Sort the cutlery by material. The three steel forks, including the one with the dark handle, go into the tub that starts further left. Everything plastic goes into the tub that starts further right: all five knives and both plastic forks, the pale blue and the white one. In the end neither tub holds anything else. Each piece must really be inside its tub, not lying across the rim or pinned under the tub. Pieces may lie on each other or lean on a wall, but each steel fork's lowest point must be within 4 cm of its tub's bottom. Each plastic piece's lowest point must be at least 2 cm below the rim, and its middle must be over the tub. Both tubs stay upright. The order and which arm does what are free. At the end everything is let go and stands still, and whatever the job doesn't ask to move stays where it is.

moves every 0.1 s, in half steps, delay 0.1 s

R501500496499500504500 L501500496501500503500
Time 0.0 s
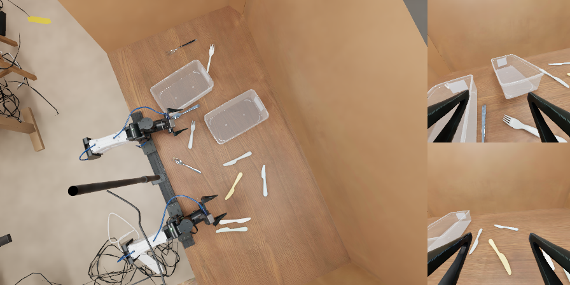C584 R503796208590505544543512411093 L460803313596514526523518404093

R501500491497500508500 L499500490500500507500
R503502471491504528490 L500500464502502526500
R503496452486506543490 L498490446505502539500
R504510436480508559475 L495472425510500557485
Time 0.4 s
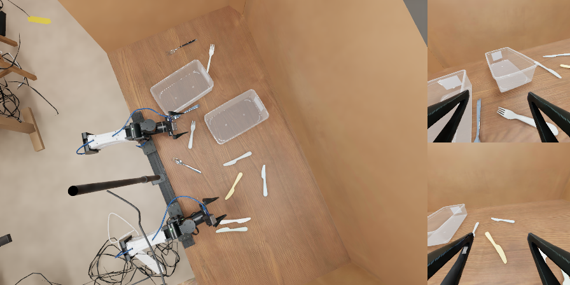C584 R504801204590521539537513408086 L460808306594527519514520403093

R503534430475504570480 L491466422513494567485
R504566428471504577473 L496462418513492571478
R508580426467506574482 L506458415508490568485
R511560428468506563491 L512458398499496564479
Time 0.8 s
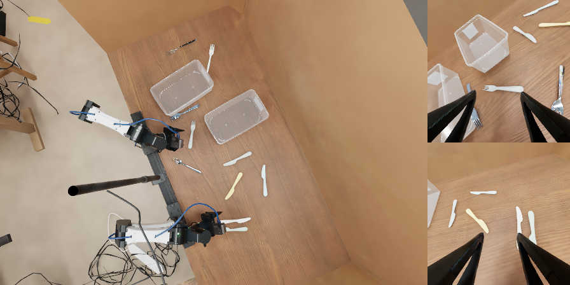C584 R504811190575561524520514403055 L456811290574566513490530405071

R514540425465512553500 L514468377487504566485
R518506440470510531500 L509496364480512571490
R517492456476508515500 L503520354474518576500
R513482470483506503500 L496546365471520569500
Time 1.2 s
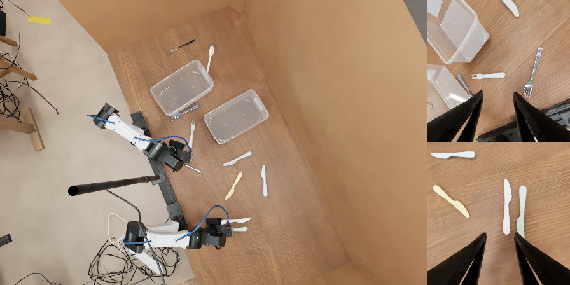C584 R504823181546588510511506401046 L456809272532593516472526408048

R513482480489504498500 L492560377471520562500
R512484486493502496500 L491544412475518541500
R511484491 L493524438481514526500
R510484492 L498502460485510512500
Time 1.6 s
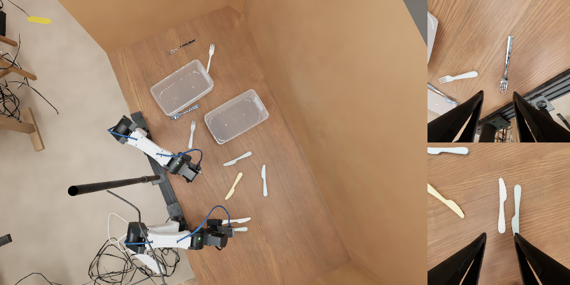C584 R504823179544590506510502401046 L455819257502600506461506408047

R510484492 L503492471489508505500
R509488494 L504492479493506500500
R505492496 L507492483496506499500
R504496498 L506492484496506499500
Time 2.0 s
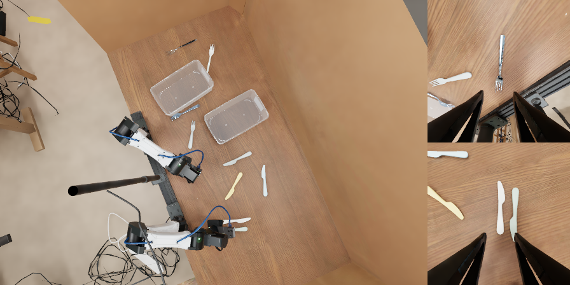C584 R505821178545589505510500400046 L455820255498600502459501409047

L506494484496506499500
L503496488
L503498492
L502498497
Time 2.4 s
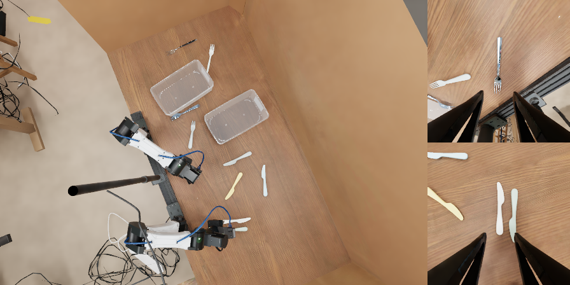C584 R505821178546589505510500400046 L455819253499600501457500410047

hold
hold
hold
R502504501 L503504502501500498486
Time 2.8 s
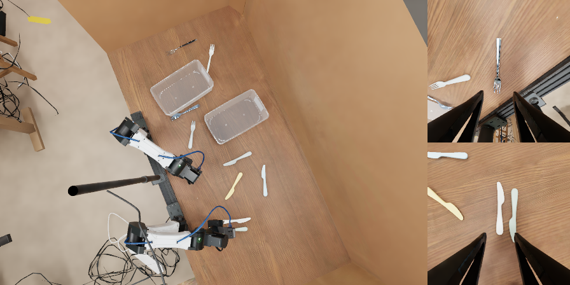C584 R505821178546589505510500400046 L455819253499600500457500410047

R505508503 L505510503501500498486
R516532506 L508536506500500500494
R526556508 L512564508
R525592509502500508500 L499596516504500505500
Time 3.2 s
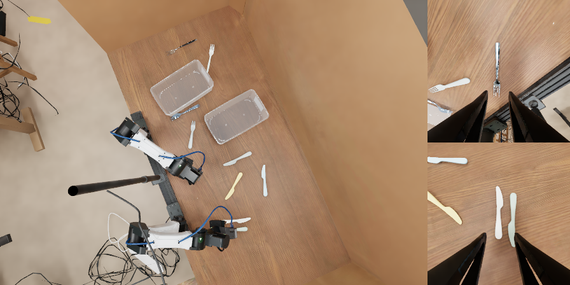C584 R509821177549587504510499400046 L458820251501600498456499410034

R517616514503500514500 L485616523509498508500
R509610516503500514500 L483606525507498507500
R500596514503502514500 L482592527507496507500
R491572513502502511500 L485564526506496506500
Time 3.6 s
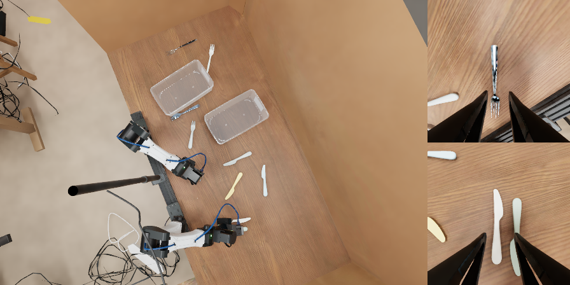C584 R518835177549587504510499400046 L458836251501600498455499411034

R485554512503502509500 L485548526506496506500
R482542512502500508500 L489536524506496506500
R483538511502500508500 L489534524507496504500
R482538512502500508500 L489534524505496503500
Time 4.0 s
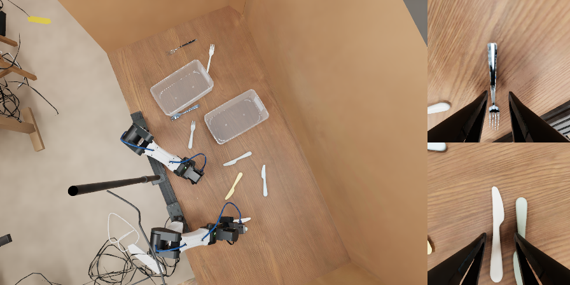C584 R520841177548588504509499400046 L458842251500600499455499411034

R482538512503500507500 L489532524505496503500
R480532513503500507500 L486526524506496506500
R473528511502500508500 L486522524506496506500
R473522511502500508500 L489518524505496503500
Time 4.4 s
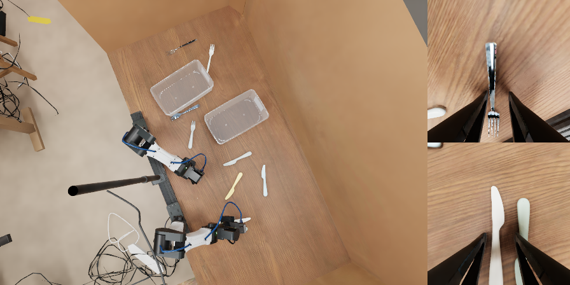C584 R521843177548588504509499400046 L458844251500600499455499411034

R475522512502498508500 L489516524505496503500
R475522512503498507500 L489516524505496503500
R475522512503498507500 L489514524505496503500
R482516509 L492510519503496502500
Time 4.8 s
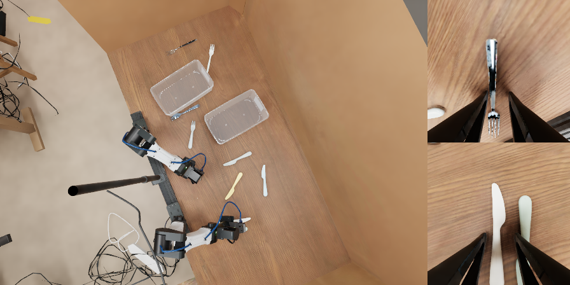C584 R520844178547588504509499400046 L457845251500600499455499411034

R488510507 L492510516
R488510504 L492510516
R488510504 L492510516505498503500
R488510504 L492510516505498503500
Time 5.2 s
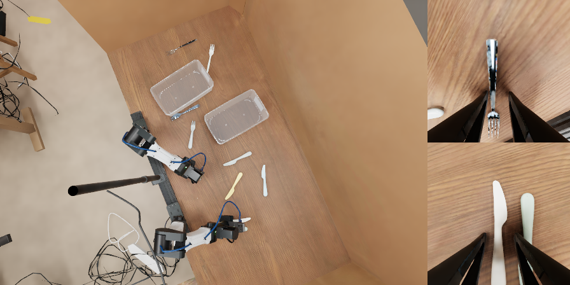C584 R519844178547588504509500400046 L457845251500600498455498411034

R488510504 L492510516505498503500
R489510502 L492510516505498503500
R487508501 L492510516505498503500
R487510501 L492510516505498503500
R489510502 L492510516505498503500
R489508502 L492510516505498503500
R489508502 L492510516505498503500
R491506503499500504460 L495506518505498503466
R492502504499500504460 L499502519505498503466
R493504503501500506477 L499504516505498503489
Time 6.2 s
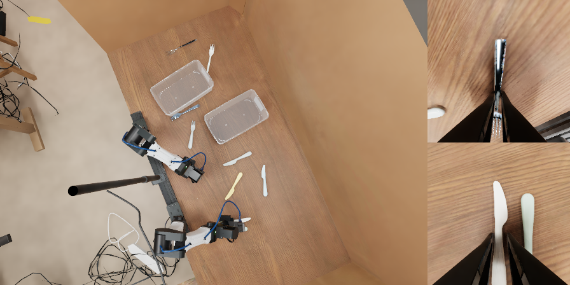C584 R520844179548588504509499400019 L457845252500600498456498410010

R496502502502500504487 L503504514504500501493
R498502503502500504487 L501504513504500501493
R498502503502500504487 L502504511504500501493
R498496503 L501496513
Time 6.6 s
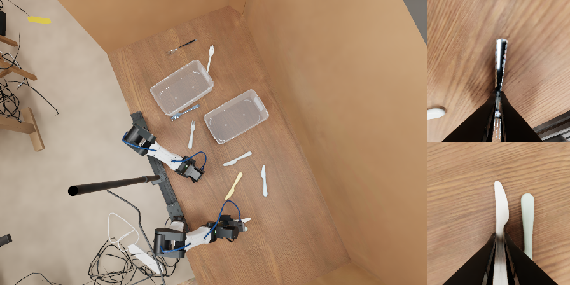C584 R520844179548588503509499400014 L457845252499600498456498410008

R498488503 L501490513
R498456518 L501456524502496497493
R502424530503498499490 L502424537502492494493
R518376570503494492490 L507378572496484485493
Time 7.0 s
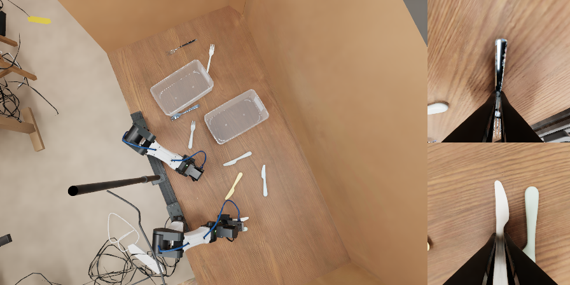C584 R515843181540591505510501401014 L455843256496600501457499410008

R542336600504492483490 L514346595491478477493
R557308634505494474490 L517342626491472475493
R552306650507498476490 L517352641493472474493
R544330659509500479490 L516388650497472476493
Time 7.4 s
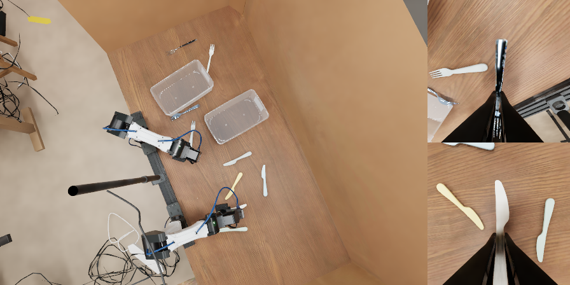C584 R513824200534593510523502403014 L453823276499600500473499404008

R541352659510502481490 L511418654500476478493
R534398659510502485490 L505450659504478483493
R530428661511502488490 L502466660506480487493
R524452662512502489490 L501472661507482490493
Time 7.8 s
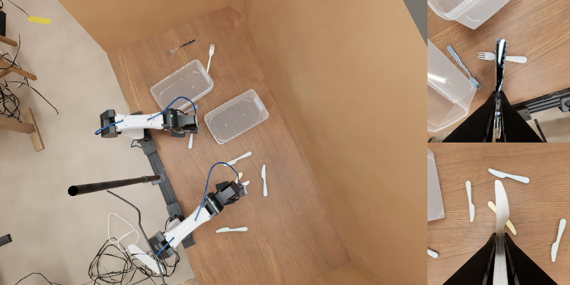C584 R515806229536592516532504405014 L453813304504600500497500400008

R525460665512500489490 L503474663507482493493
R524462667512498489490 L502484664506482494493
R524460670513496487490 L502490667506480494493
R522464670515494488490 L503520658505482496493
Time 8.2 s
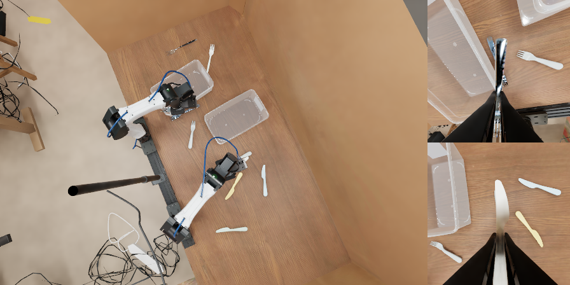C584 R515806258534592520538506408014 L450813332503600502516502401008

R520464672515494488490 L505548648504484498493
R522484673514492490490 L505586604499490502493
R521502675514492490490 L507606569496494502493
R520546665514492490490 L508602532495500504493
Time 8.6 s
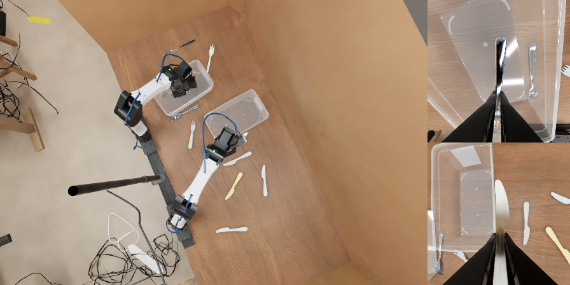C584 R516807287533591526545509411014 L450826355502600503528502404008

R519576656514492490490 L499600504491500506493
R519598620511494491490 L499566494492502504493
R520606590511498491490 L501536496
R520586549510500492490 L503510499
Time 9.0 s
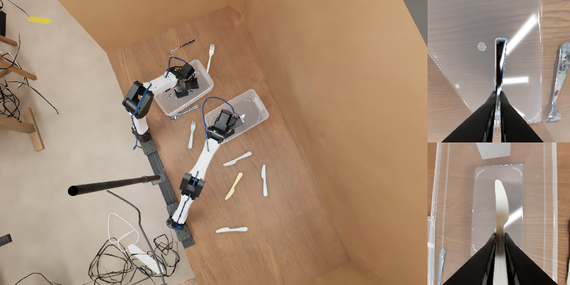C584 R515827310532590531551511415014 L450841357498600499528499404008

R521568526510502492490 L505502503
R517542507504504493490
R513528502 L504500501
R515508503503504495490 L504500501
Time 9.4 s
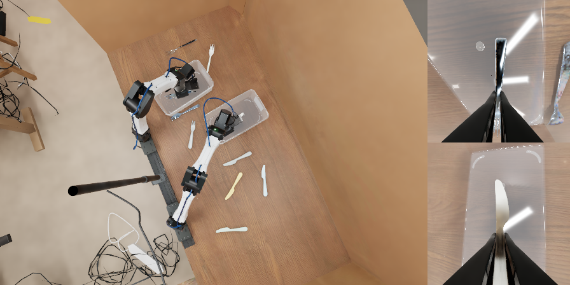C584 R516840314533588533552513415014 L450842357498600498528499404008

R517496507504502493490 L504500501
R517490507504502493490
R517486507504502493490
R517486507504502493490
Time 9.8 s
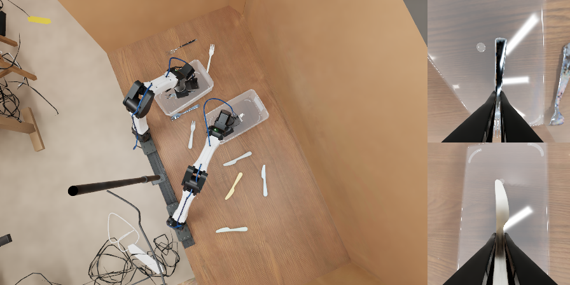C584 R516842314533589533552512415014 L450842358499600499528499404008

R517486507504502493490
R515488503503502495490
R513490502
R511492502
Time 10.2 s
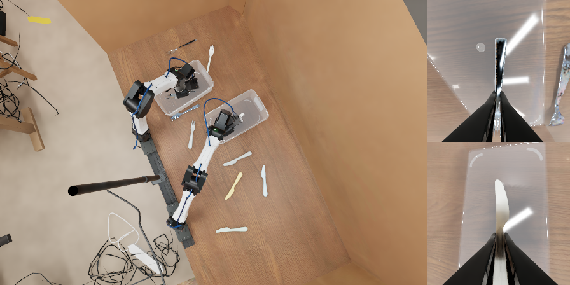C584 R517841315534588534552513415014 L450842358499600499528499404008

R509492501
R508492503
R505492503
R504492505
R502494504
R502494504
R502494504
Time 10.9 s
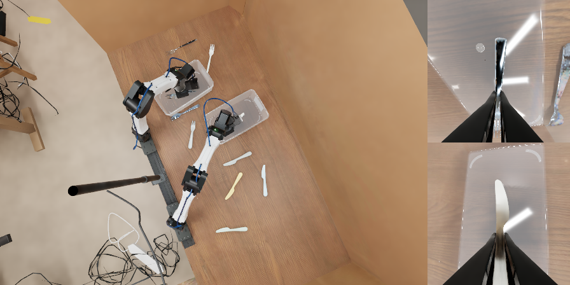C584 R517841315535587534551512415014 L450842357499600499528499404008

R501494503
R501496503
hold
hold
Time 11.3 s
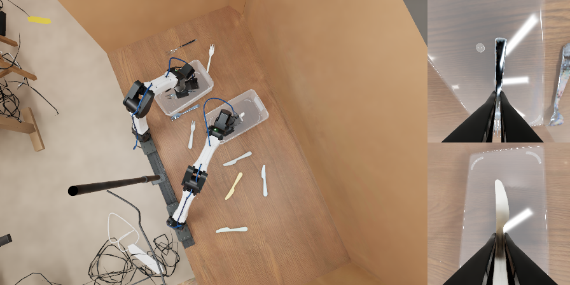C584 R517841315535587534552513415014 L450842357499600499528499404008

R499498502500500500516 L500500500500500500516
R499498502500500500516 L500500500500500500516
R500500500500500500513 L500500500500500500512
R499504497
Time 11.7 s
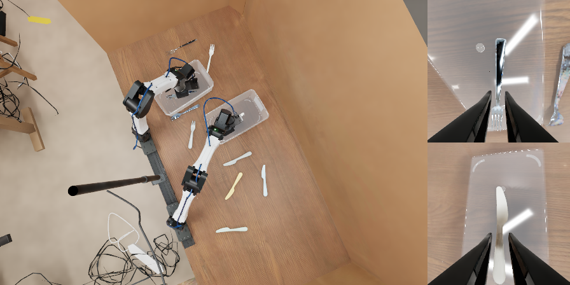C584 R517840315535587535552513415028 L450842357499600499528499404022

R499504497
R498504496
R499498497 L500494500
R499492497 L500488500
R498460499501500498500 L502456501504500498500
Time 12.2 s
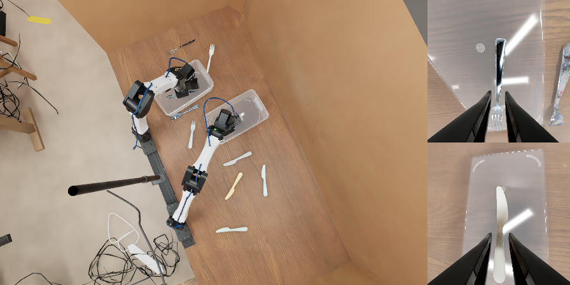C584 R517840316535587535552513415029 L450842357499600499528499404022

R500426500505500496500 L502426504506500494500
R502378501511500495500 L510380514514498490500
R506334502516500491500 L521344530521498483500
R515304481520502487505 L522342560526496479500
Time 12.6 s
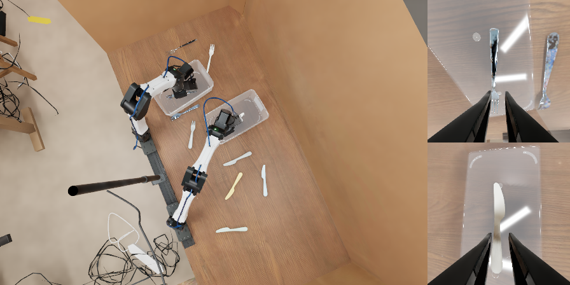C584 R516837313534589531551510415029 L448833355497600496528497404022

R520298456522502486505 L516356580526494479500
R527344401512506486507 L508398618523490479508
R535406353498510492505 L503428644523490479508
R537482328487512494507 L502464664518488481508
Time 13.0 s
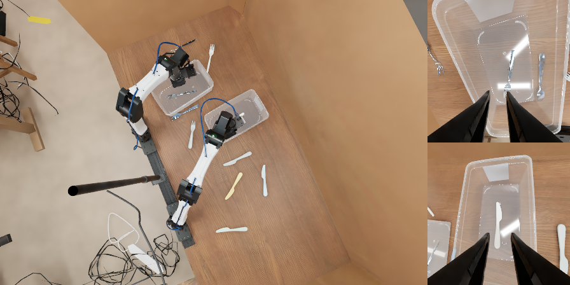C584 R519810305539583539551515415036 L450813369508599509533506406028

R536526322483512496505 L499488668514490483505
R528568331479510498507 L503502673513490480507
R523588342479508498505 L504508671513490480500
R515604380483506501506 L505536669510490481506
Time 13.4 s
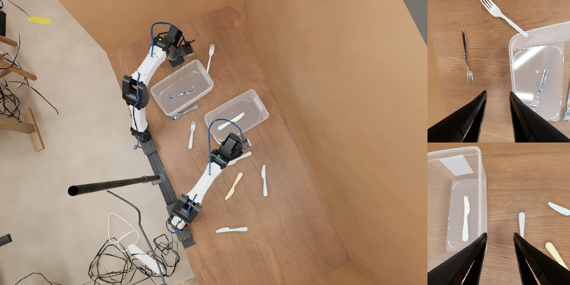C584 R526817278543586528544507411045 L450813397515597517542509410038

R505610410483502503500 L503562665508490481500
R497594450488500504500 L502590638503492485500
R493588471488500507500 L501604611499494487500
R492578480490500508500 L504588570498498492500
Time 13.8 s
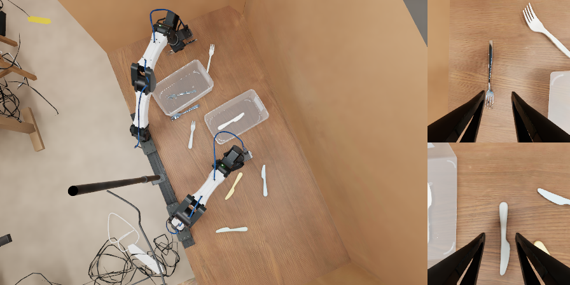C584 R529832266544587523542502409050 L449827422521596520549507413042

R488564478491500506500 L505570539499500494500
R491546482494500506500 L504536522
R492538483495500504500 L504514519505502496500
R492538483495502504500 L500508514
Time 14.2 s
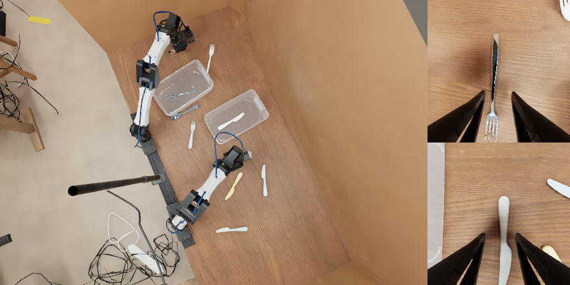C584 R528839266543588521543501410050 L450841427523596517549504413042

R492540480495502504500 L499514509
R490534479495502504500 L496522507
R490528479494502506500 L494530501
R492522480494502506500 L494526498
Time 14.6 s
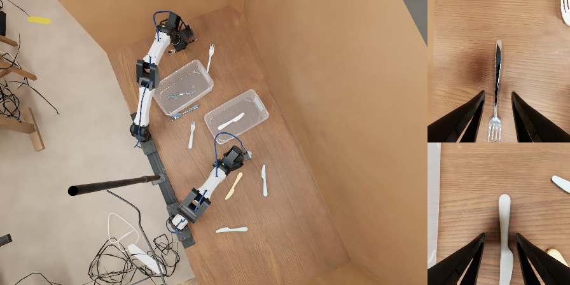C584 R528841266543588521543501410050 L451841429524595520549506413042

R492520483495502504500 L494522498
R492520483495502504500 L494518498
R492520483495502504500 L494516498
R492518483495502504500 L494516498
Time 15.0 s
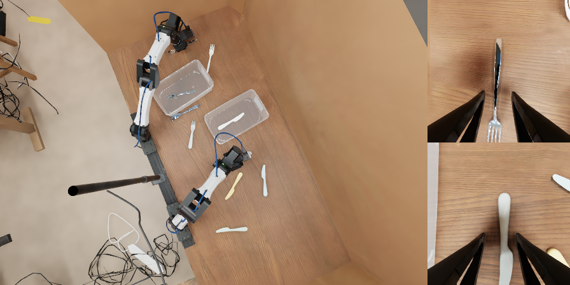C584 R528842266542588521543501410050 L451842429524595520549506413042

R496512488 L494516498
R497506493 L494514498
R498502496 L494510498
L496504499
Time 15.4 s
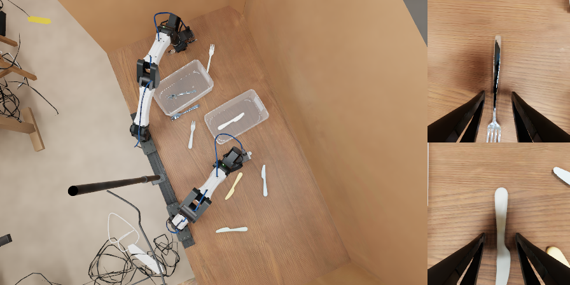C584 R527844264541589519542500409050 L450844429524595519549505413042

hold
hold
hold
R500502500500500500460 L501502503500500500460
R499502502500500500460 L498506503500500500460
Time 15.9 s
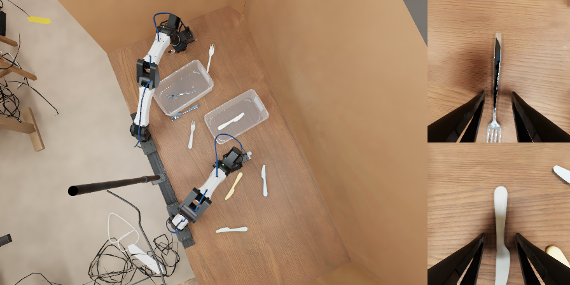C584 R527844264541589519542499409040 L450844429524595518549505413030

R499502502500500500471 L497506505500500500481
R498502503502500501485 L497504505500500500495
R498502503502500501486 L498504506500498500495
R498502503502500501486 L498502506500498500495
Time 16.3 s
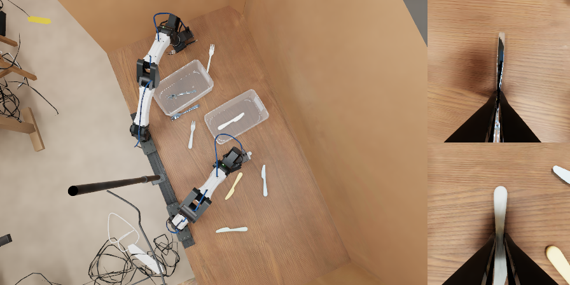C584 R527844264541589518542499409015 L450844429524595518549504413005

R498496503 L498498506
R498490503 L498492506
R499456504 L499464494
R499424504 L498434484
R504376512 L499390447506496502495
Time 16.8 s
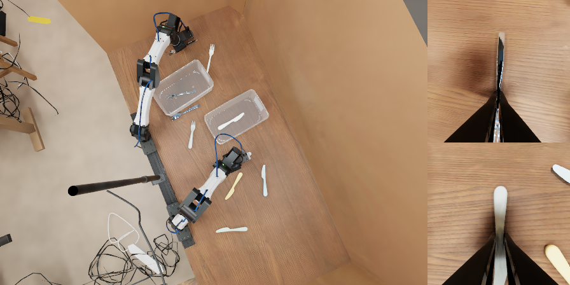C584 R526844262539590516542498409015 L450844429524596517549503413005

R511334527512498493490 L501346415511494502495
R518296570523498487490 L508308383517492504495
R515284601530496487490 L521288370525492502495
R498310640535492490490 L526320352525492502495
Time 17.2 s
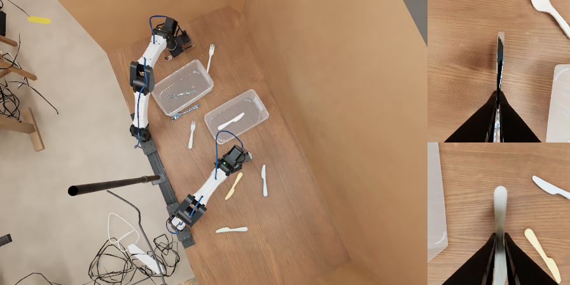C584 R525830261535593511542494409015 L446833415521597513550501414005

R478340670537488495490 L519364345521490504495
R466420689535486502490 L507432344517486507495
R459494689531488508490 L503478346516484506495
R456564679527488513490 L499530367513484506495
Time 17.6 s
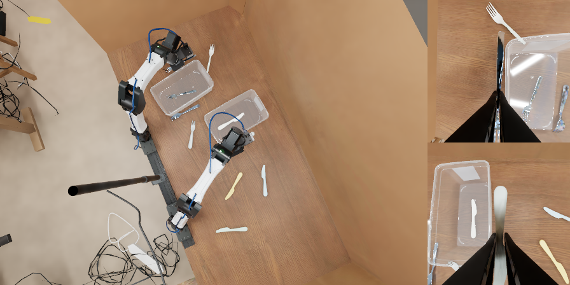C584 R525804288539587529547508412015 L451812386519595522551510414005

R455596677528488512490 L496560390514484504495
R459610653527490510490 L493588431511486505495
R462614626523490508490 L491602456507488504495
R471594584517494507490 L491588482508490503495
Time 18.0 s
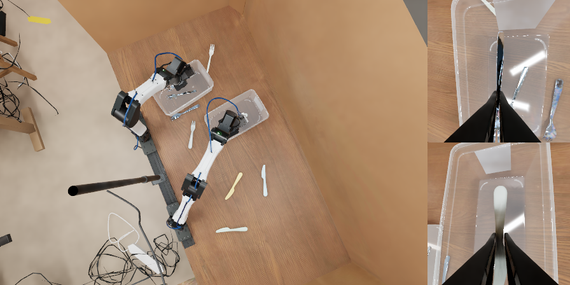C584 R521822312533586539551518416015 L452825370518595526553513416005

R481576554512496503490 L492582487504492505495
R485536533511496502490 L493556488501496506495
R484520521508496503490 L497530491
R481510514505496503490 L501504496
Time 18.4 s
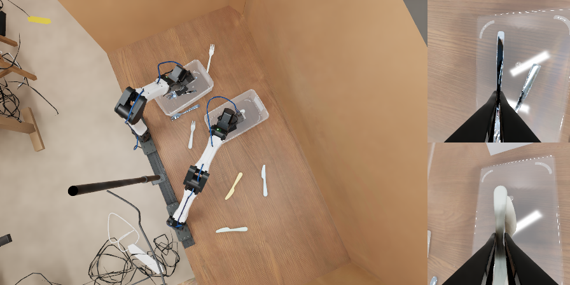C584 R519839321532584544552524418015 L451841368516595527556514418005

R481504514 L502494497506498502495
R484500513 L502494497
R483498515 L502492497
R483498515 L502492497
R484498513 L502492497
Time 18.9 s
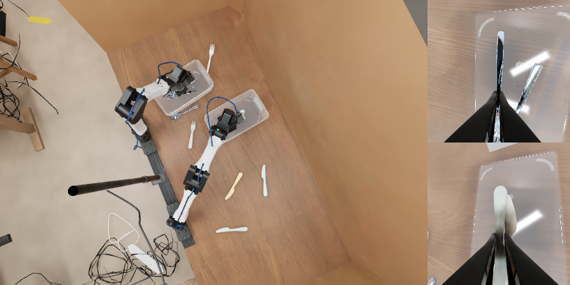C584 R519840321532584544552524418015 L450841368516595528556514418005

R485498512 L503492499
R487500508 L502490501
R492500504 L501490503
L501490503
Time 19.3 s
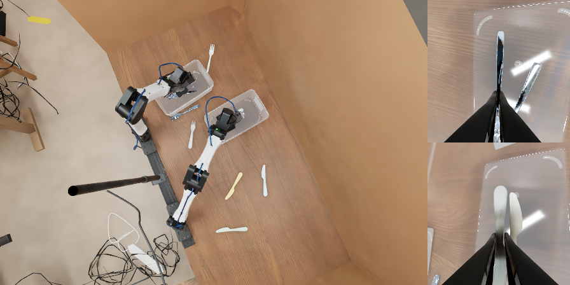C584 R517840322530583546553526419015 L450842367514595529556516419005

L502488504
L503490502
L503494502
hold
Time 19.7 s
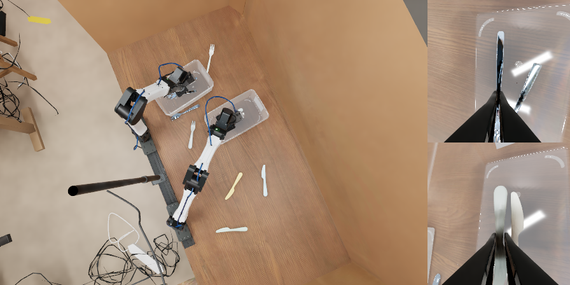C584 R517840322530583546553526419015 L451841367515594530557517419005

hold
hold
R503500499498500499516 L502498501500500500516
R503500499498500499516 L502498501500500500516
R502498501500500500513 L502498501500500500512
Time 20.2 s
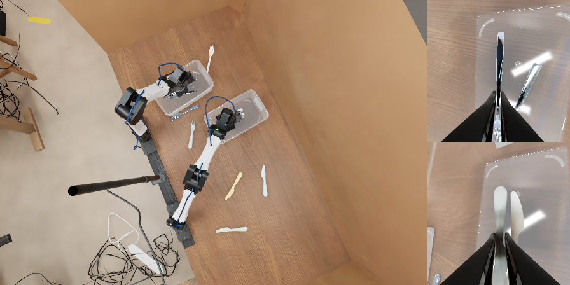C584 R517840322530583546553526419017 L451841367515594530557517419009

hold
hold
hold
R502490501 L502492501
R503484502 L502488501
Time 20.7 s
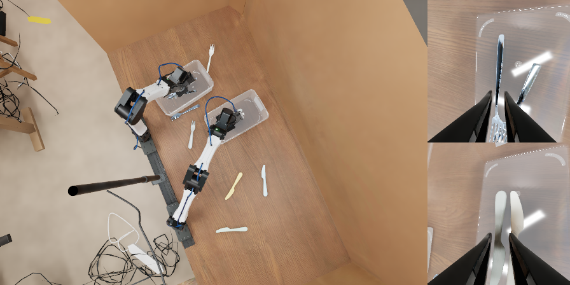C584 R517840322530584546553526419029 L451841367515594530556517419020

R503456502 L502454504
R505426503 L506424509
R507384493505498496500 L525380531506496492500
R509350479507496493500 L540358548505492489500
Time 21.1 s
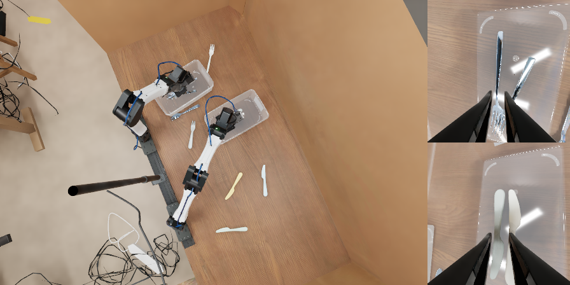C584 R516838321528586542552523418029 L449834366512596527556515419020

R512326438507490490500 L568360581502482482508
R521294413510484485500 L588372606499472480508
R522314373508480484506 L605424625491466477508
R525364346503476485506 L608472627484460477505
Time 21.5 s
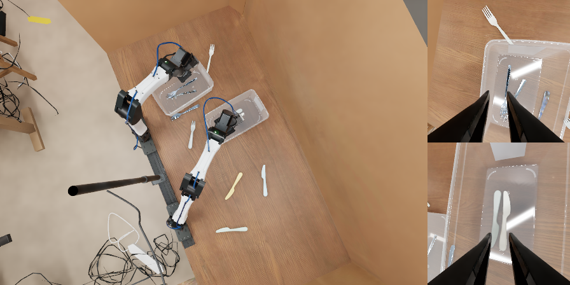C584 R515820310527587541557520420031 L460808379517594531564514424029

R520428333494474487507 L606528623481460478500
R511464335492470487500 L604562622481458478500
R506480336492468487506 L583592599481464482500
R505482337494466487500 L565608579481470485500
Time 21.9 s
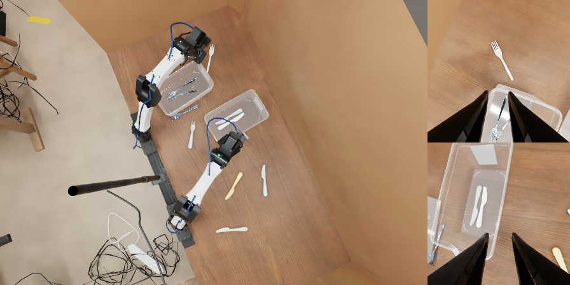C584 R518811283527588539564514425040 L479809400521593529578502437032

R505504340497466486506 L535588545485480490500
R504530342497464486500 L517564525490488493500
R498568340493462488506 L504534515494492494500
R494590342492462490500 L501522513496496495500
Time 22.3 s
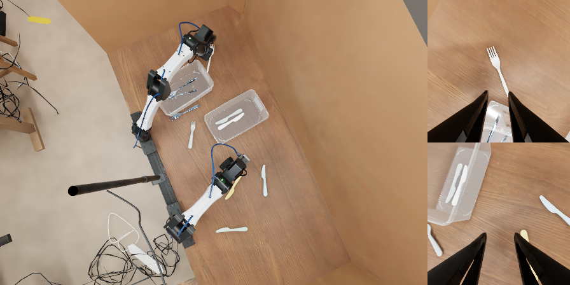C584 R521816255526589538573507432047 L485820406522594526583496445032

R492596360492462490500 L499524509
R492594382495464489500 L497526508
R490572424499470490500 L496526509
R489560455503476492500 L496526509
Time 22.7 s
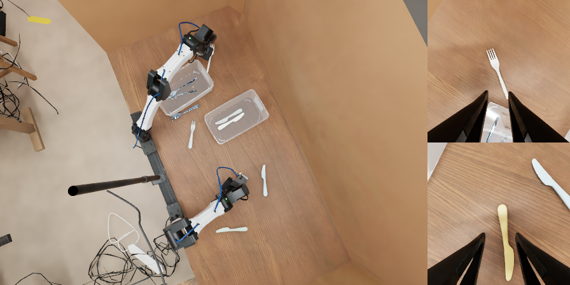C584 R522834231525590536581501441050 L486820406523594526584495446032

R488544482502482497500 L496524509
R485536490502488501500 L494520508
R489522495503492499500 L496508507
R492518494504496501500 L499498504
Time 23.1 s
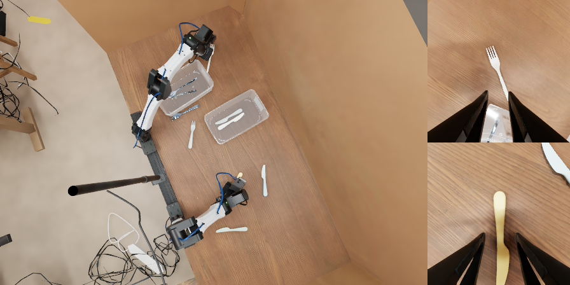C584 R522842228524590537585499447050 L485823407523594524584494446032

R492518494 L501496503
R492520494
R492512494
R490506493
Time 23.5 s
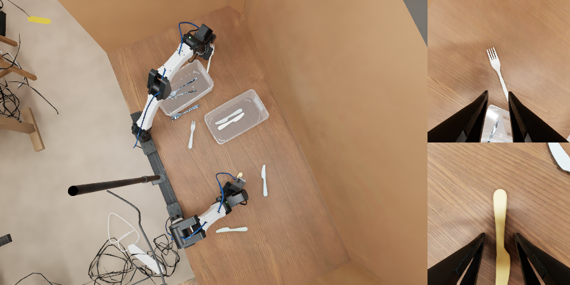C584 R522844228524589538585499448050 L486823408523594525584493446032

R488506492
R488506492
R488506492
R489506491
R489506491
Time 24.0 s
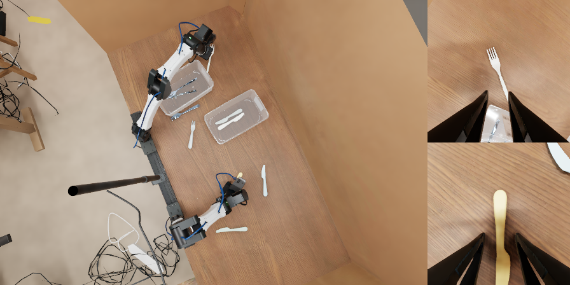C584 R522844228524589539585500448050 L486823408523594525584493446032

R490506493
R491506492
R493504493
R494504494
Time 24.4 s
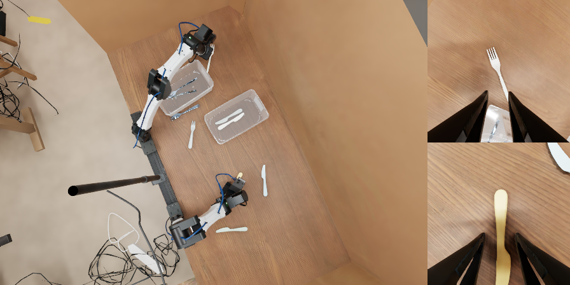C584 R521844228524588541586500449050 L486823408523594525584493446032

R496504495
R496504495
R496504495
R498504496
R499504497
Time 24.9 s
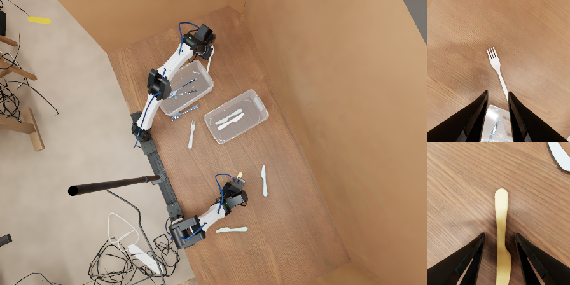C584 R521844228524588541586500449050 L486823408523594525584493446032

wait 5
R501502498497500501460 L502500497502502504500
R505502496497500501460 L504502493504504508500
R504502498500500500471 L506504492506506509500
R504502501500498500485 L507506490507506512500
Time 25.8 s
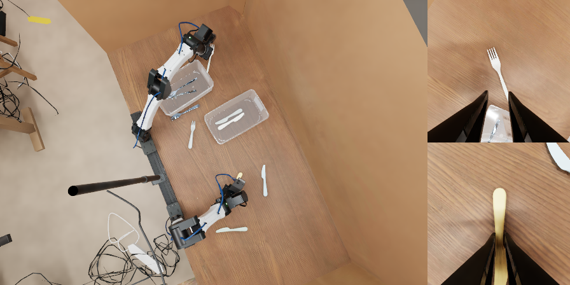C584 R521844227525588540586499449016 L485823408523594525584494446032

R503502499501498503485 L510516492505506511500
R503502499501500503485 L514524493504506508500
R503496502 L517534497503506507500
R503490502 L517538497501506506500
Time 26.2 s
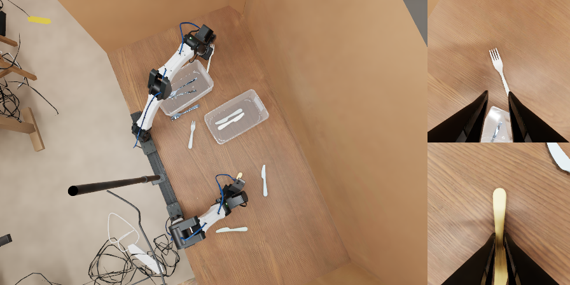C584 R521844227524588540586500449015 L485824409520594527584497446032

R504458515 L515544496501506506500
R506428528501504498490 L517542497502506504500
R512382573504512493490 L515542496499506504500
R526340620510516485490 L511550491497506508500
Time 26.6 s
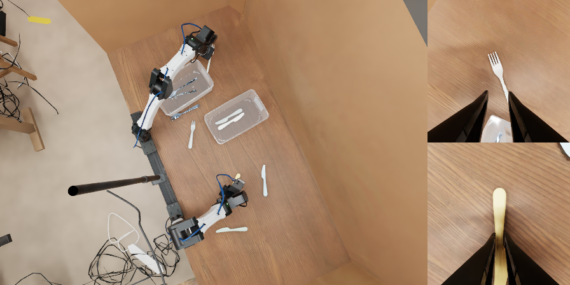C584 R517842226517592535585505447015 L487828411521593529584498446032

R542304669519524479490 L513556492497506508500
R547288690524534478490 L517544497499506504500
R539304694525540481490 L517534499502506504500
R530334693524542485490 L519532501503506502500
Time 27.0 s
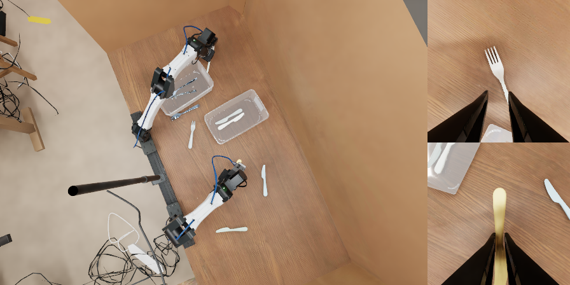C584 R518819249521592534582503442015 L487836411519595526584498446032

R522388687523544491490 L519530503503506502500
R519416685523542491490 L521530502503506502500
R516454686524542492490 L518530502
R513478686525542491490 L519528501
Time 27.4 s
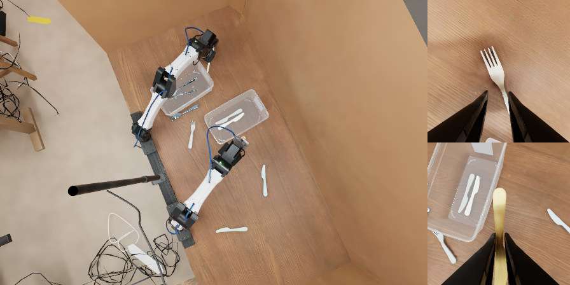C584 R520808279528590534571504430015 L488842413519595526584498446032

R509520679527540492490 L517518499
R506550672526538493490 L517510499
R506574639524532492490 L516502498
R507582613524526492490 L515502496
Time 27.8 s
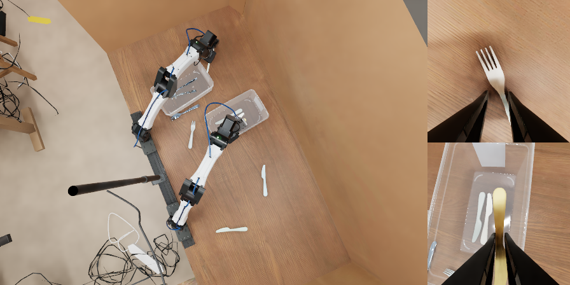C584 R520822305534588532559506420015 L489845414519595526584498446032

R507562572522518493490 L512502493
R508540553520510492490 L512502493
R505504539518506491490 L512502493
R497492529513502494490 L510502492
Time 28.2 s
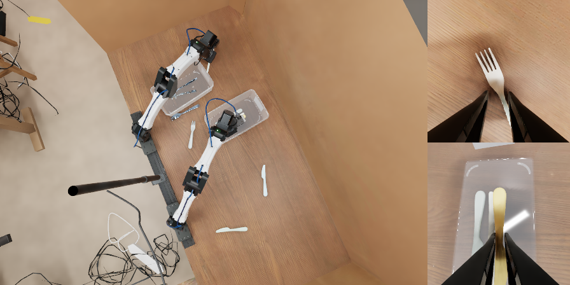C584 R521839313538586533552509415015 L489845414519594527583499445032

R495486526511502495490 L505502496
R496478528511500495490
R496474528511500495490
R495472530512500496490 L497502501
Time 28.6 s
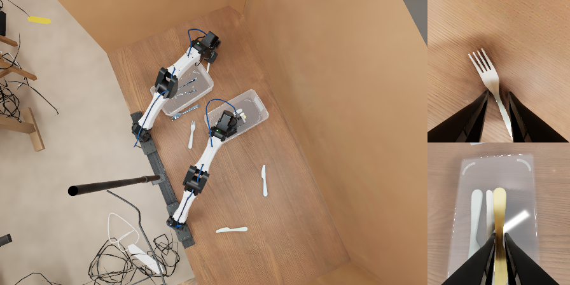C584 R522841313539586532551509414015 L491845413519594527582500443032

R495472530513500494490
R495474530512498496490
R495476523508498496490
R496480517507498497490
R500480514507500497490
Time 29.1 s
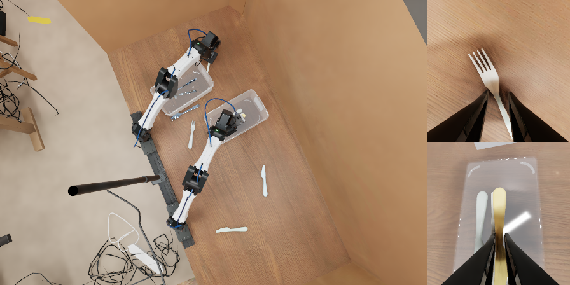C584 R521841315540585535551511415015 L491845413519594527582500443032

R503480509507500497490
R504482508
R503484507
R502486504
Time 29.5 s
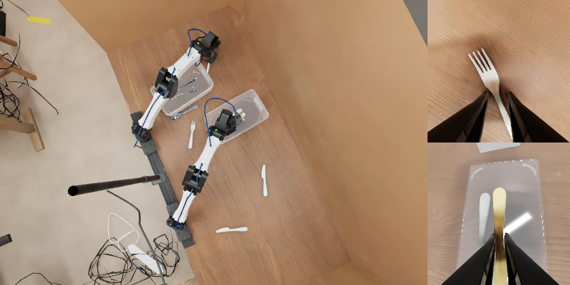C584 R521840316540584536552512415015 L491845413519594527582500443032

R502486504
R502486504
R502486504
R502486504
R502488504
R502490501
R502490501
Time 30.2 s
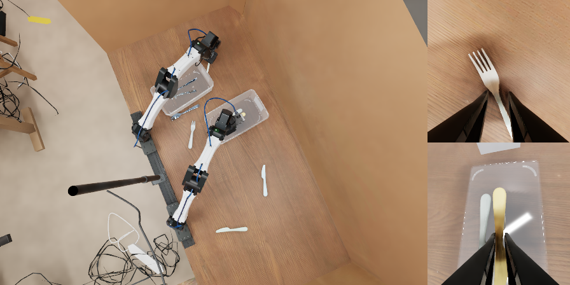C584 R521840316540584537552512415015 L491845413519594527582500443032

R500492500
R500492500
R500492500
R500492500
R500492500
R500492500
R500496500
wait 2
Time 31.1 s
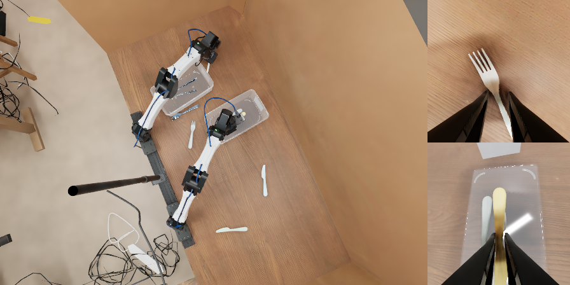C584 R521838317541583537552513415015 L491845413519594527582500443032

hold
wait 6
R498502499497500501516 L501502498500500500467
R501502498497500501516 L501502498500500500467
R500496500500500500513 L501504498498500499488
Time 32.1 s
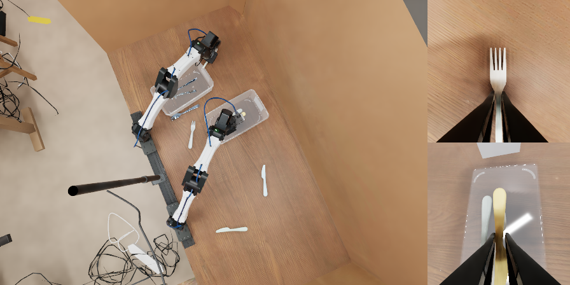C584 R521838317541584537552513415023 L491845413519594528583500443012

R500492500 L501504498498500499488
R500462500503500499500 L502504497500500500488
R500430500505500496500 L502502497
R503380499512498493500 L501498498
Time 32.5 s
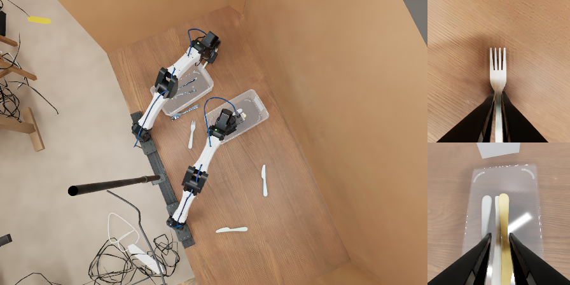C584 R521837316540584536552512415030 L491845413519594528583500443012

R506342502516498491500 L504492498501500498490
R520342477511488491500 L509462501506500494490
R535362451507480490500 L512432503512500489490
R550420406496466492506 L520384506520500484490
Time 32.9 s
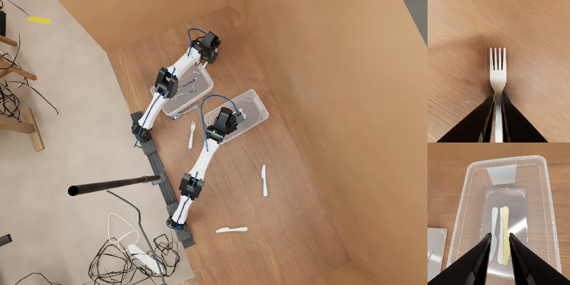C584 R521814315543580543555515418030 L491845414520594528583500444012

R569472363483456496506 L524338507526500479490
R576516342475446498507 L533296505533502472490
R569530344473438497500 L535278497537502469490
R561530351476432496505 L538300461533508472490
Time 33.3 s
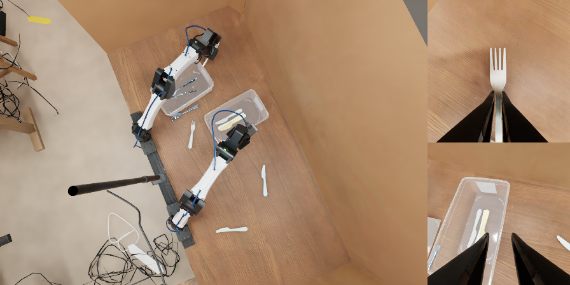C584 R534803293540580544567507427038 L493829415527589537583499444012

R553524355481428497500 L539332427525512476490
R548540355482424498506 L545382381515516484490
R550558356484424499500 L553414355511520488490
R547596356486422503506 L555440337506522492490
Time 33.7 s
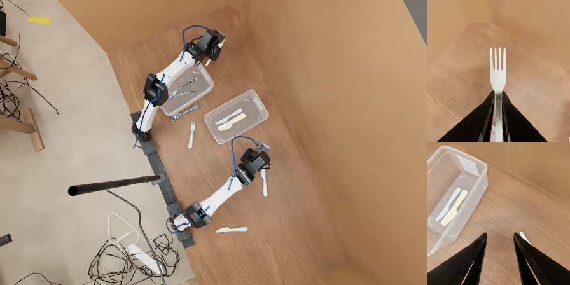C584 R548805266530585544585497447045 L501809404539580545578497437012

R548628359488420507500 L553450333503522492490
R546664370491422511500 L549452338503520492490
R546678380495424511500 L547450342504520491490
R532648416502436508500 L548450345502520489490
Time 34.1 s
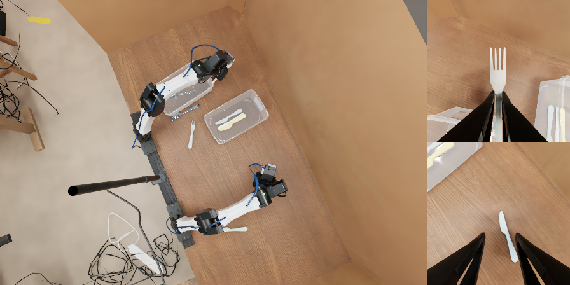C584 R559821240514590542597496477049 L511808376546581537568495426012

R521618447507450507500 L546452343502518489490
R506582480508466506500 L545456345502518489490
R494564501510478507500 L545460345501518491490
R488554507509488508500 L542482350499516497490
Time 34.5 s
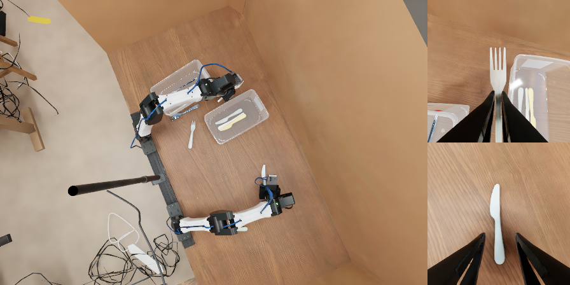C584 R564836229503591542600497498049 L521808349551581528556493418012

R489554505508494510500 L537504357495514504490
R488558504507496512500 L526548388494510516490
R484564502506498513500 L524588420495506523490
R483560501506498513500 L515616462494500527490
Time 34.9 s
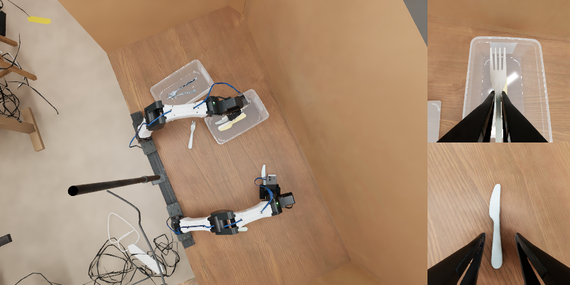C584 R565837230504590543600495502049 L527814325549585519547493412012

R478556500506500516500 L507622486496496528490
R475556498505500518500 L507596497498496521490
R475556498505500518500 L510574499499496516490
R474556500505500518500 L510536499502498508490
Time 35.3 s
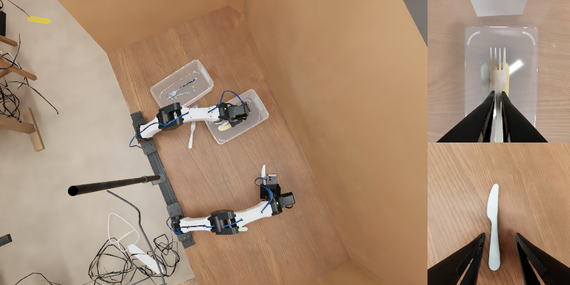C584 R566838230505590543600493502049 L526838322531594515548498412012

R474556500505500518500 L514508500
R477548499504500515500 L507502500
R486528500503500509500 L504502498
R496506502 L504502498
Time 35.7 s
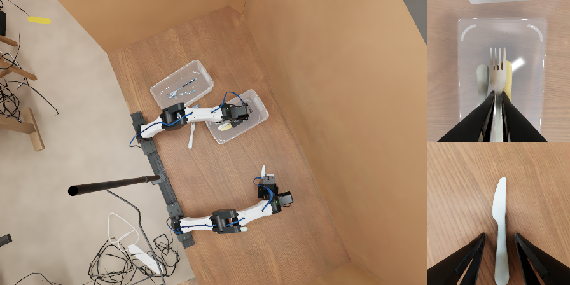C584 R563844230499589545600500503049 L527841322530594515548499413012

L504500498
L504500498
L504500498
hold
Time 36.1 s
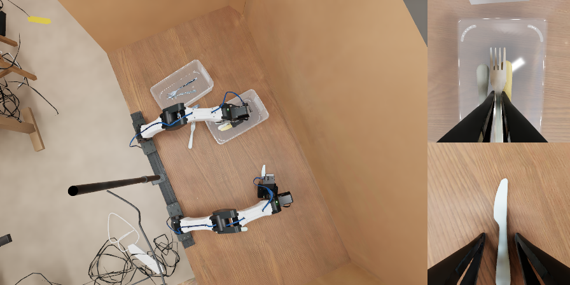C584 R562844231498589546600501503049 L527841322530594516549499413012

hold
hold
hold
hold
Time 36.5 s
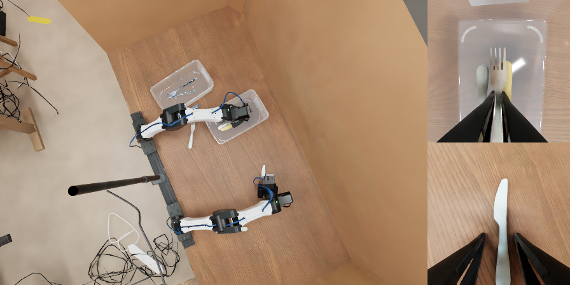C584 R562844231498589546600501503049 L528841322530594517549500413012

hold
R504502498500500500460 L501500498499500502516
R506502499500500500460 L501500498499500502516
R506502499499500502471 L498494499499500502513
R506504499497500501486 L497486498
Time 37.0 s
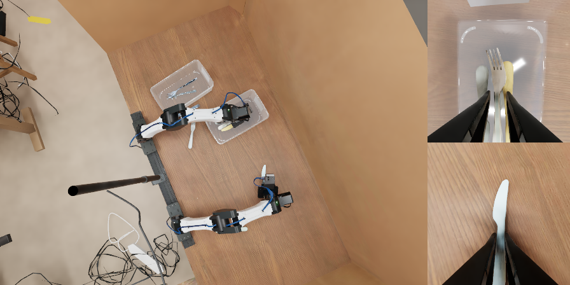C584 R563844231498588547600500503015 L528841322529594517549500413026

R508502498497500498486 L487456494497496501500
R507502497497500498486 L478424490497490501500
R504496498 L444378475495476497500
R504492498 L421332464496462492500
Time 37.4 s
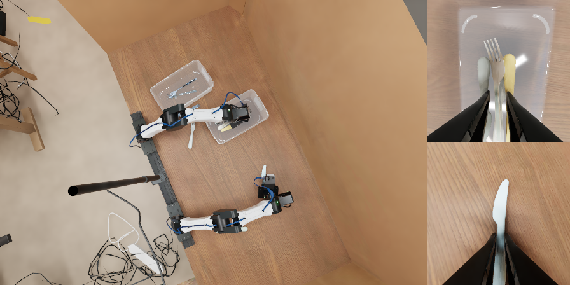C584 R563844231498588547600501503014 L523840320521596515551502414027

R501460510498504499490 L391306454497446486505
R494428520497508501490 L373314449498436484505
R479380558498520499490 L352374448499428490508
R470334595499530494490 L347424449500424493506
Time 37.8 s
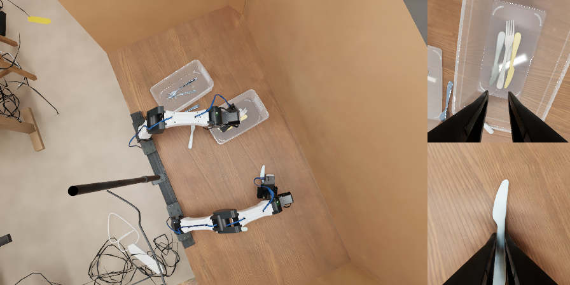C584 R560844230494589545600507500014 L505815311517597518569501428033

R449294642502542494490 L340486449501420496508
R433278659506550494490 L338520451502418494505
R428302659507560500490 L347560456503422492508
R428328652508566503490 L364584463505426489506
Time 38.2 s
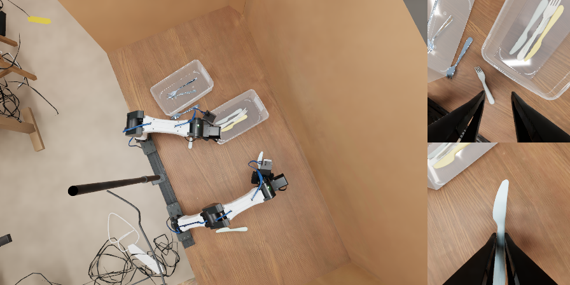C584 R551821252499590544599508486014 L478815300506597522589504455043

R427372646508570506490 L400600477507440490507
R425402642508572506490 L430604490506454492500
R425422642511572505490 L460588502504470493500
R431428644515574503490 L473576508504482498500
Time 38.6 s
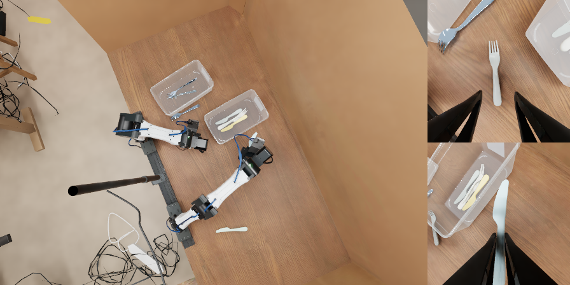C584 R536810277505590543591513460014 L464833294504597525598502480051

R433462645517574504490 L481556511504490501500
R434502646516574506490 L482538509504496501500
R435560634512570511490 L486522510
R440592626512568511490 L487518508
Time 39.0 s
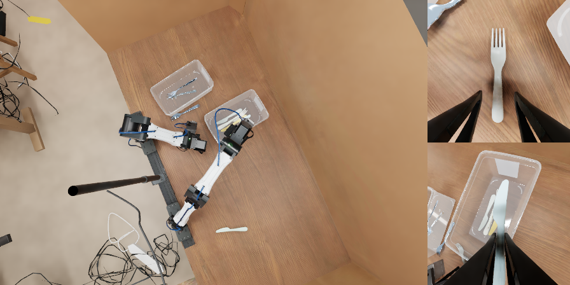C584 R522808303516588546576519437014 L463842294503597525599501485051

R458604592512556508490 L487518508
R473606566511546502490 L487518508
R490590529507534500490 L484512509
R498588506501524498490 L484506509
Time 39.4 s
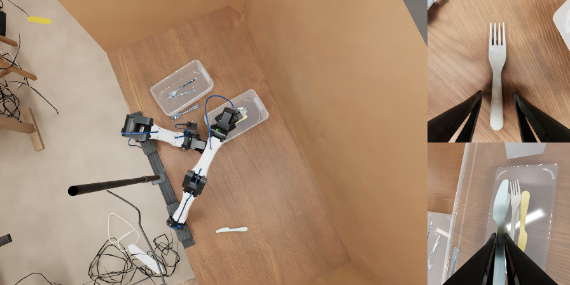C584 R514829320522586546559526423014 L463845294503597525599500485051

R499558497498514499490 L484504509
R499528497499508497490 L484504509
R498498503503506495490 L484504509
R498490503503504495490 L483504508
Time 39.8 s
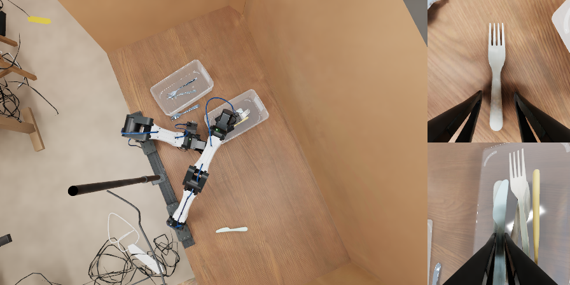C584 R514841320524587544553526420014 L463845294504597526599500485051

R496488502 L483504508
R494488501 L483504508
R494488501 L483504508
R494488501 L483504508
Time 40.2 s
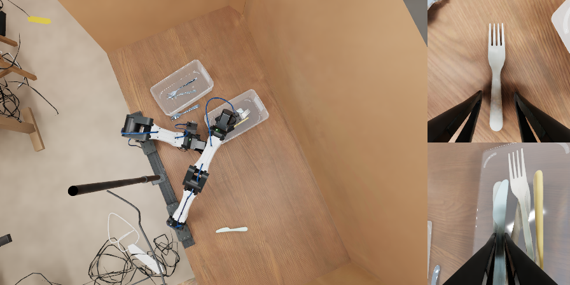C584 R515841320525586544553526420014 L463845294504596526599500485051

R493488500 L483504508
R493488500 L483504508
R494488501 L483504508
R494488501 L483504508
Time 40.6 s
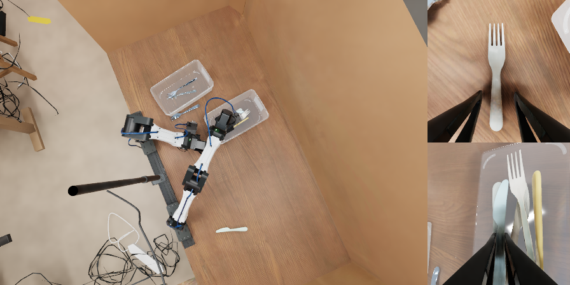C584 R515841320526586544552526419014 L463845294504596526599500485051

R496488502 L483504508
R496490502 L483504508
R498488503 L483504508
R498490503 L483504508
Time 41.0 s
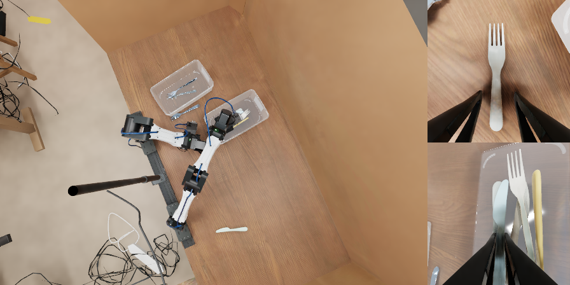C584 R514841320527586544552525419014 L463845294504596526599500485051

R499490502 L483504508
R501488503 L483504508
R501490503 L483504508
R502490504 L483504508
R502490504 L483504508
R502490504502500501516 L483504508
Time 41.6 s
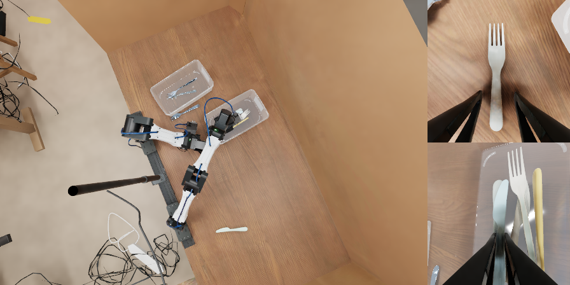C584 R514841320526586543552525419014 L463845294504596526599500485051

R502490504503500499516 L483504508
R504490505503500499513 L483504508
R506488506 L483504508
R506488506 L483504508
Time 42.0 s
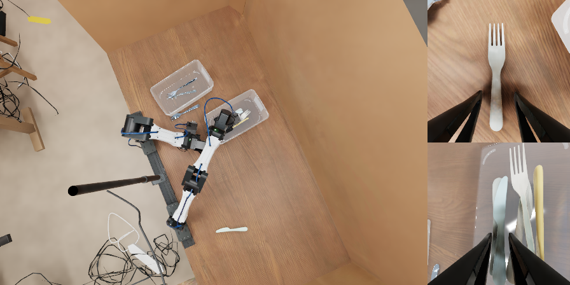C584 R513841319525587543553525419029 L463845294504596526599500485051

R506488506 L483504508
R506484506 L486504507501498503460
R506478506 L487504506501498503460
R505452503 L485504504502498504469
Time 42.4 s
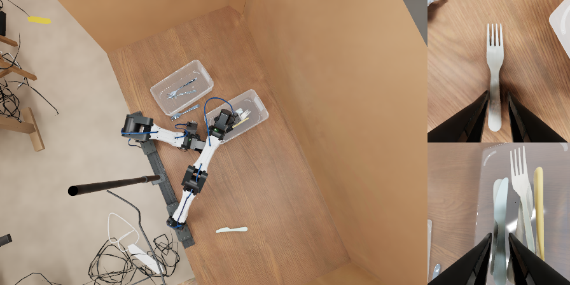C584 R513840320526586544553525419029 L464845294505596526599499485024

R503430499 L486504503501498506484
R506390487504502498500 L486504503499498504484
R508360474504504498500 L486504503499500504484
R511352433502508497500 L486498503
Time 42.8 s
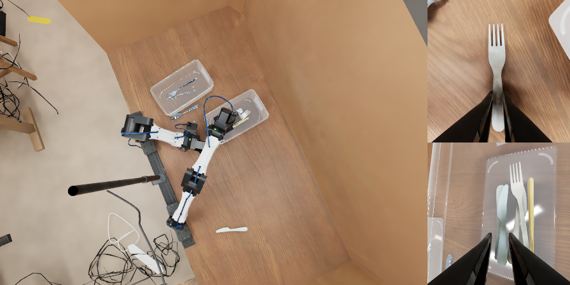C584 R512830317525588541552524418029 L464845294505596526599499485016

R516358403501512496500 L486492503
R516404360494516498500 L488462504
R524454334488520499500 L492432502
R523508321482522502505 L514384497498500492490
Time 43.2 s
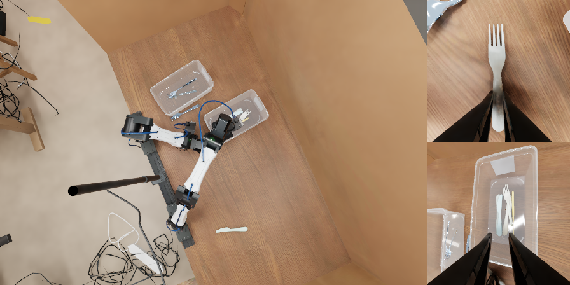C584 R511805306528585544551526418029 L460845295500596528599505485016

R521530324480520501505 L536350493496500481490
R518536325481520499505 L543340493494502479490
R518530327482518498500 L544344495493504481490
R518524325482518498505 L569370508492522483490
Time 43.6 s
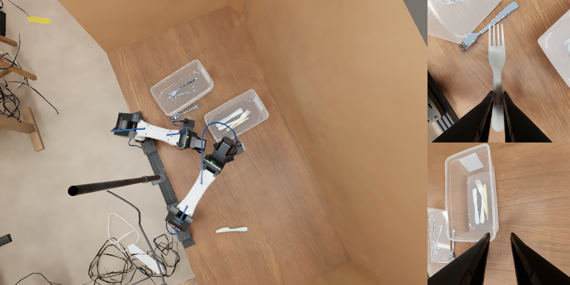C584 R513802274531588535539522411035 L459823295496596529599509485016

R517524326481516497500 L590392519491538484490
R515528325481516497505 L620428539491562492490
R511530325479514498500 L639462551493582500490
R509532324479514498505 L650484556496596502490
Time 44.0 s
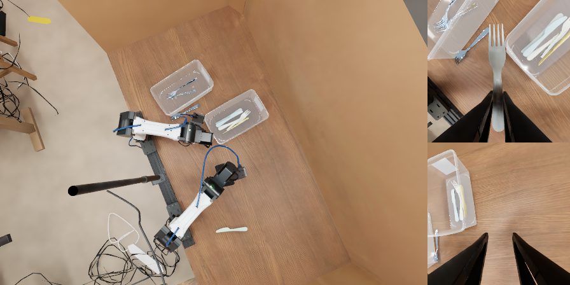C584 R515801246537588529530518406041 L475808298507597525595501469016

R506532324480512501500 L657484553498604499490
R500540327479510503505 L645492548499602497490
R497548330481508504500 L634502543502596494490
R492576334481506507500 L596540532502576494490
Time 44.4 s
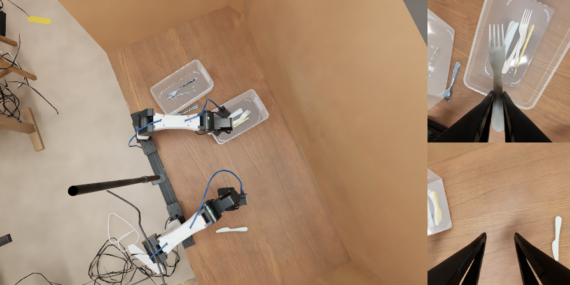C584 R518801217545588518518511402047 L500811307515597518572501431016

R493598337483504508500 L565568521502556494490
R492626341484502509500 L528596512501534498490
R488644344487502508500 L500622507499520504490
R482652364491498511500 L487620508497510508490
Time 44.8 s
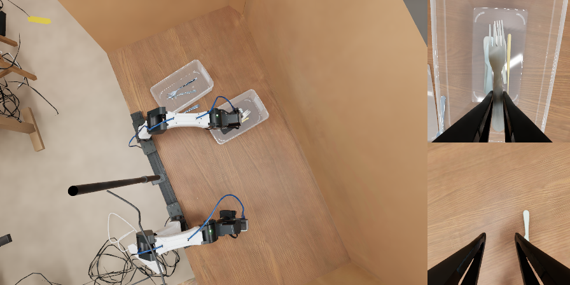C584 R520810191549587508507505400048 L512821310525596515553499415016

R476654384491496513500 L486602510498506506490
R473642429496490517500 L491560511
R468624462499490519500 L495530511
R471592490502490516500 L498508511
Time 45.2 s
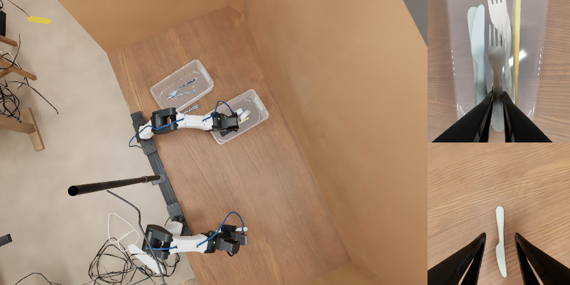C584 R522829168552586499501499400048 L511840309521597514549501413016

R471574500504492515500 L499500512
R471562505504496515500 L498500511
R471558505504498515500 L498498511
R471558505504498515500 L498498511
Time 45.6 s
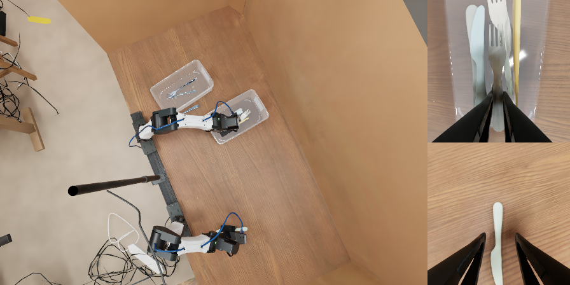C584 R522836167551586501505498400048 L511841309522597514549501413016

R472558503504498515500 L498498511
R471552505504498515500 L497498508
R471546505504500515500 L497498505
R471542505504500512500 L496498502
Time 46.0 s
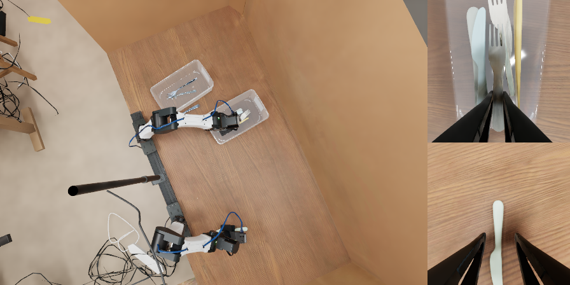C584 R522839167550586501505498400048 L511841310522597513548500412016

R472540503504500512500 L496498502
R469542503504500515500 L496498502
R471540505504500515500 L496498502
R476532503504500512500 L498498503
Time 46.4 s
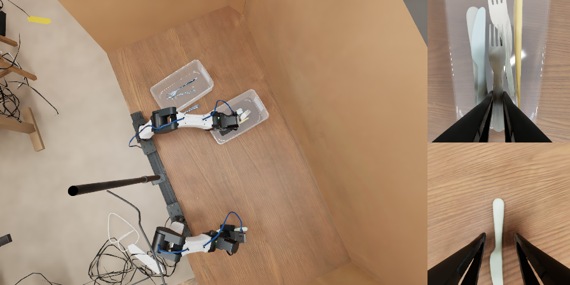C584 R521840167550587501505498400048 L511841310523597513548500412016

R487518501503500507500
R494508501
R497504501
hold
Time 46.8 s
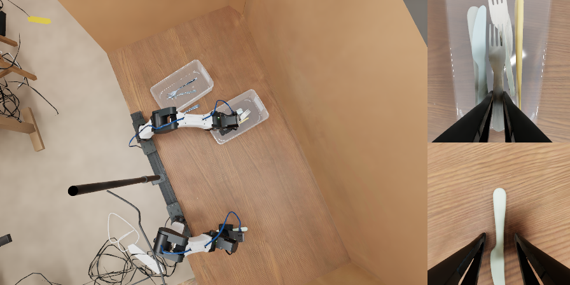C584 R518844167545589502505500400048 L511841310523597513548500413016

hold
hold
R500498500500500500460 L500498500500500500516
R501498498500500500460 L500496500500500500516
R501498498500500500474 L503492499498500499513
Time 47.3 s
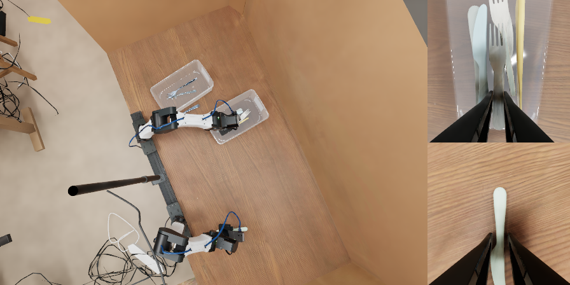C584 R518844167545589503506500400021 L510842311521597513549501413024

R501498498500500500485 L509482497
R502498501500500500485 L511454495
R503496499500500500485 L513428494
R502492501 L513382499504500491494
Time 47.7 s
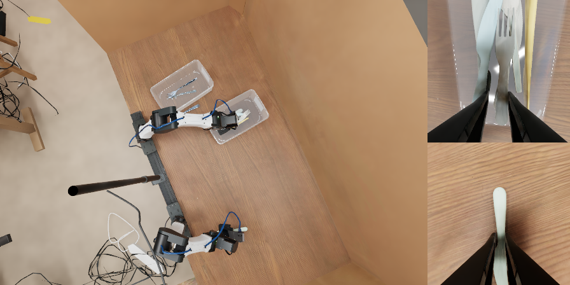C584 R518844167545589503505500400016 L506842311516598512549503413031

R503486499 L517344504507500486494
R504454512 L483334511516498491488
R506422523499498497490 L452346518523496498491
R518380560498494492490 L414384525531494508488
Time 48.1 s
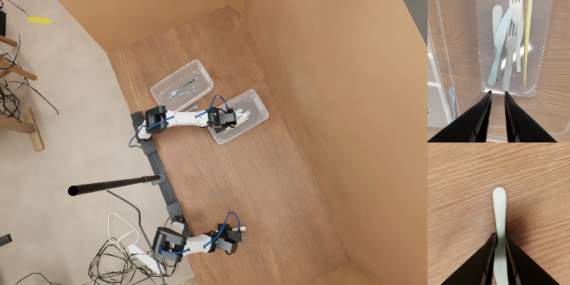C584 R515843168541591504506502400016 L499824312510598515549509413019

R537346592498492484490 L397414528536492512492
R540330625499492483490 L378462532538492518487
R536330641501496484490 L365500530539492524491
R529348651503500485490 L363540529540492527500
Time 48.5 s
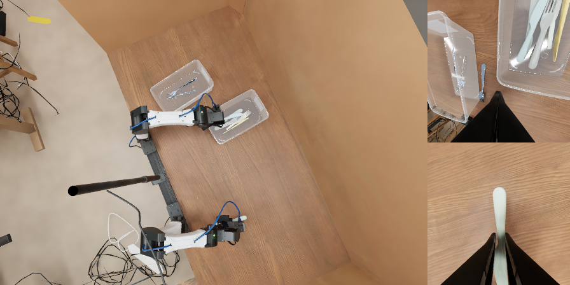C584 R515822187538592511518504402016 L478813317497595530551528419000

R526362652506504484490 L363560529540494527500
R522404651506506487490 L387560526537496520500
R521438653506506492490 L411550522533496515500
R515468654504504493490 L454524515526498505500
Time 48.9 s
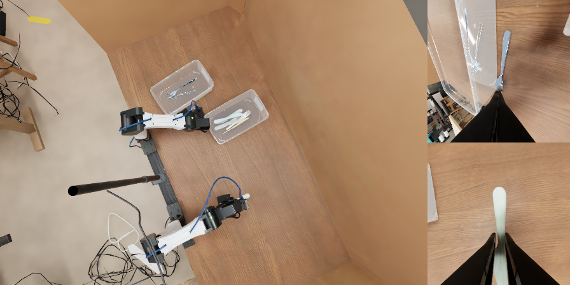C584 R517803215541590517528506404016 L453825322477586545546550427000

R517478655506502492490 L482506509519500501500
R518480658507500490490 L507492504513502494500
R520476662508500488490 L513490502510504492500
R519476666509498487490 L517492499507504490500
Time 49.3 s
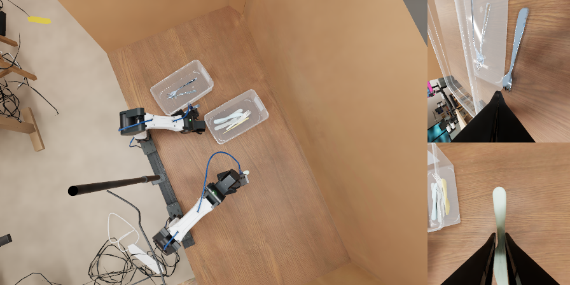C584 R518803239538590520534507406016 L446828324472582551545558432000

R517476670511498488490 L517492497506504492500
R516478671511496488490 L517492497504504493500
R514478670511494488490 L517494497504504493500
R511494668508494488490 L514494497503504495500
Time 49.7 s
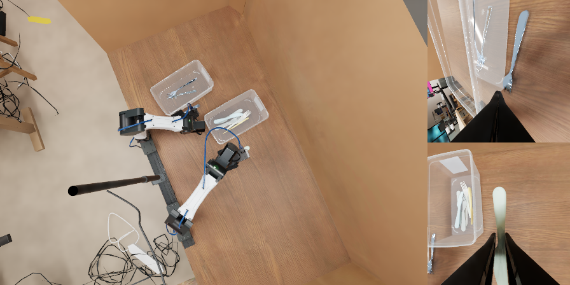C584 R519802271538588527541510409016 L447827324473581552545558433000

R508508669508492488490 L511494498
R506546665507492490490 L508496498
R504578661507492490490 L507496500
R504608632506494492490 L507498500
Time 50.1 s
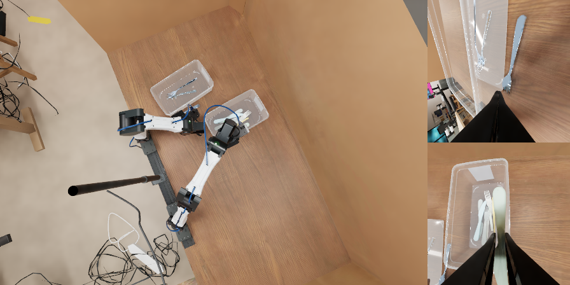C584 R521808299538586534548512413016 L447827323475581554545559433000

R503620608506496492490 L507498500
R501606563503500492490 L507498500
R503552535504502491490 L506498499
R499510516503502492490 L504498501
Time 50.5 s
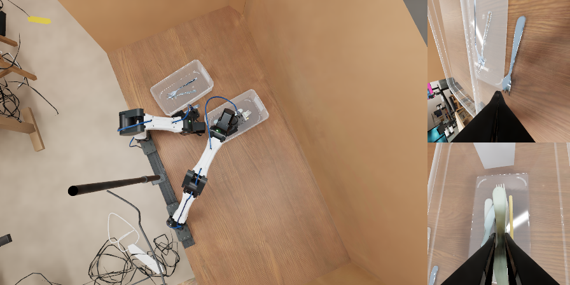C584 R521830315537585536552513416016 L448827323475581554545559433000

R497494508502504494490
R496494507502504494490
R496494507502504494490
R497494505500502493490
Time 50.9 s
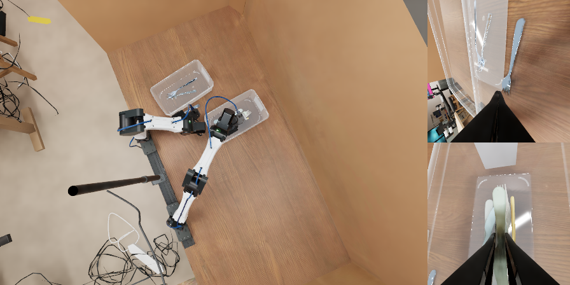C584 R522830315538585537552514416016 L448827323476581554545558433000

R495496504
R498496503
R499496502
hold
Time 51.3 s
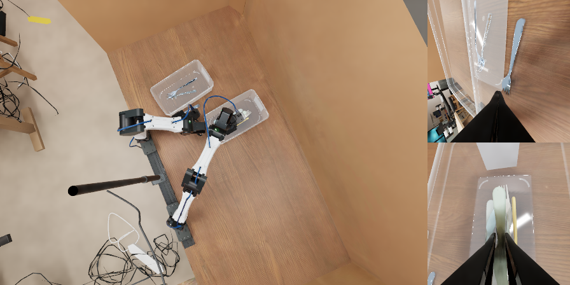C584 R521830316540584537552512415016 L448827323476581554545558433000

hold
R500496500
R500496500
R500496500
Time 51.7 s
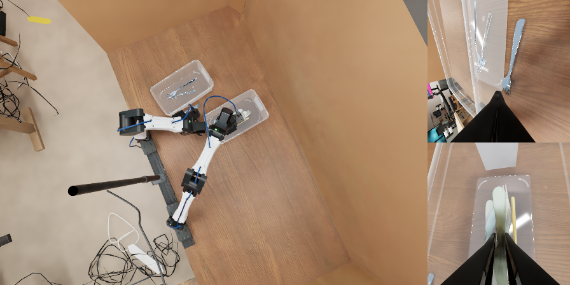C584 R521831316541584536552512415016 L448827323476581554545558433000

R502494501
R501492503
R501492503
R501492503 L500502500
R501492503 L499504502501500498500
R501494503 L497510505504500498500
R501494503 L493518507507500497500
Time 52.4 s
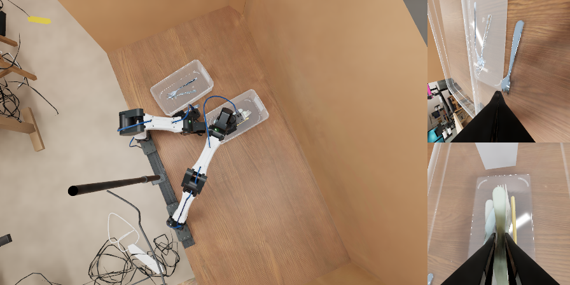C584 R521831316541584536552511415016 L449827324477581554547558433000

R501500503 L483526511510498499500
R501506503 L474532514513498502500
R499516504503500502490 L473536516515498503500
R499528504 L473538518517498504500
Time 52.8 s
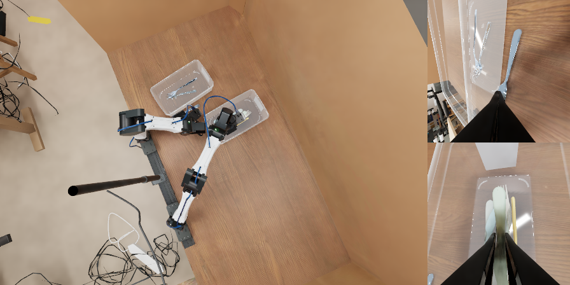C584 R521830316541583537552512415016 L451830325482580557550557435000

R497536498 L474540521517496504500
R494542494 L474542521517496507500
R494538494497500505516 L472540520514496507500
R494534494497500505516 L471540522514496507500
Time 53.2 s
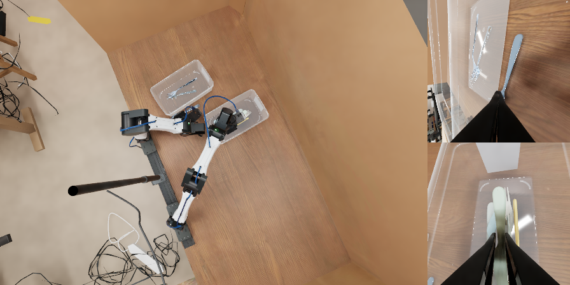C584 R522831317542582539552513415017 L452835328486576563553560440000

R494526494497500505513 L471540522512498508500
R494520491497500505500 L470542521509496511500
R494490491497500505500 L467540514506498513500
R494460491497500505500 L467538510503498514500
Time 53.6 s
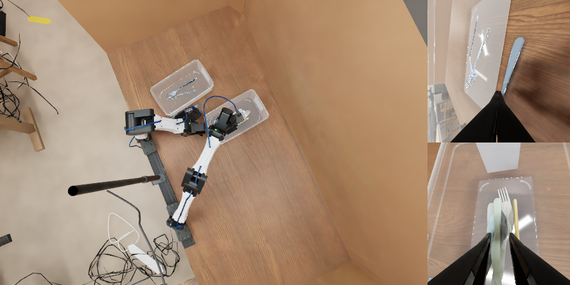C584 R521832317542582538552513415030 L453839330488573567555561443000

R492410480 L465530506500500514500
R494358477507500500500 L465524506500500514500
R483338436508500503516 L466518501501498513500
R479326409512500503516 L467518500499498512500
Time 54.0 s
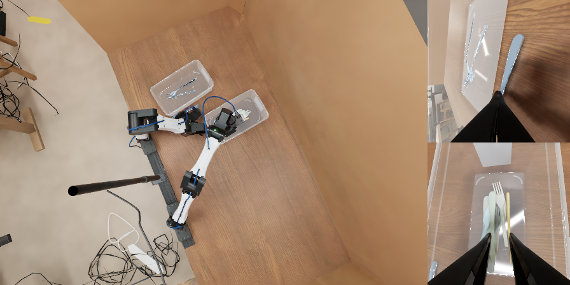C584 R518823311539586532551509415035 L453842331487573567555561443000

R465366371509498508520 L467516488494498506500
R463420346502498511513 L468516476489498502500
R462480336494498516518 L469516456481496492500
R460508339494496516512 L472516441474494485500
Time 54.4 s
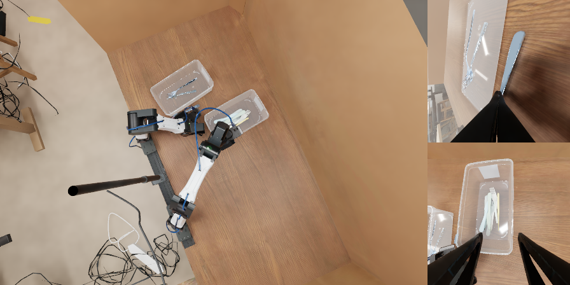C584 R512799290537585537551515415061 L452842330487574566555561443000

R456516346494496516510 L475516429468494479500
R455512348497494515500 L477516427466492480500
R460506368498494513500 L474518435471492483500
R464508385498494511500 L474518442473492487500
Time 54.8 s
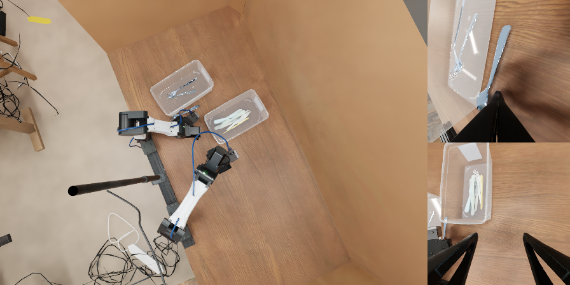C584 R505799264532588534549516414074 L452842321497583556563545437000

R472514426496492509500 L472520460480494494500
R480520453496494509500 L474518471485496497500
R490520479497494508500 L473512482491498503500
R493522486497496508500 L476504486493498503500
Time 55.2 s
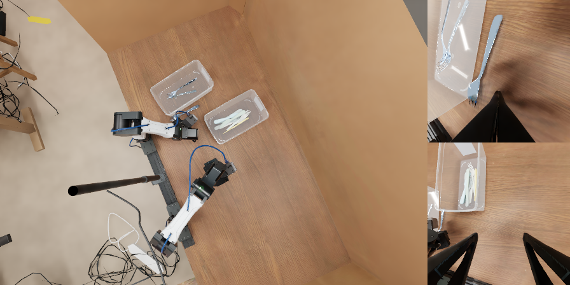C584 R502798252530589535550517415074 L451842316501587549567536435000

R493518488496496507500 L477482487492498502514
R495516489497498505500 L477464487488498499510
R495514489497498505500 L487448484478498490519
R495514489497498505500 L498440482469498482512
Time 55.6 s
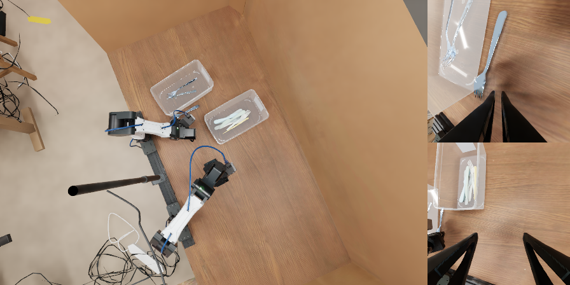C584 R501799252529589535551517416074 L448838315501589546567533434014

R497512491 L499446480463498480519
R499508494 L497458476462500482513
R499504497 L495480475469504489507
L496494478476504493500
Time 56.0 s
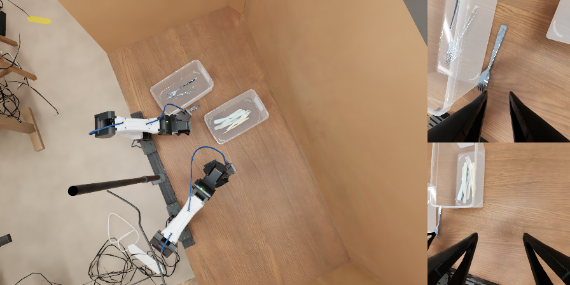C584 R501800251527590534551517416074 L448828314512594533572515432035

L495504482483504501500
L493506488489502502500
L494506491492502502500
L493504493493502503500
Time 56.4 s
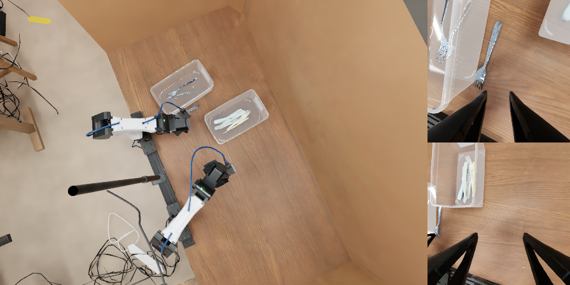C584 R501800251527590534551517416074 L448828312514595526571509431036

L493504496
L495504497
L498502499
hold
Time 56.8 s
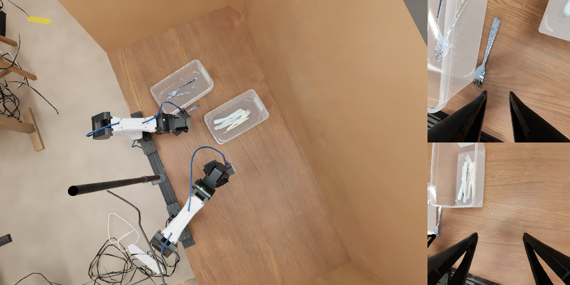C584 R501800251527590534551517416074 L448828311514596524571507430036

hold
hold
L496502502503500502484
L497502505505500503484
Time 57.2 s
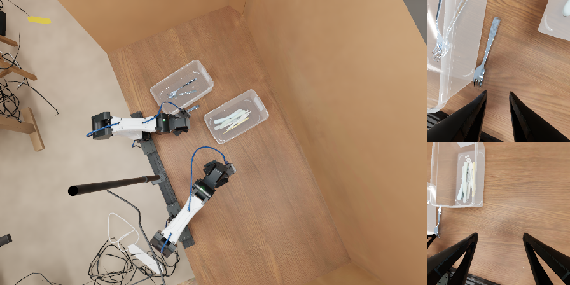C584 R501800251527590534551517416074 L448828311514596524571507430032

L494502513517502511479
L490504522527502520487
L491510535541504529488
L501510546549506530495
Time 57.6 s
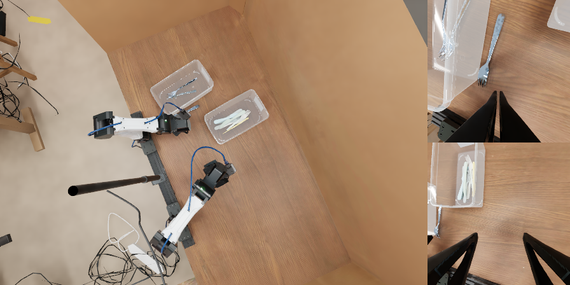C584 R501800251527590534551517416074 L446829312506595529569517429003

L508514556556506532500
L512518561558506531500
L517520564555506529500
L523520563551506524500
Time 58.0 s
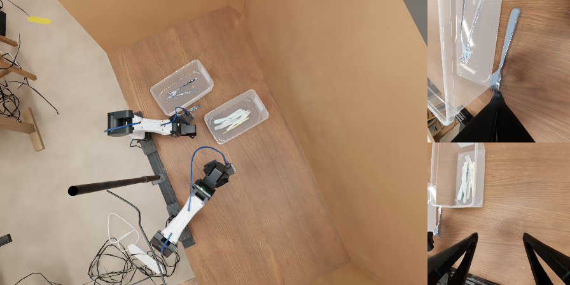C584 R501800251527590534551517416074 L444835320488586550559547434000

L525522560539504514500
L523524559529504507500
L517524547518502505500
L506528538513504509500
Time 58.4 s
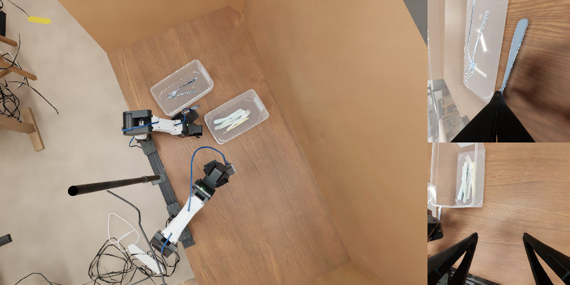C584 R501800251527590534551517416074 L448839327484576563555560441000

L502528523509504508500
L496526514507504507500
L489524505504502508500
L484524502501500510500
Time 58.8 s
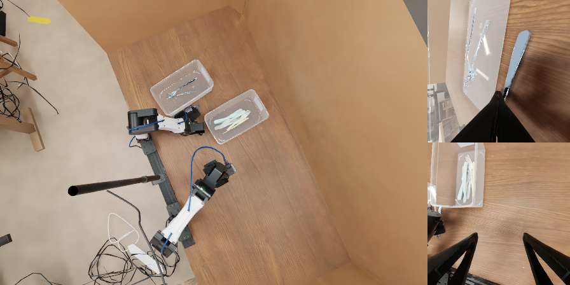C584 R501800251527590534551517416074 L451842331485572568554563444000

L481524497499500509500
L482522495497500508500
L482522495496500507500
L480522494494500508500
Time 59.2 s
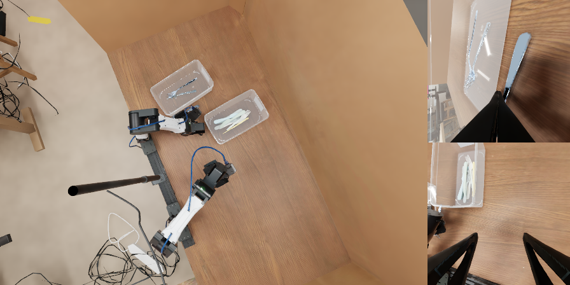C584 R501800251527590534551517416074 L451842332485571569554564445000

L480522494494498508500
L485518490494498506500
L488516489492498504500
L491516489493498503500
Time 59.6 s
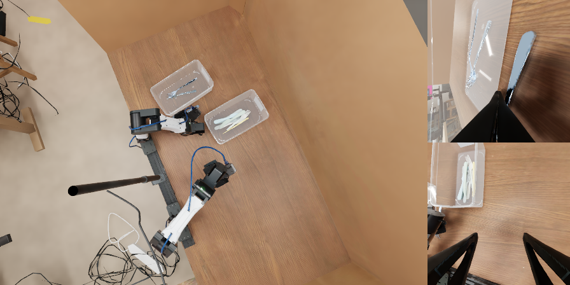C584 R501800251527590534551517416074 L450843333484569570552567446000

L491516489492498502500
L491514489492498502500
L492514487492498502500
L493514488492498502500
L493514488492498502500
L495512489493498500500
L495512489493498500500
L495512489493498500500
L495512489493498500500
L493512488492498502500
L493512488492498502500
L495512489493498500500
L495514489493498500500
L496512488491498499500
L494512487490498501500
L494512477486498496500
L495512468481498492500
L495514453473496487500
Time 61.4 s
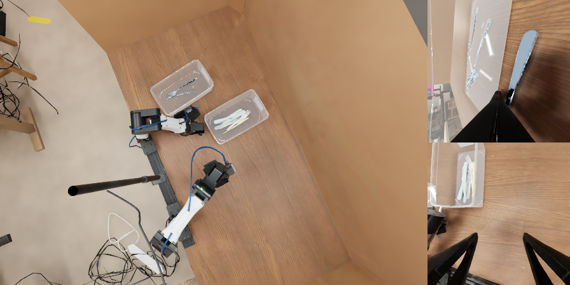C584 R501800251527590534551517416074 L450843333483569571551567447000

L498514441467494481500
L500512431462494477500
L503512423461494476500
L505510424462496475500
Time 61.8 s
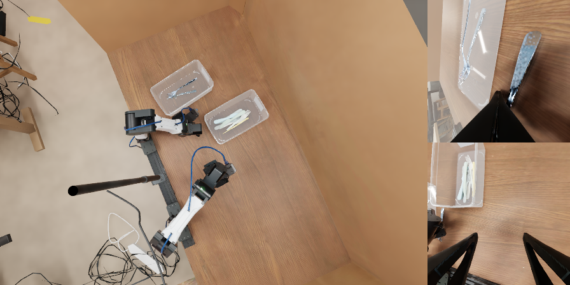C584 R501800251527590534551517416074 L448844327487577562557557441000

L505508427463496476500
L506506437467496478500
L507506442471496483500
L507506454477498487500
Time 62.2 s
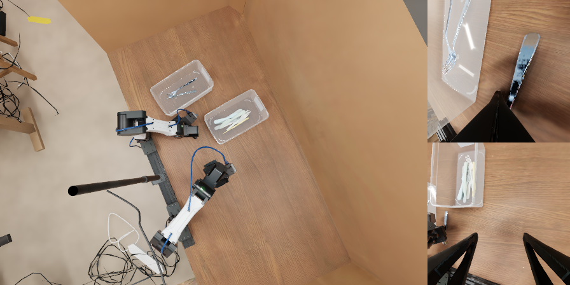C584 R501800251527590534551517416074 L448844320494586551564542436000

L505506463482500491500
L504502469486500493500
L504500472486502496500
L503482473486502493500
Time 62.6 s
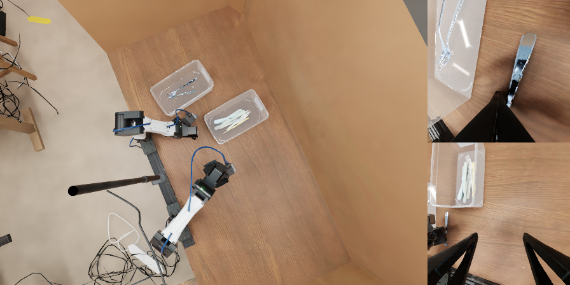C584 R501800251527590534551517416074 L448844318496588548566538435000

L505464474484502492500
L508442477481500482514
L522422488483500472514
L532412495483498465525
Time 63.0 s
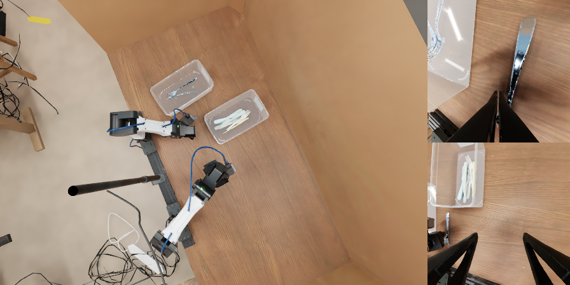C584 R501800251527590534551517416074 L445842312496594535567529431008

L534414499481498463515
L535430502488500471514
L533446505495502475508
L528460509504502483500
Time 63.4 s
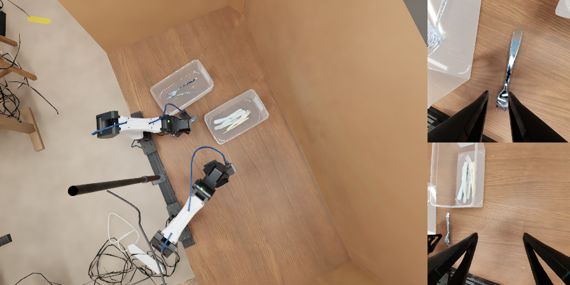C584 R501800251527590534551517416074 L446834310506597523571512431031

L526462515507502486500
L524464518511500488500
L523464520511500488500
L524464521513500487500
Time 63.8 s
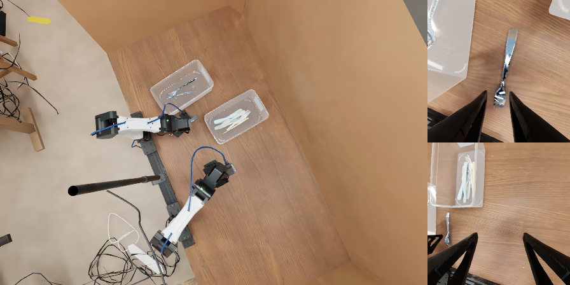C584 R501800251527590534551517416074 L447834309509598519571507430035

L520468520512500489500
L511480517511500495500
L504490512508500498500
L502496508
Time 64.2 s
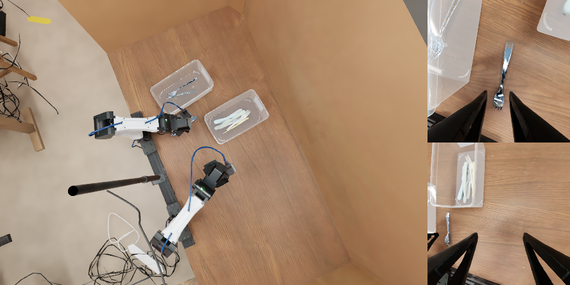C584 R501800251527590534551517416074 L449830311513596523571507430035

hold
hold
hold
hold
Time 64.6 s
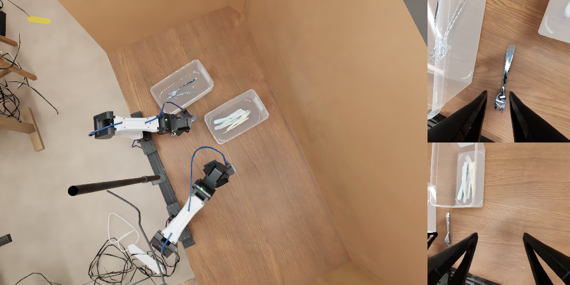C584 R501800251527590534551517416074 L449829312513596525571508430035

hold
L501506498497502501500
L502512497494504501500
L503536495487510506500
L506560492479518510500
L498576484473524516500
L487582477468528520500
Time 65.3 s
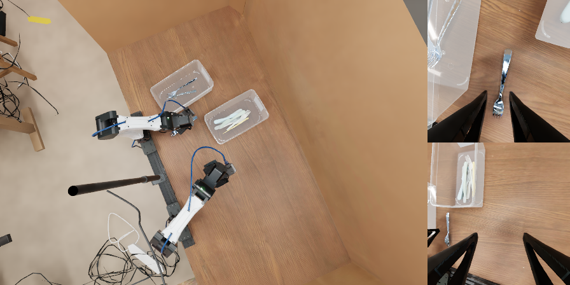C584 R501800251527590534551517416074 L452831313515596522570505429035

L482568476473524516500
L482554476478520512500
L481544478484514509500
L480542480487508508500
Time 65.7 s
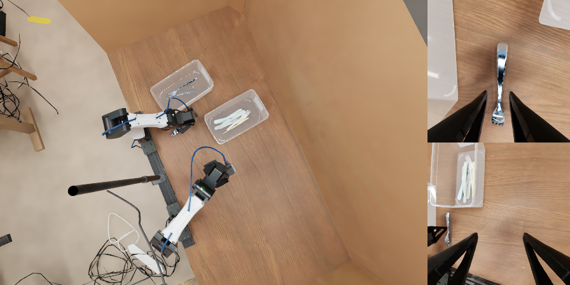C584 R501800251527590534551517416074 L454839313512599511561501421035

L478542483490504508500
L478540483492502509500
L477534485492502509500
L477530485492502509500
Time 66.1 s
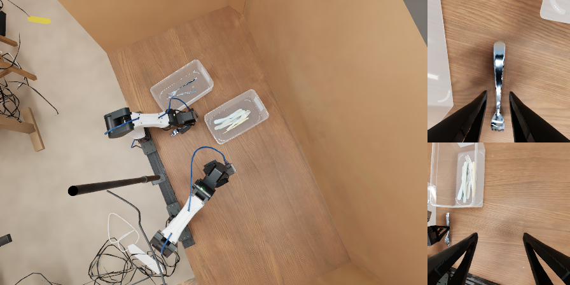C584 R501800251527590534551517416074 L454842312512599510560501420035

L477526485493502507500
L477526485493500507500
L477524485493500507500
L478524486493500507500
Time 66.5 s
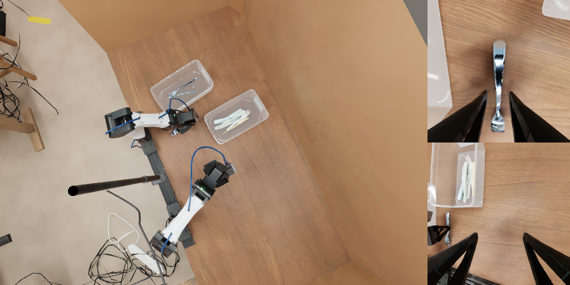C584 R501800251527590534551517416074 L453843312511599509559501419035

L482518488493500507500
L491510492495500504500
L496504495
L496504495
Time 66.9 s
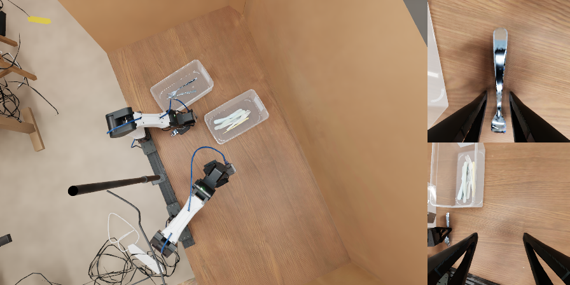C584 R501800251527590534551517416074 L452845311509599507559501419035

L496504495
L496504495
L496504495
L496504495
L496504495
L496504495
L496504495
L496504495
L496504495497500501464
L498504496497500501464
L497504498499500502488
L497504501501500503490
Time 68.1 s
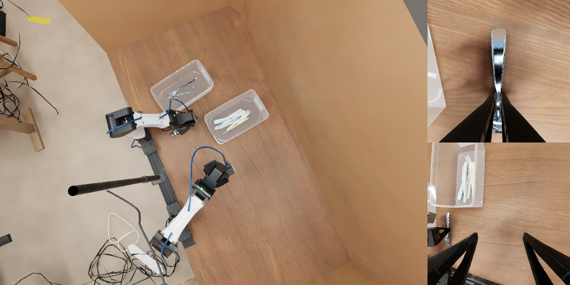C584 R501800251527590534551517416074 L452845311510599506559499419010

L497504501501500503491
L497504501501500503490
L497498501
L498494499
L498466499
L500438500
L511396505
L536360512504500483491
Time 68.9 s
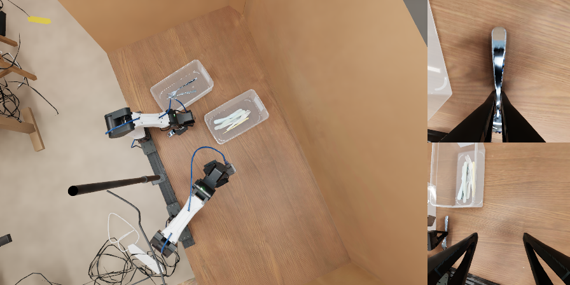C584 R501800251527590534551517416074 L447842309501600504559502419010

L543346533504500479491
L535350552506500480491
L525378593506504484491
L519400620506508484491
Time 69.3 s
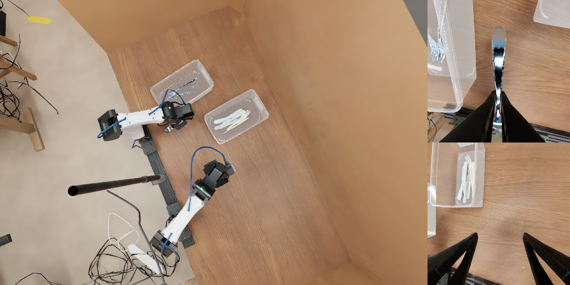C584 R501800251527590534551517416074 L449821315503600504561501421010

L510444644506514487491
L506478650504520491491
L502524638503524495491
L509550628504524493491
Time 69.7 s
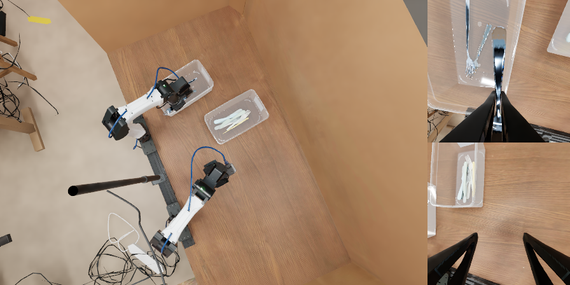C584 R501800251527590534551517416074 L448815338506600505564500423010

L507578587504522493491
L507594558502518494491
L502594518499514497490
L497588498496510499491
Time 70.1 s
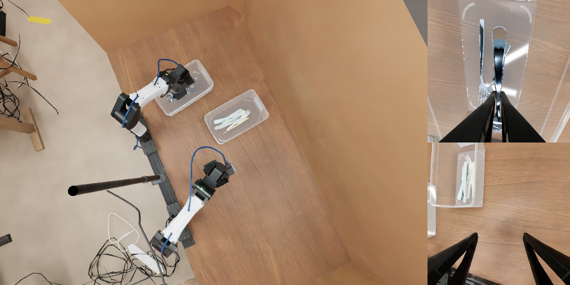C584 R501800251527590534551517416074 L449830354510599507558500419010

L497554493497506501491
L499526497
L503506502
L505500503
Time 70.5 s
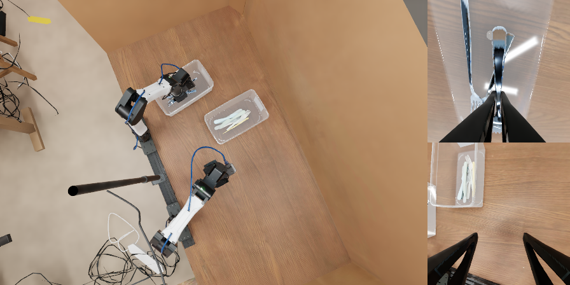C584 R501800251527590534551517416074 L448840353509600505556499417010

L503498502
L503498502
L503498502
L503496502
L503496502
L503496502
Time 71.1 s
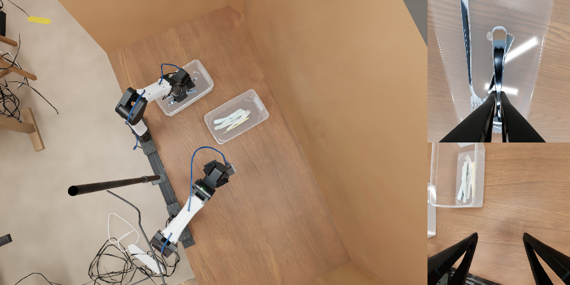C584 R501800251527590534551517416074 L449841353509599505555500417010

L503496502
L502498504
L502498504
L502498504
hold
L501498503501500498516
L501498503501500498516
L502498501500500500512
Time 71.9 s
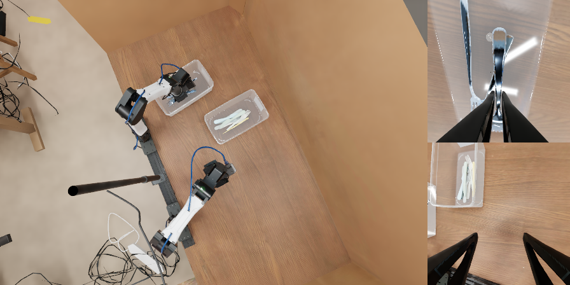C584 R501800251527590534551517416074 L449841354510599505555499417018

hold
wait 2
L500492500
L500488500
L491460496505500496511
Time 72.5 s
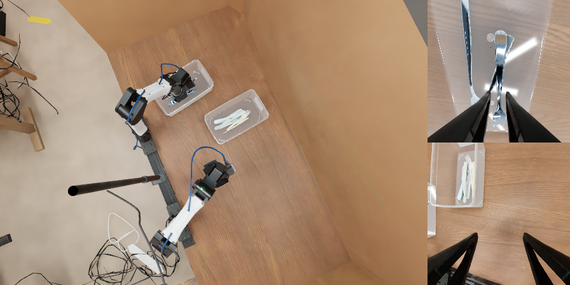C584 R501800251527590534551517416074 L449841354509599505555499417025

L480432494511500491511
L479390496516500487525
L477370492515500488521
L488366497510500492528
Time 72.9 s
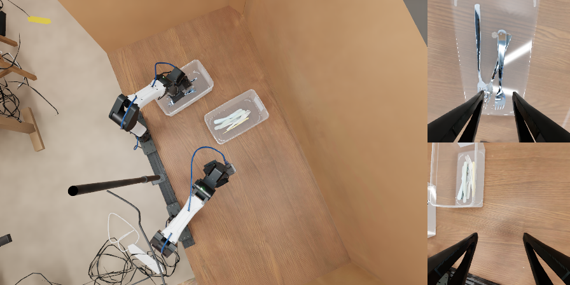C584 R501800251527590534551517416074 L445830351511599507556500417050

L506356513511500491519
L512370518510500492509
L510390514510500492500
L505426511507500493500
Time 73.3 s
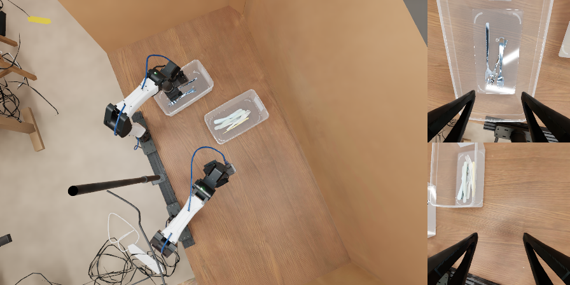C584 R501800251527590534551517416074 L444810351512599509556500417074

L504452508506500494500
L502470504505500496500
L502478504505500496500
L501482503
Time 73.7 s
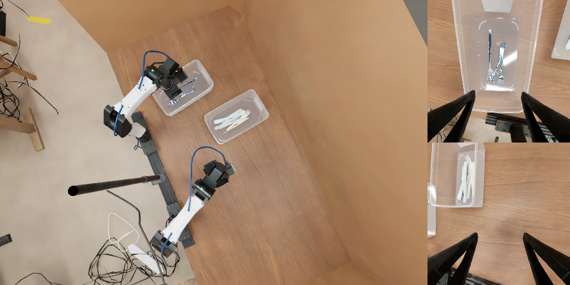C584 R501800251527590534551517416074 L444804351513599509556500417074

L501484503
L502484501
L502484501
L501484503
L502486501
L500492500
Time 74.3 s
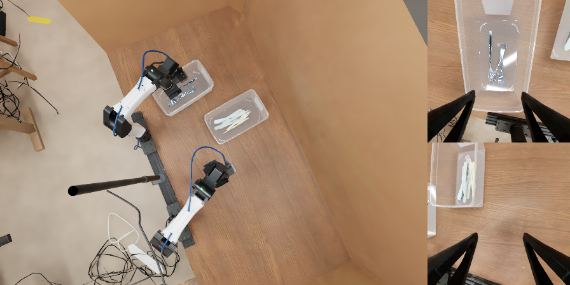C584 R501800251527590534551517416074 L444803352514599510556501417074

hold
hold
hold
hold
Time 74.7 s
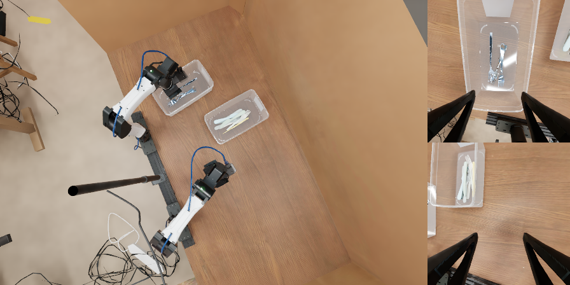C584 R501800251527590534551517416074 L444801352515598511556501417074

hold
hold
hold
hold
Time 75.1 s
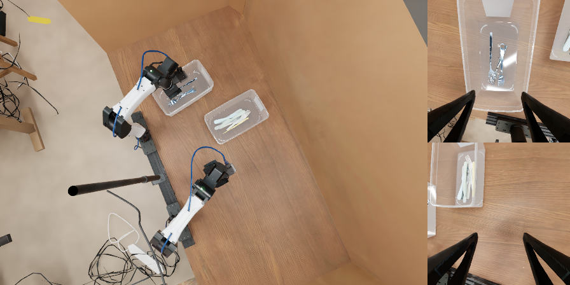C584 R501800251527590534551517416074 L444801352515598511556501417074

hold
hold
hold
hold
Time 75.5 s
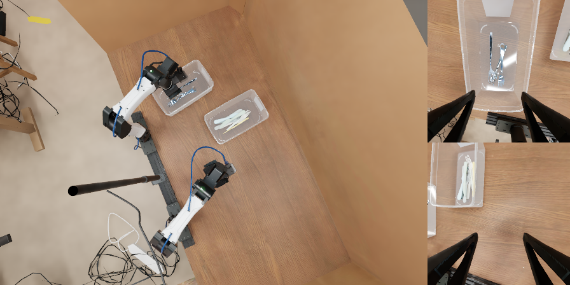C584 R501800251527590534551517416074 L444801352515598511556501417074

hold
hold
hold
hold
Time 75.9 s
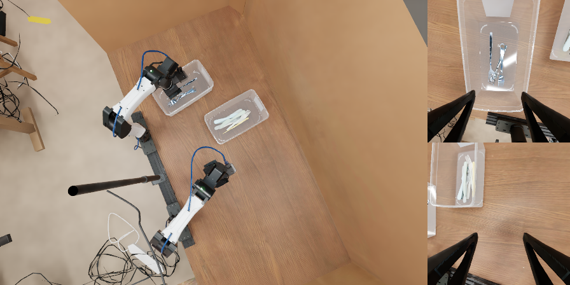C584 R501800251527590534551517416074 L444801352515598511556501417074

done
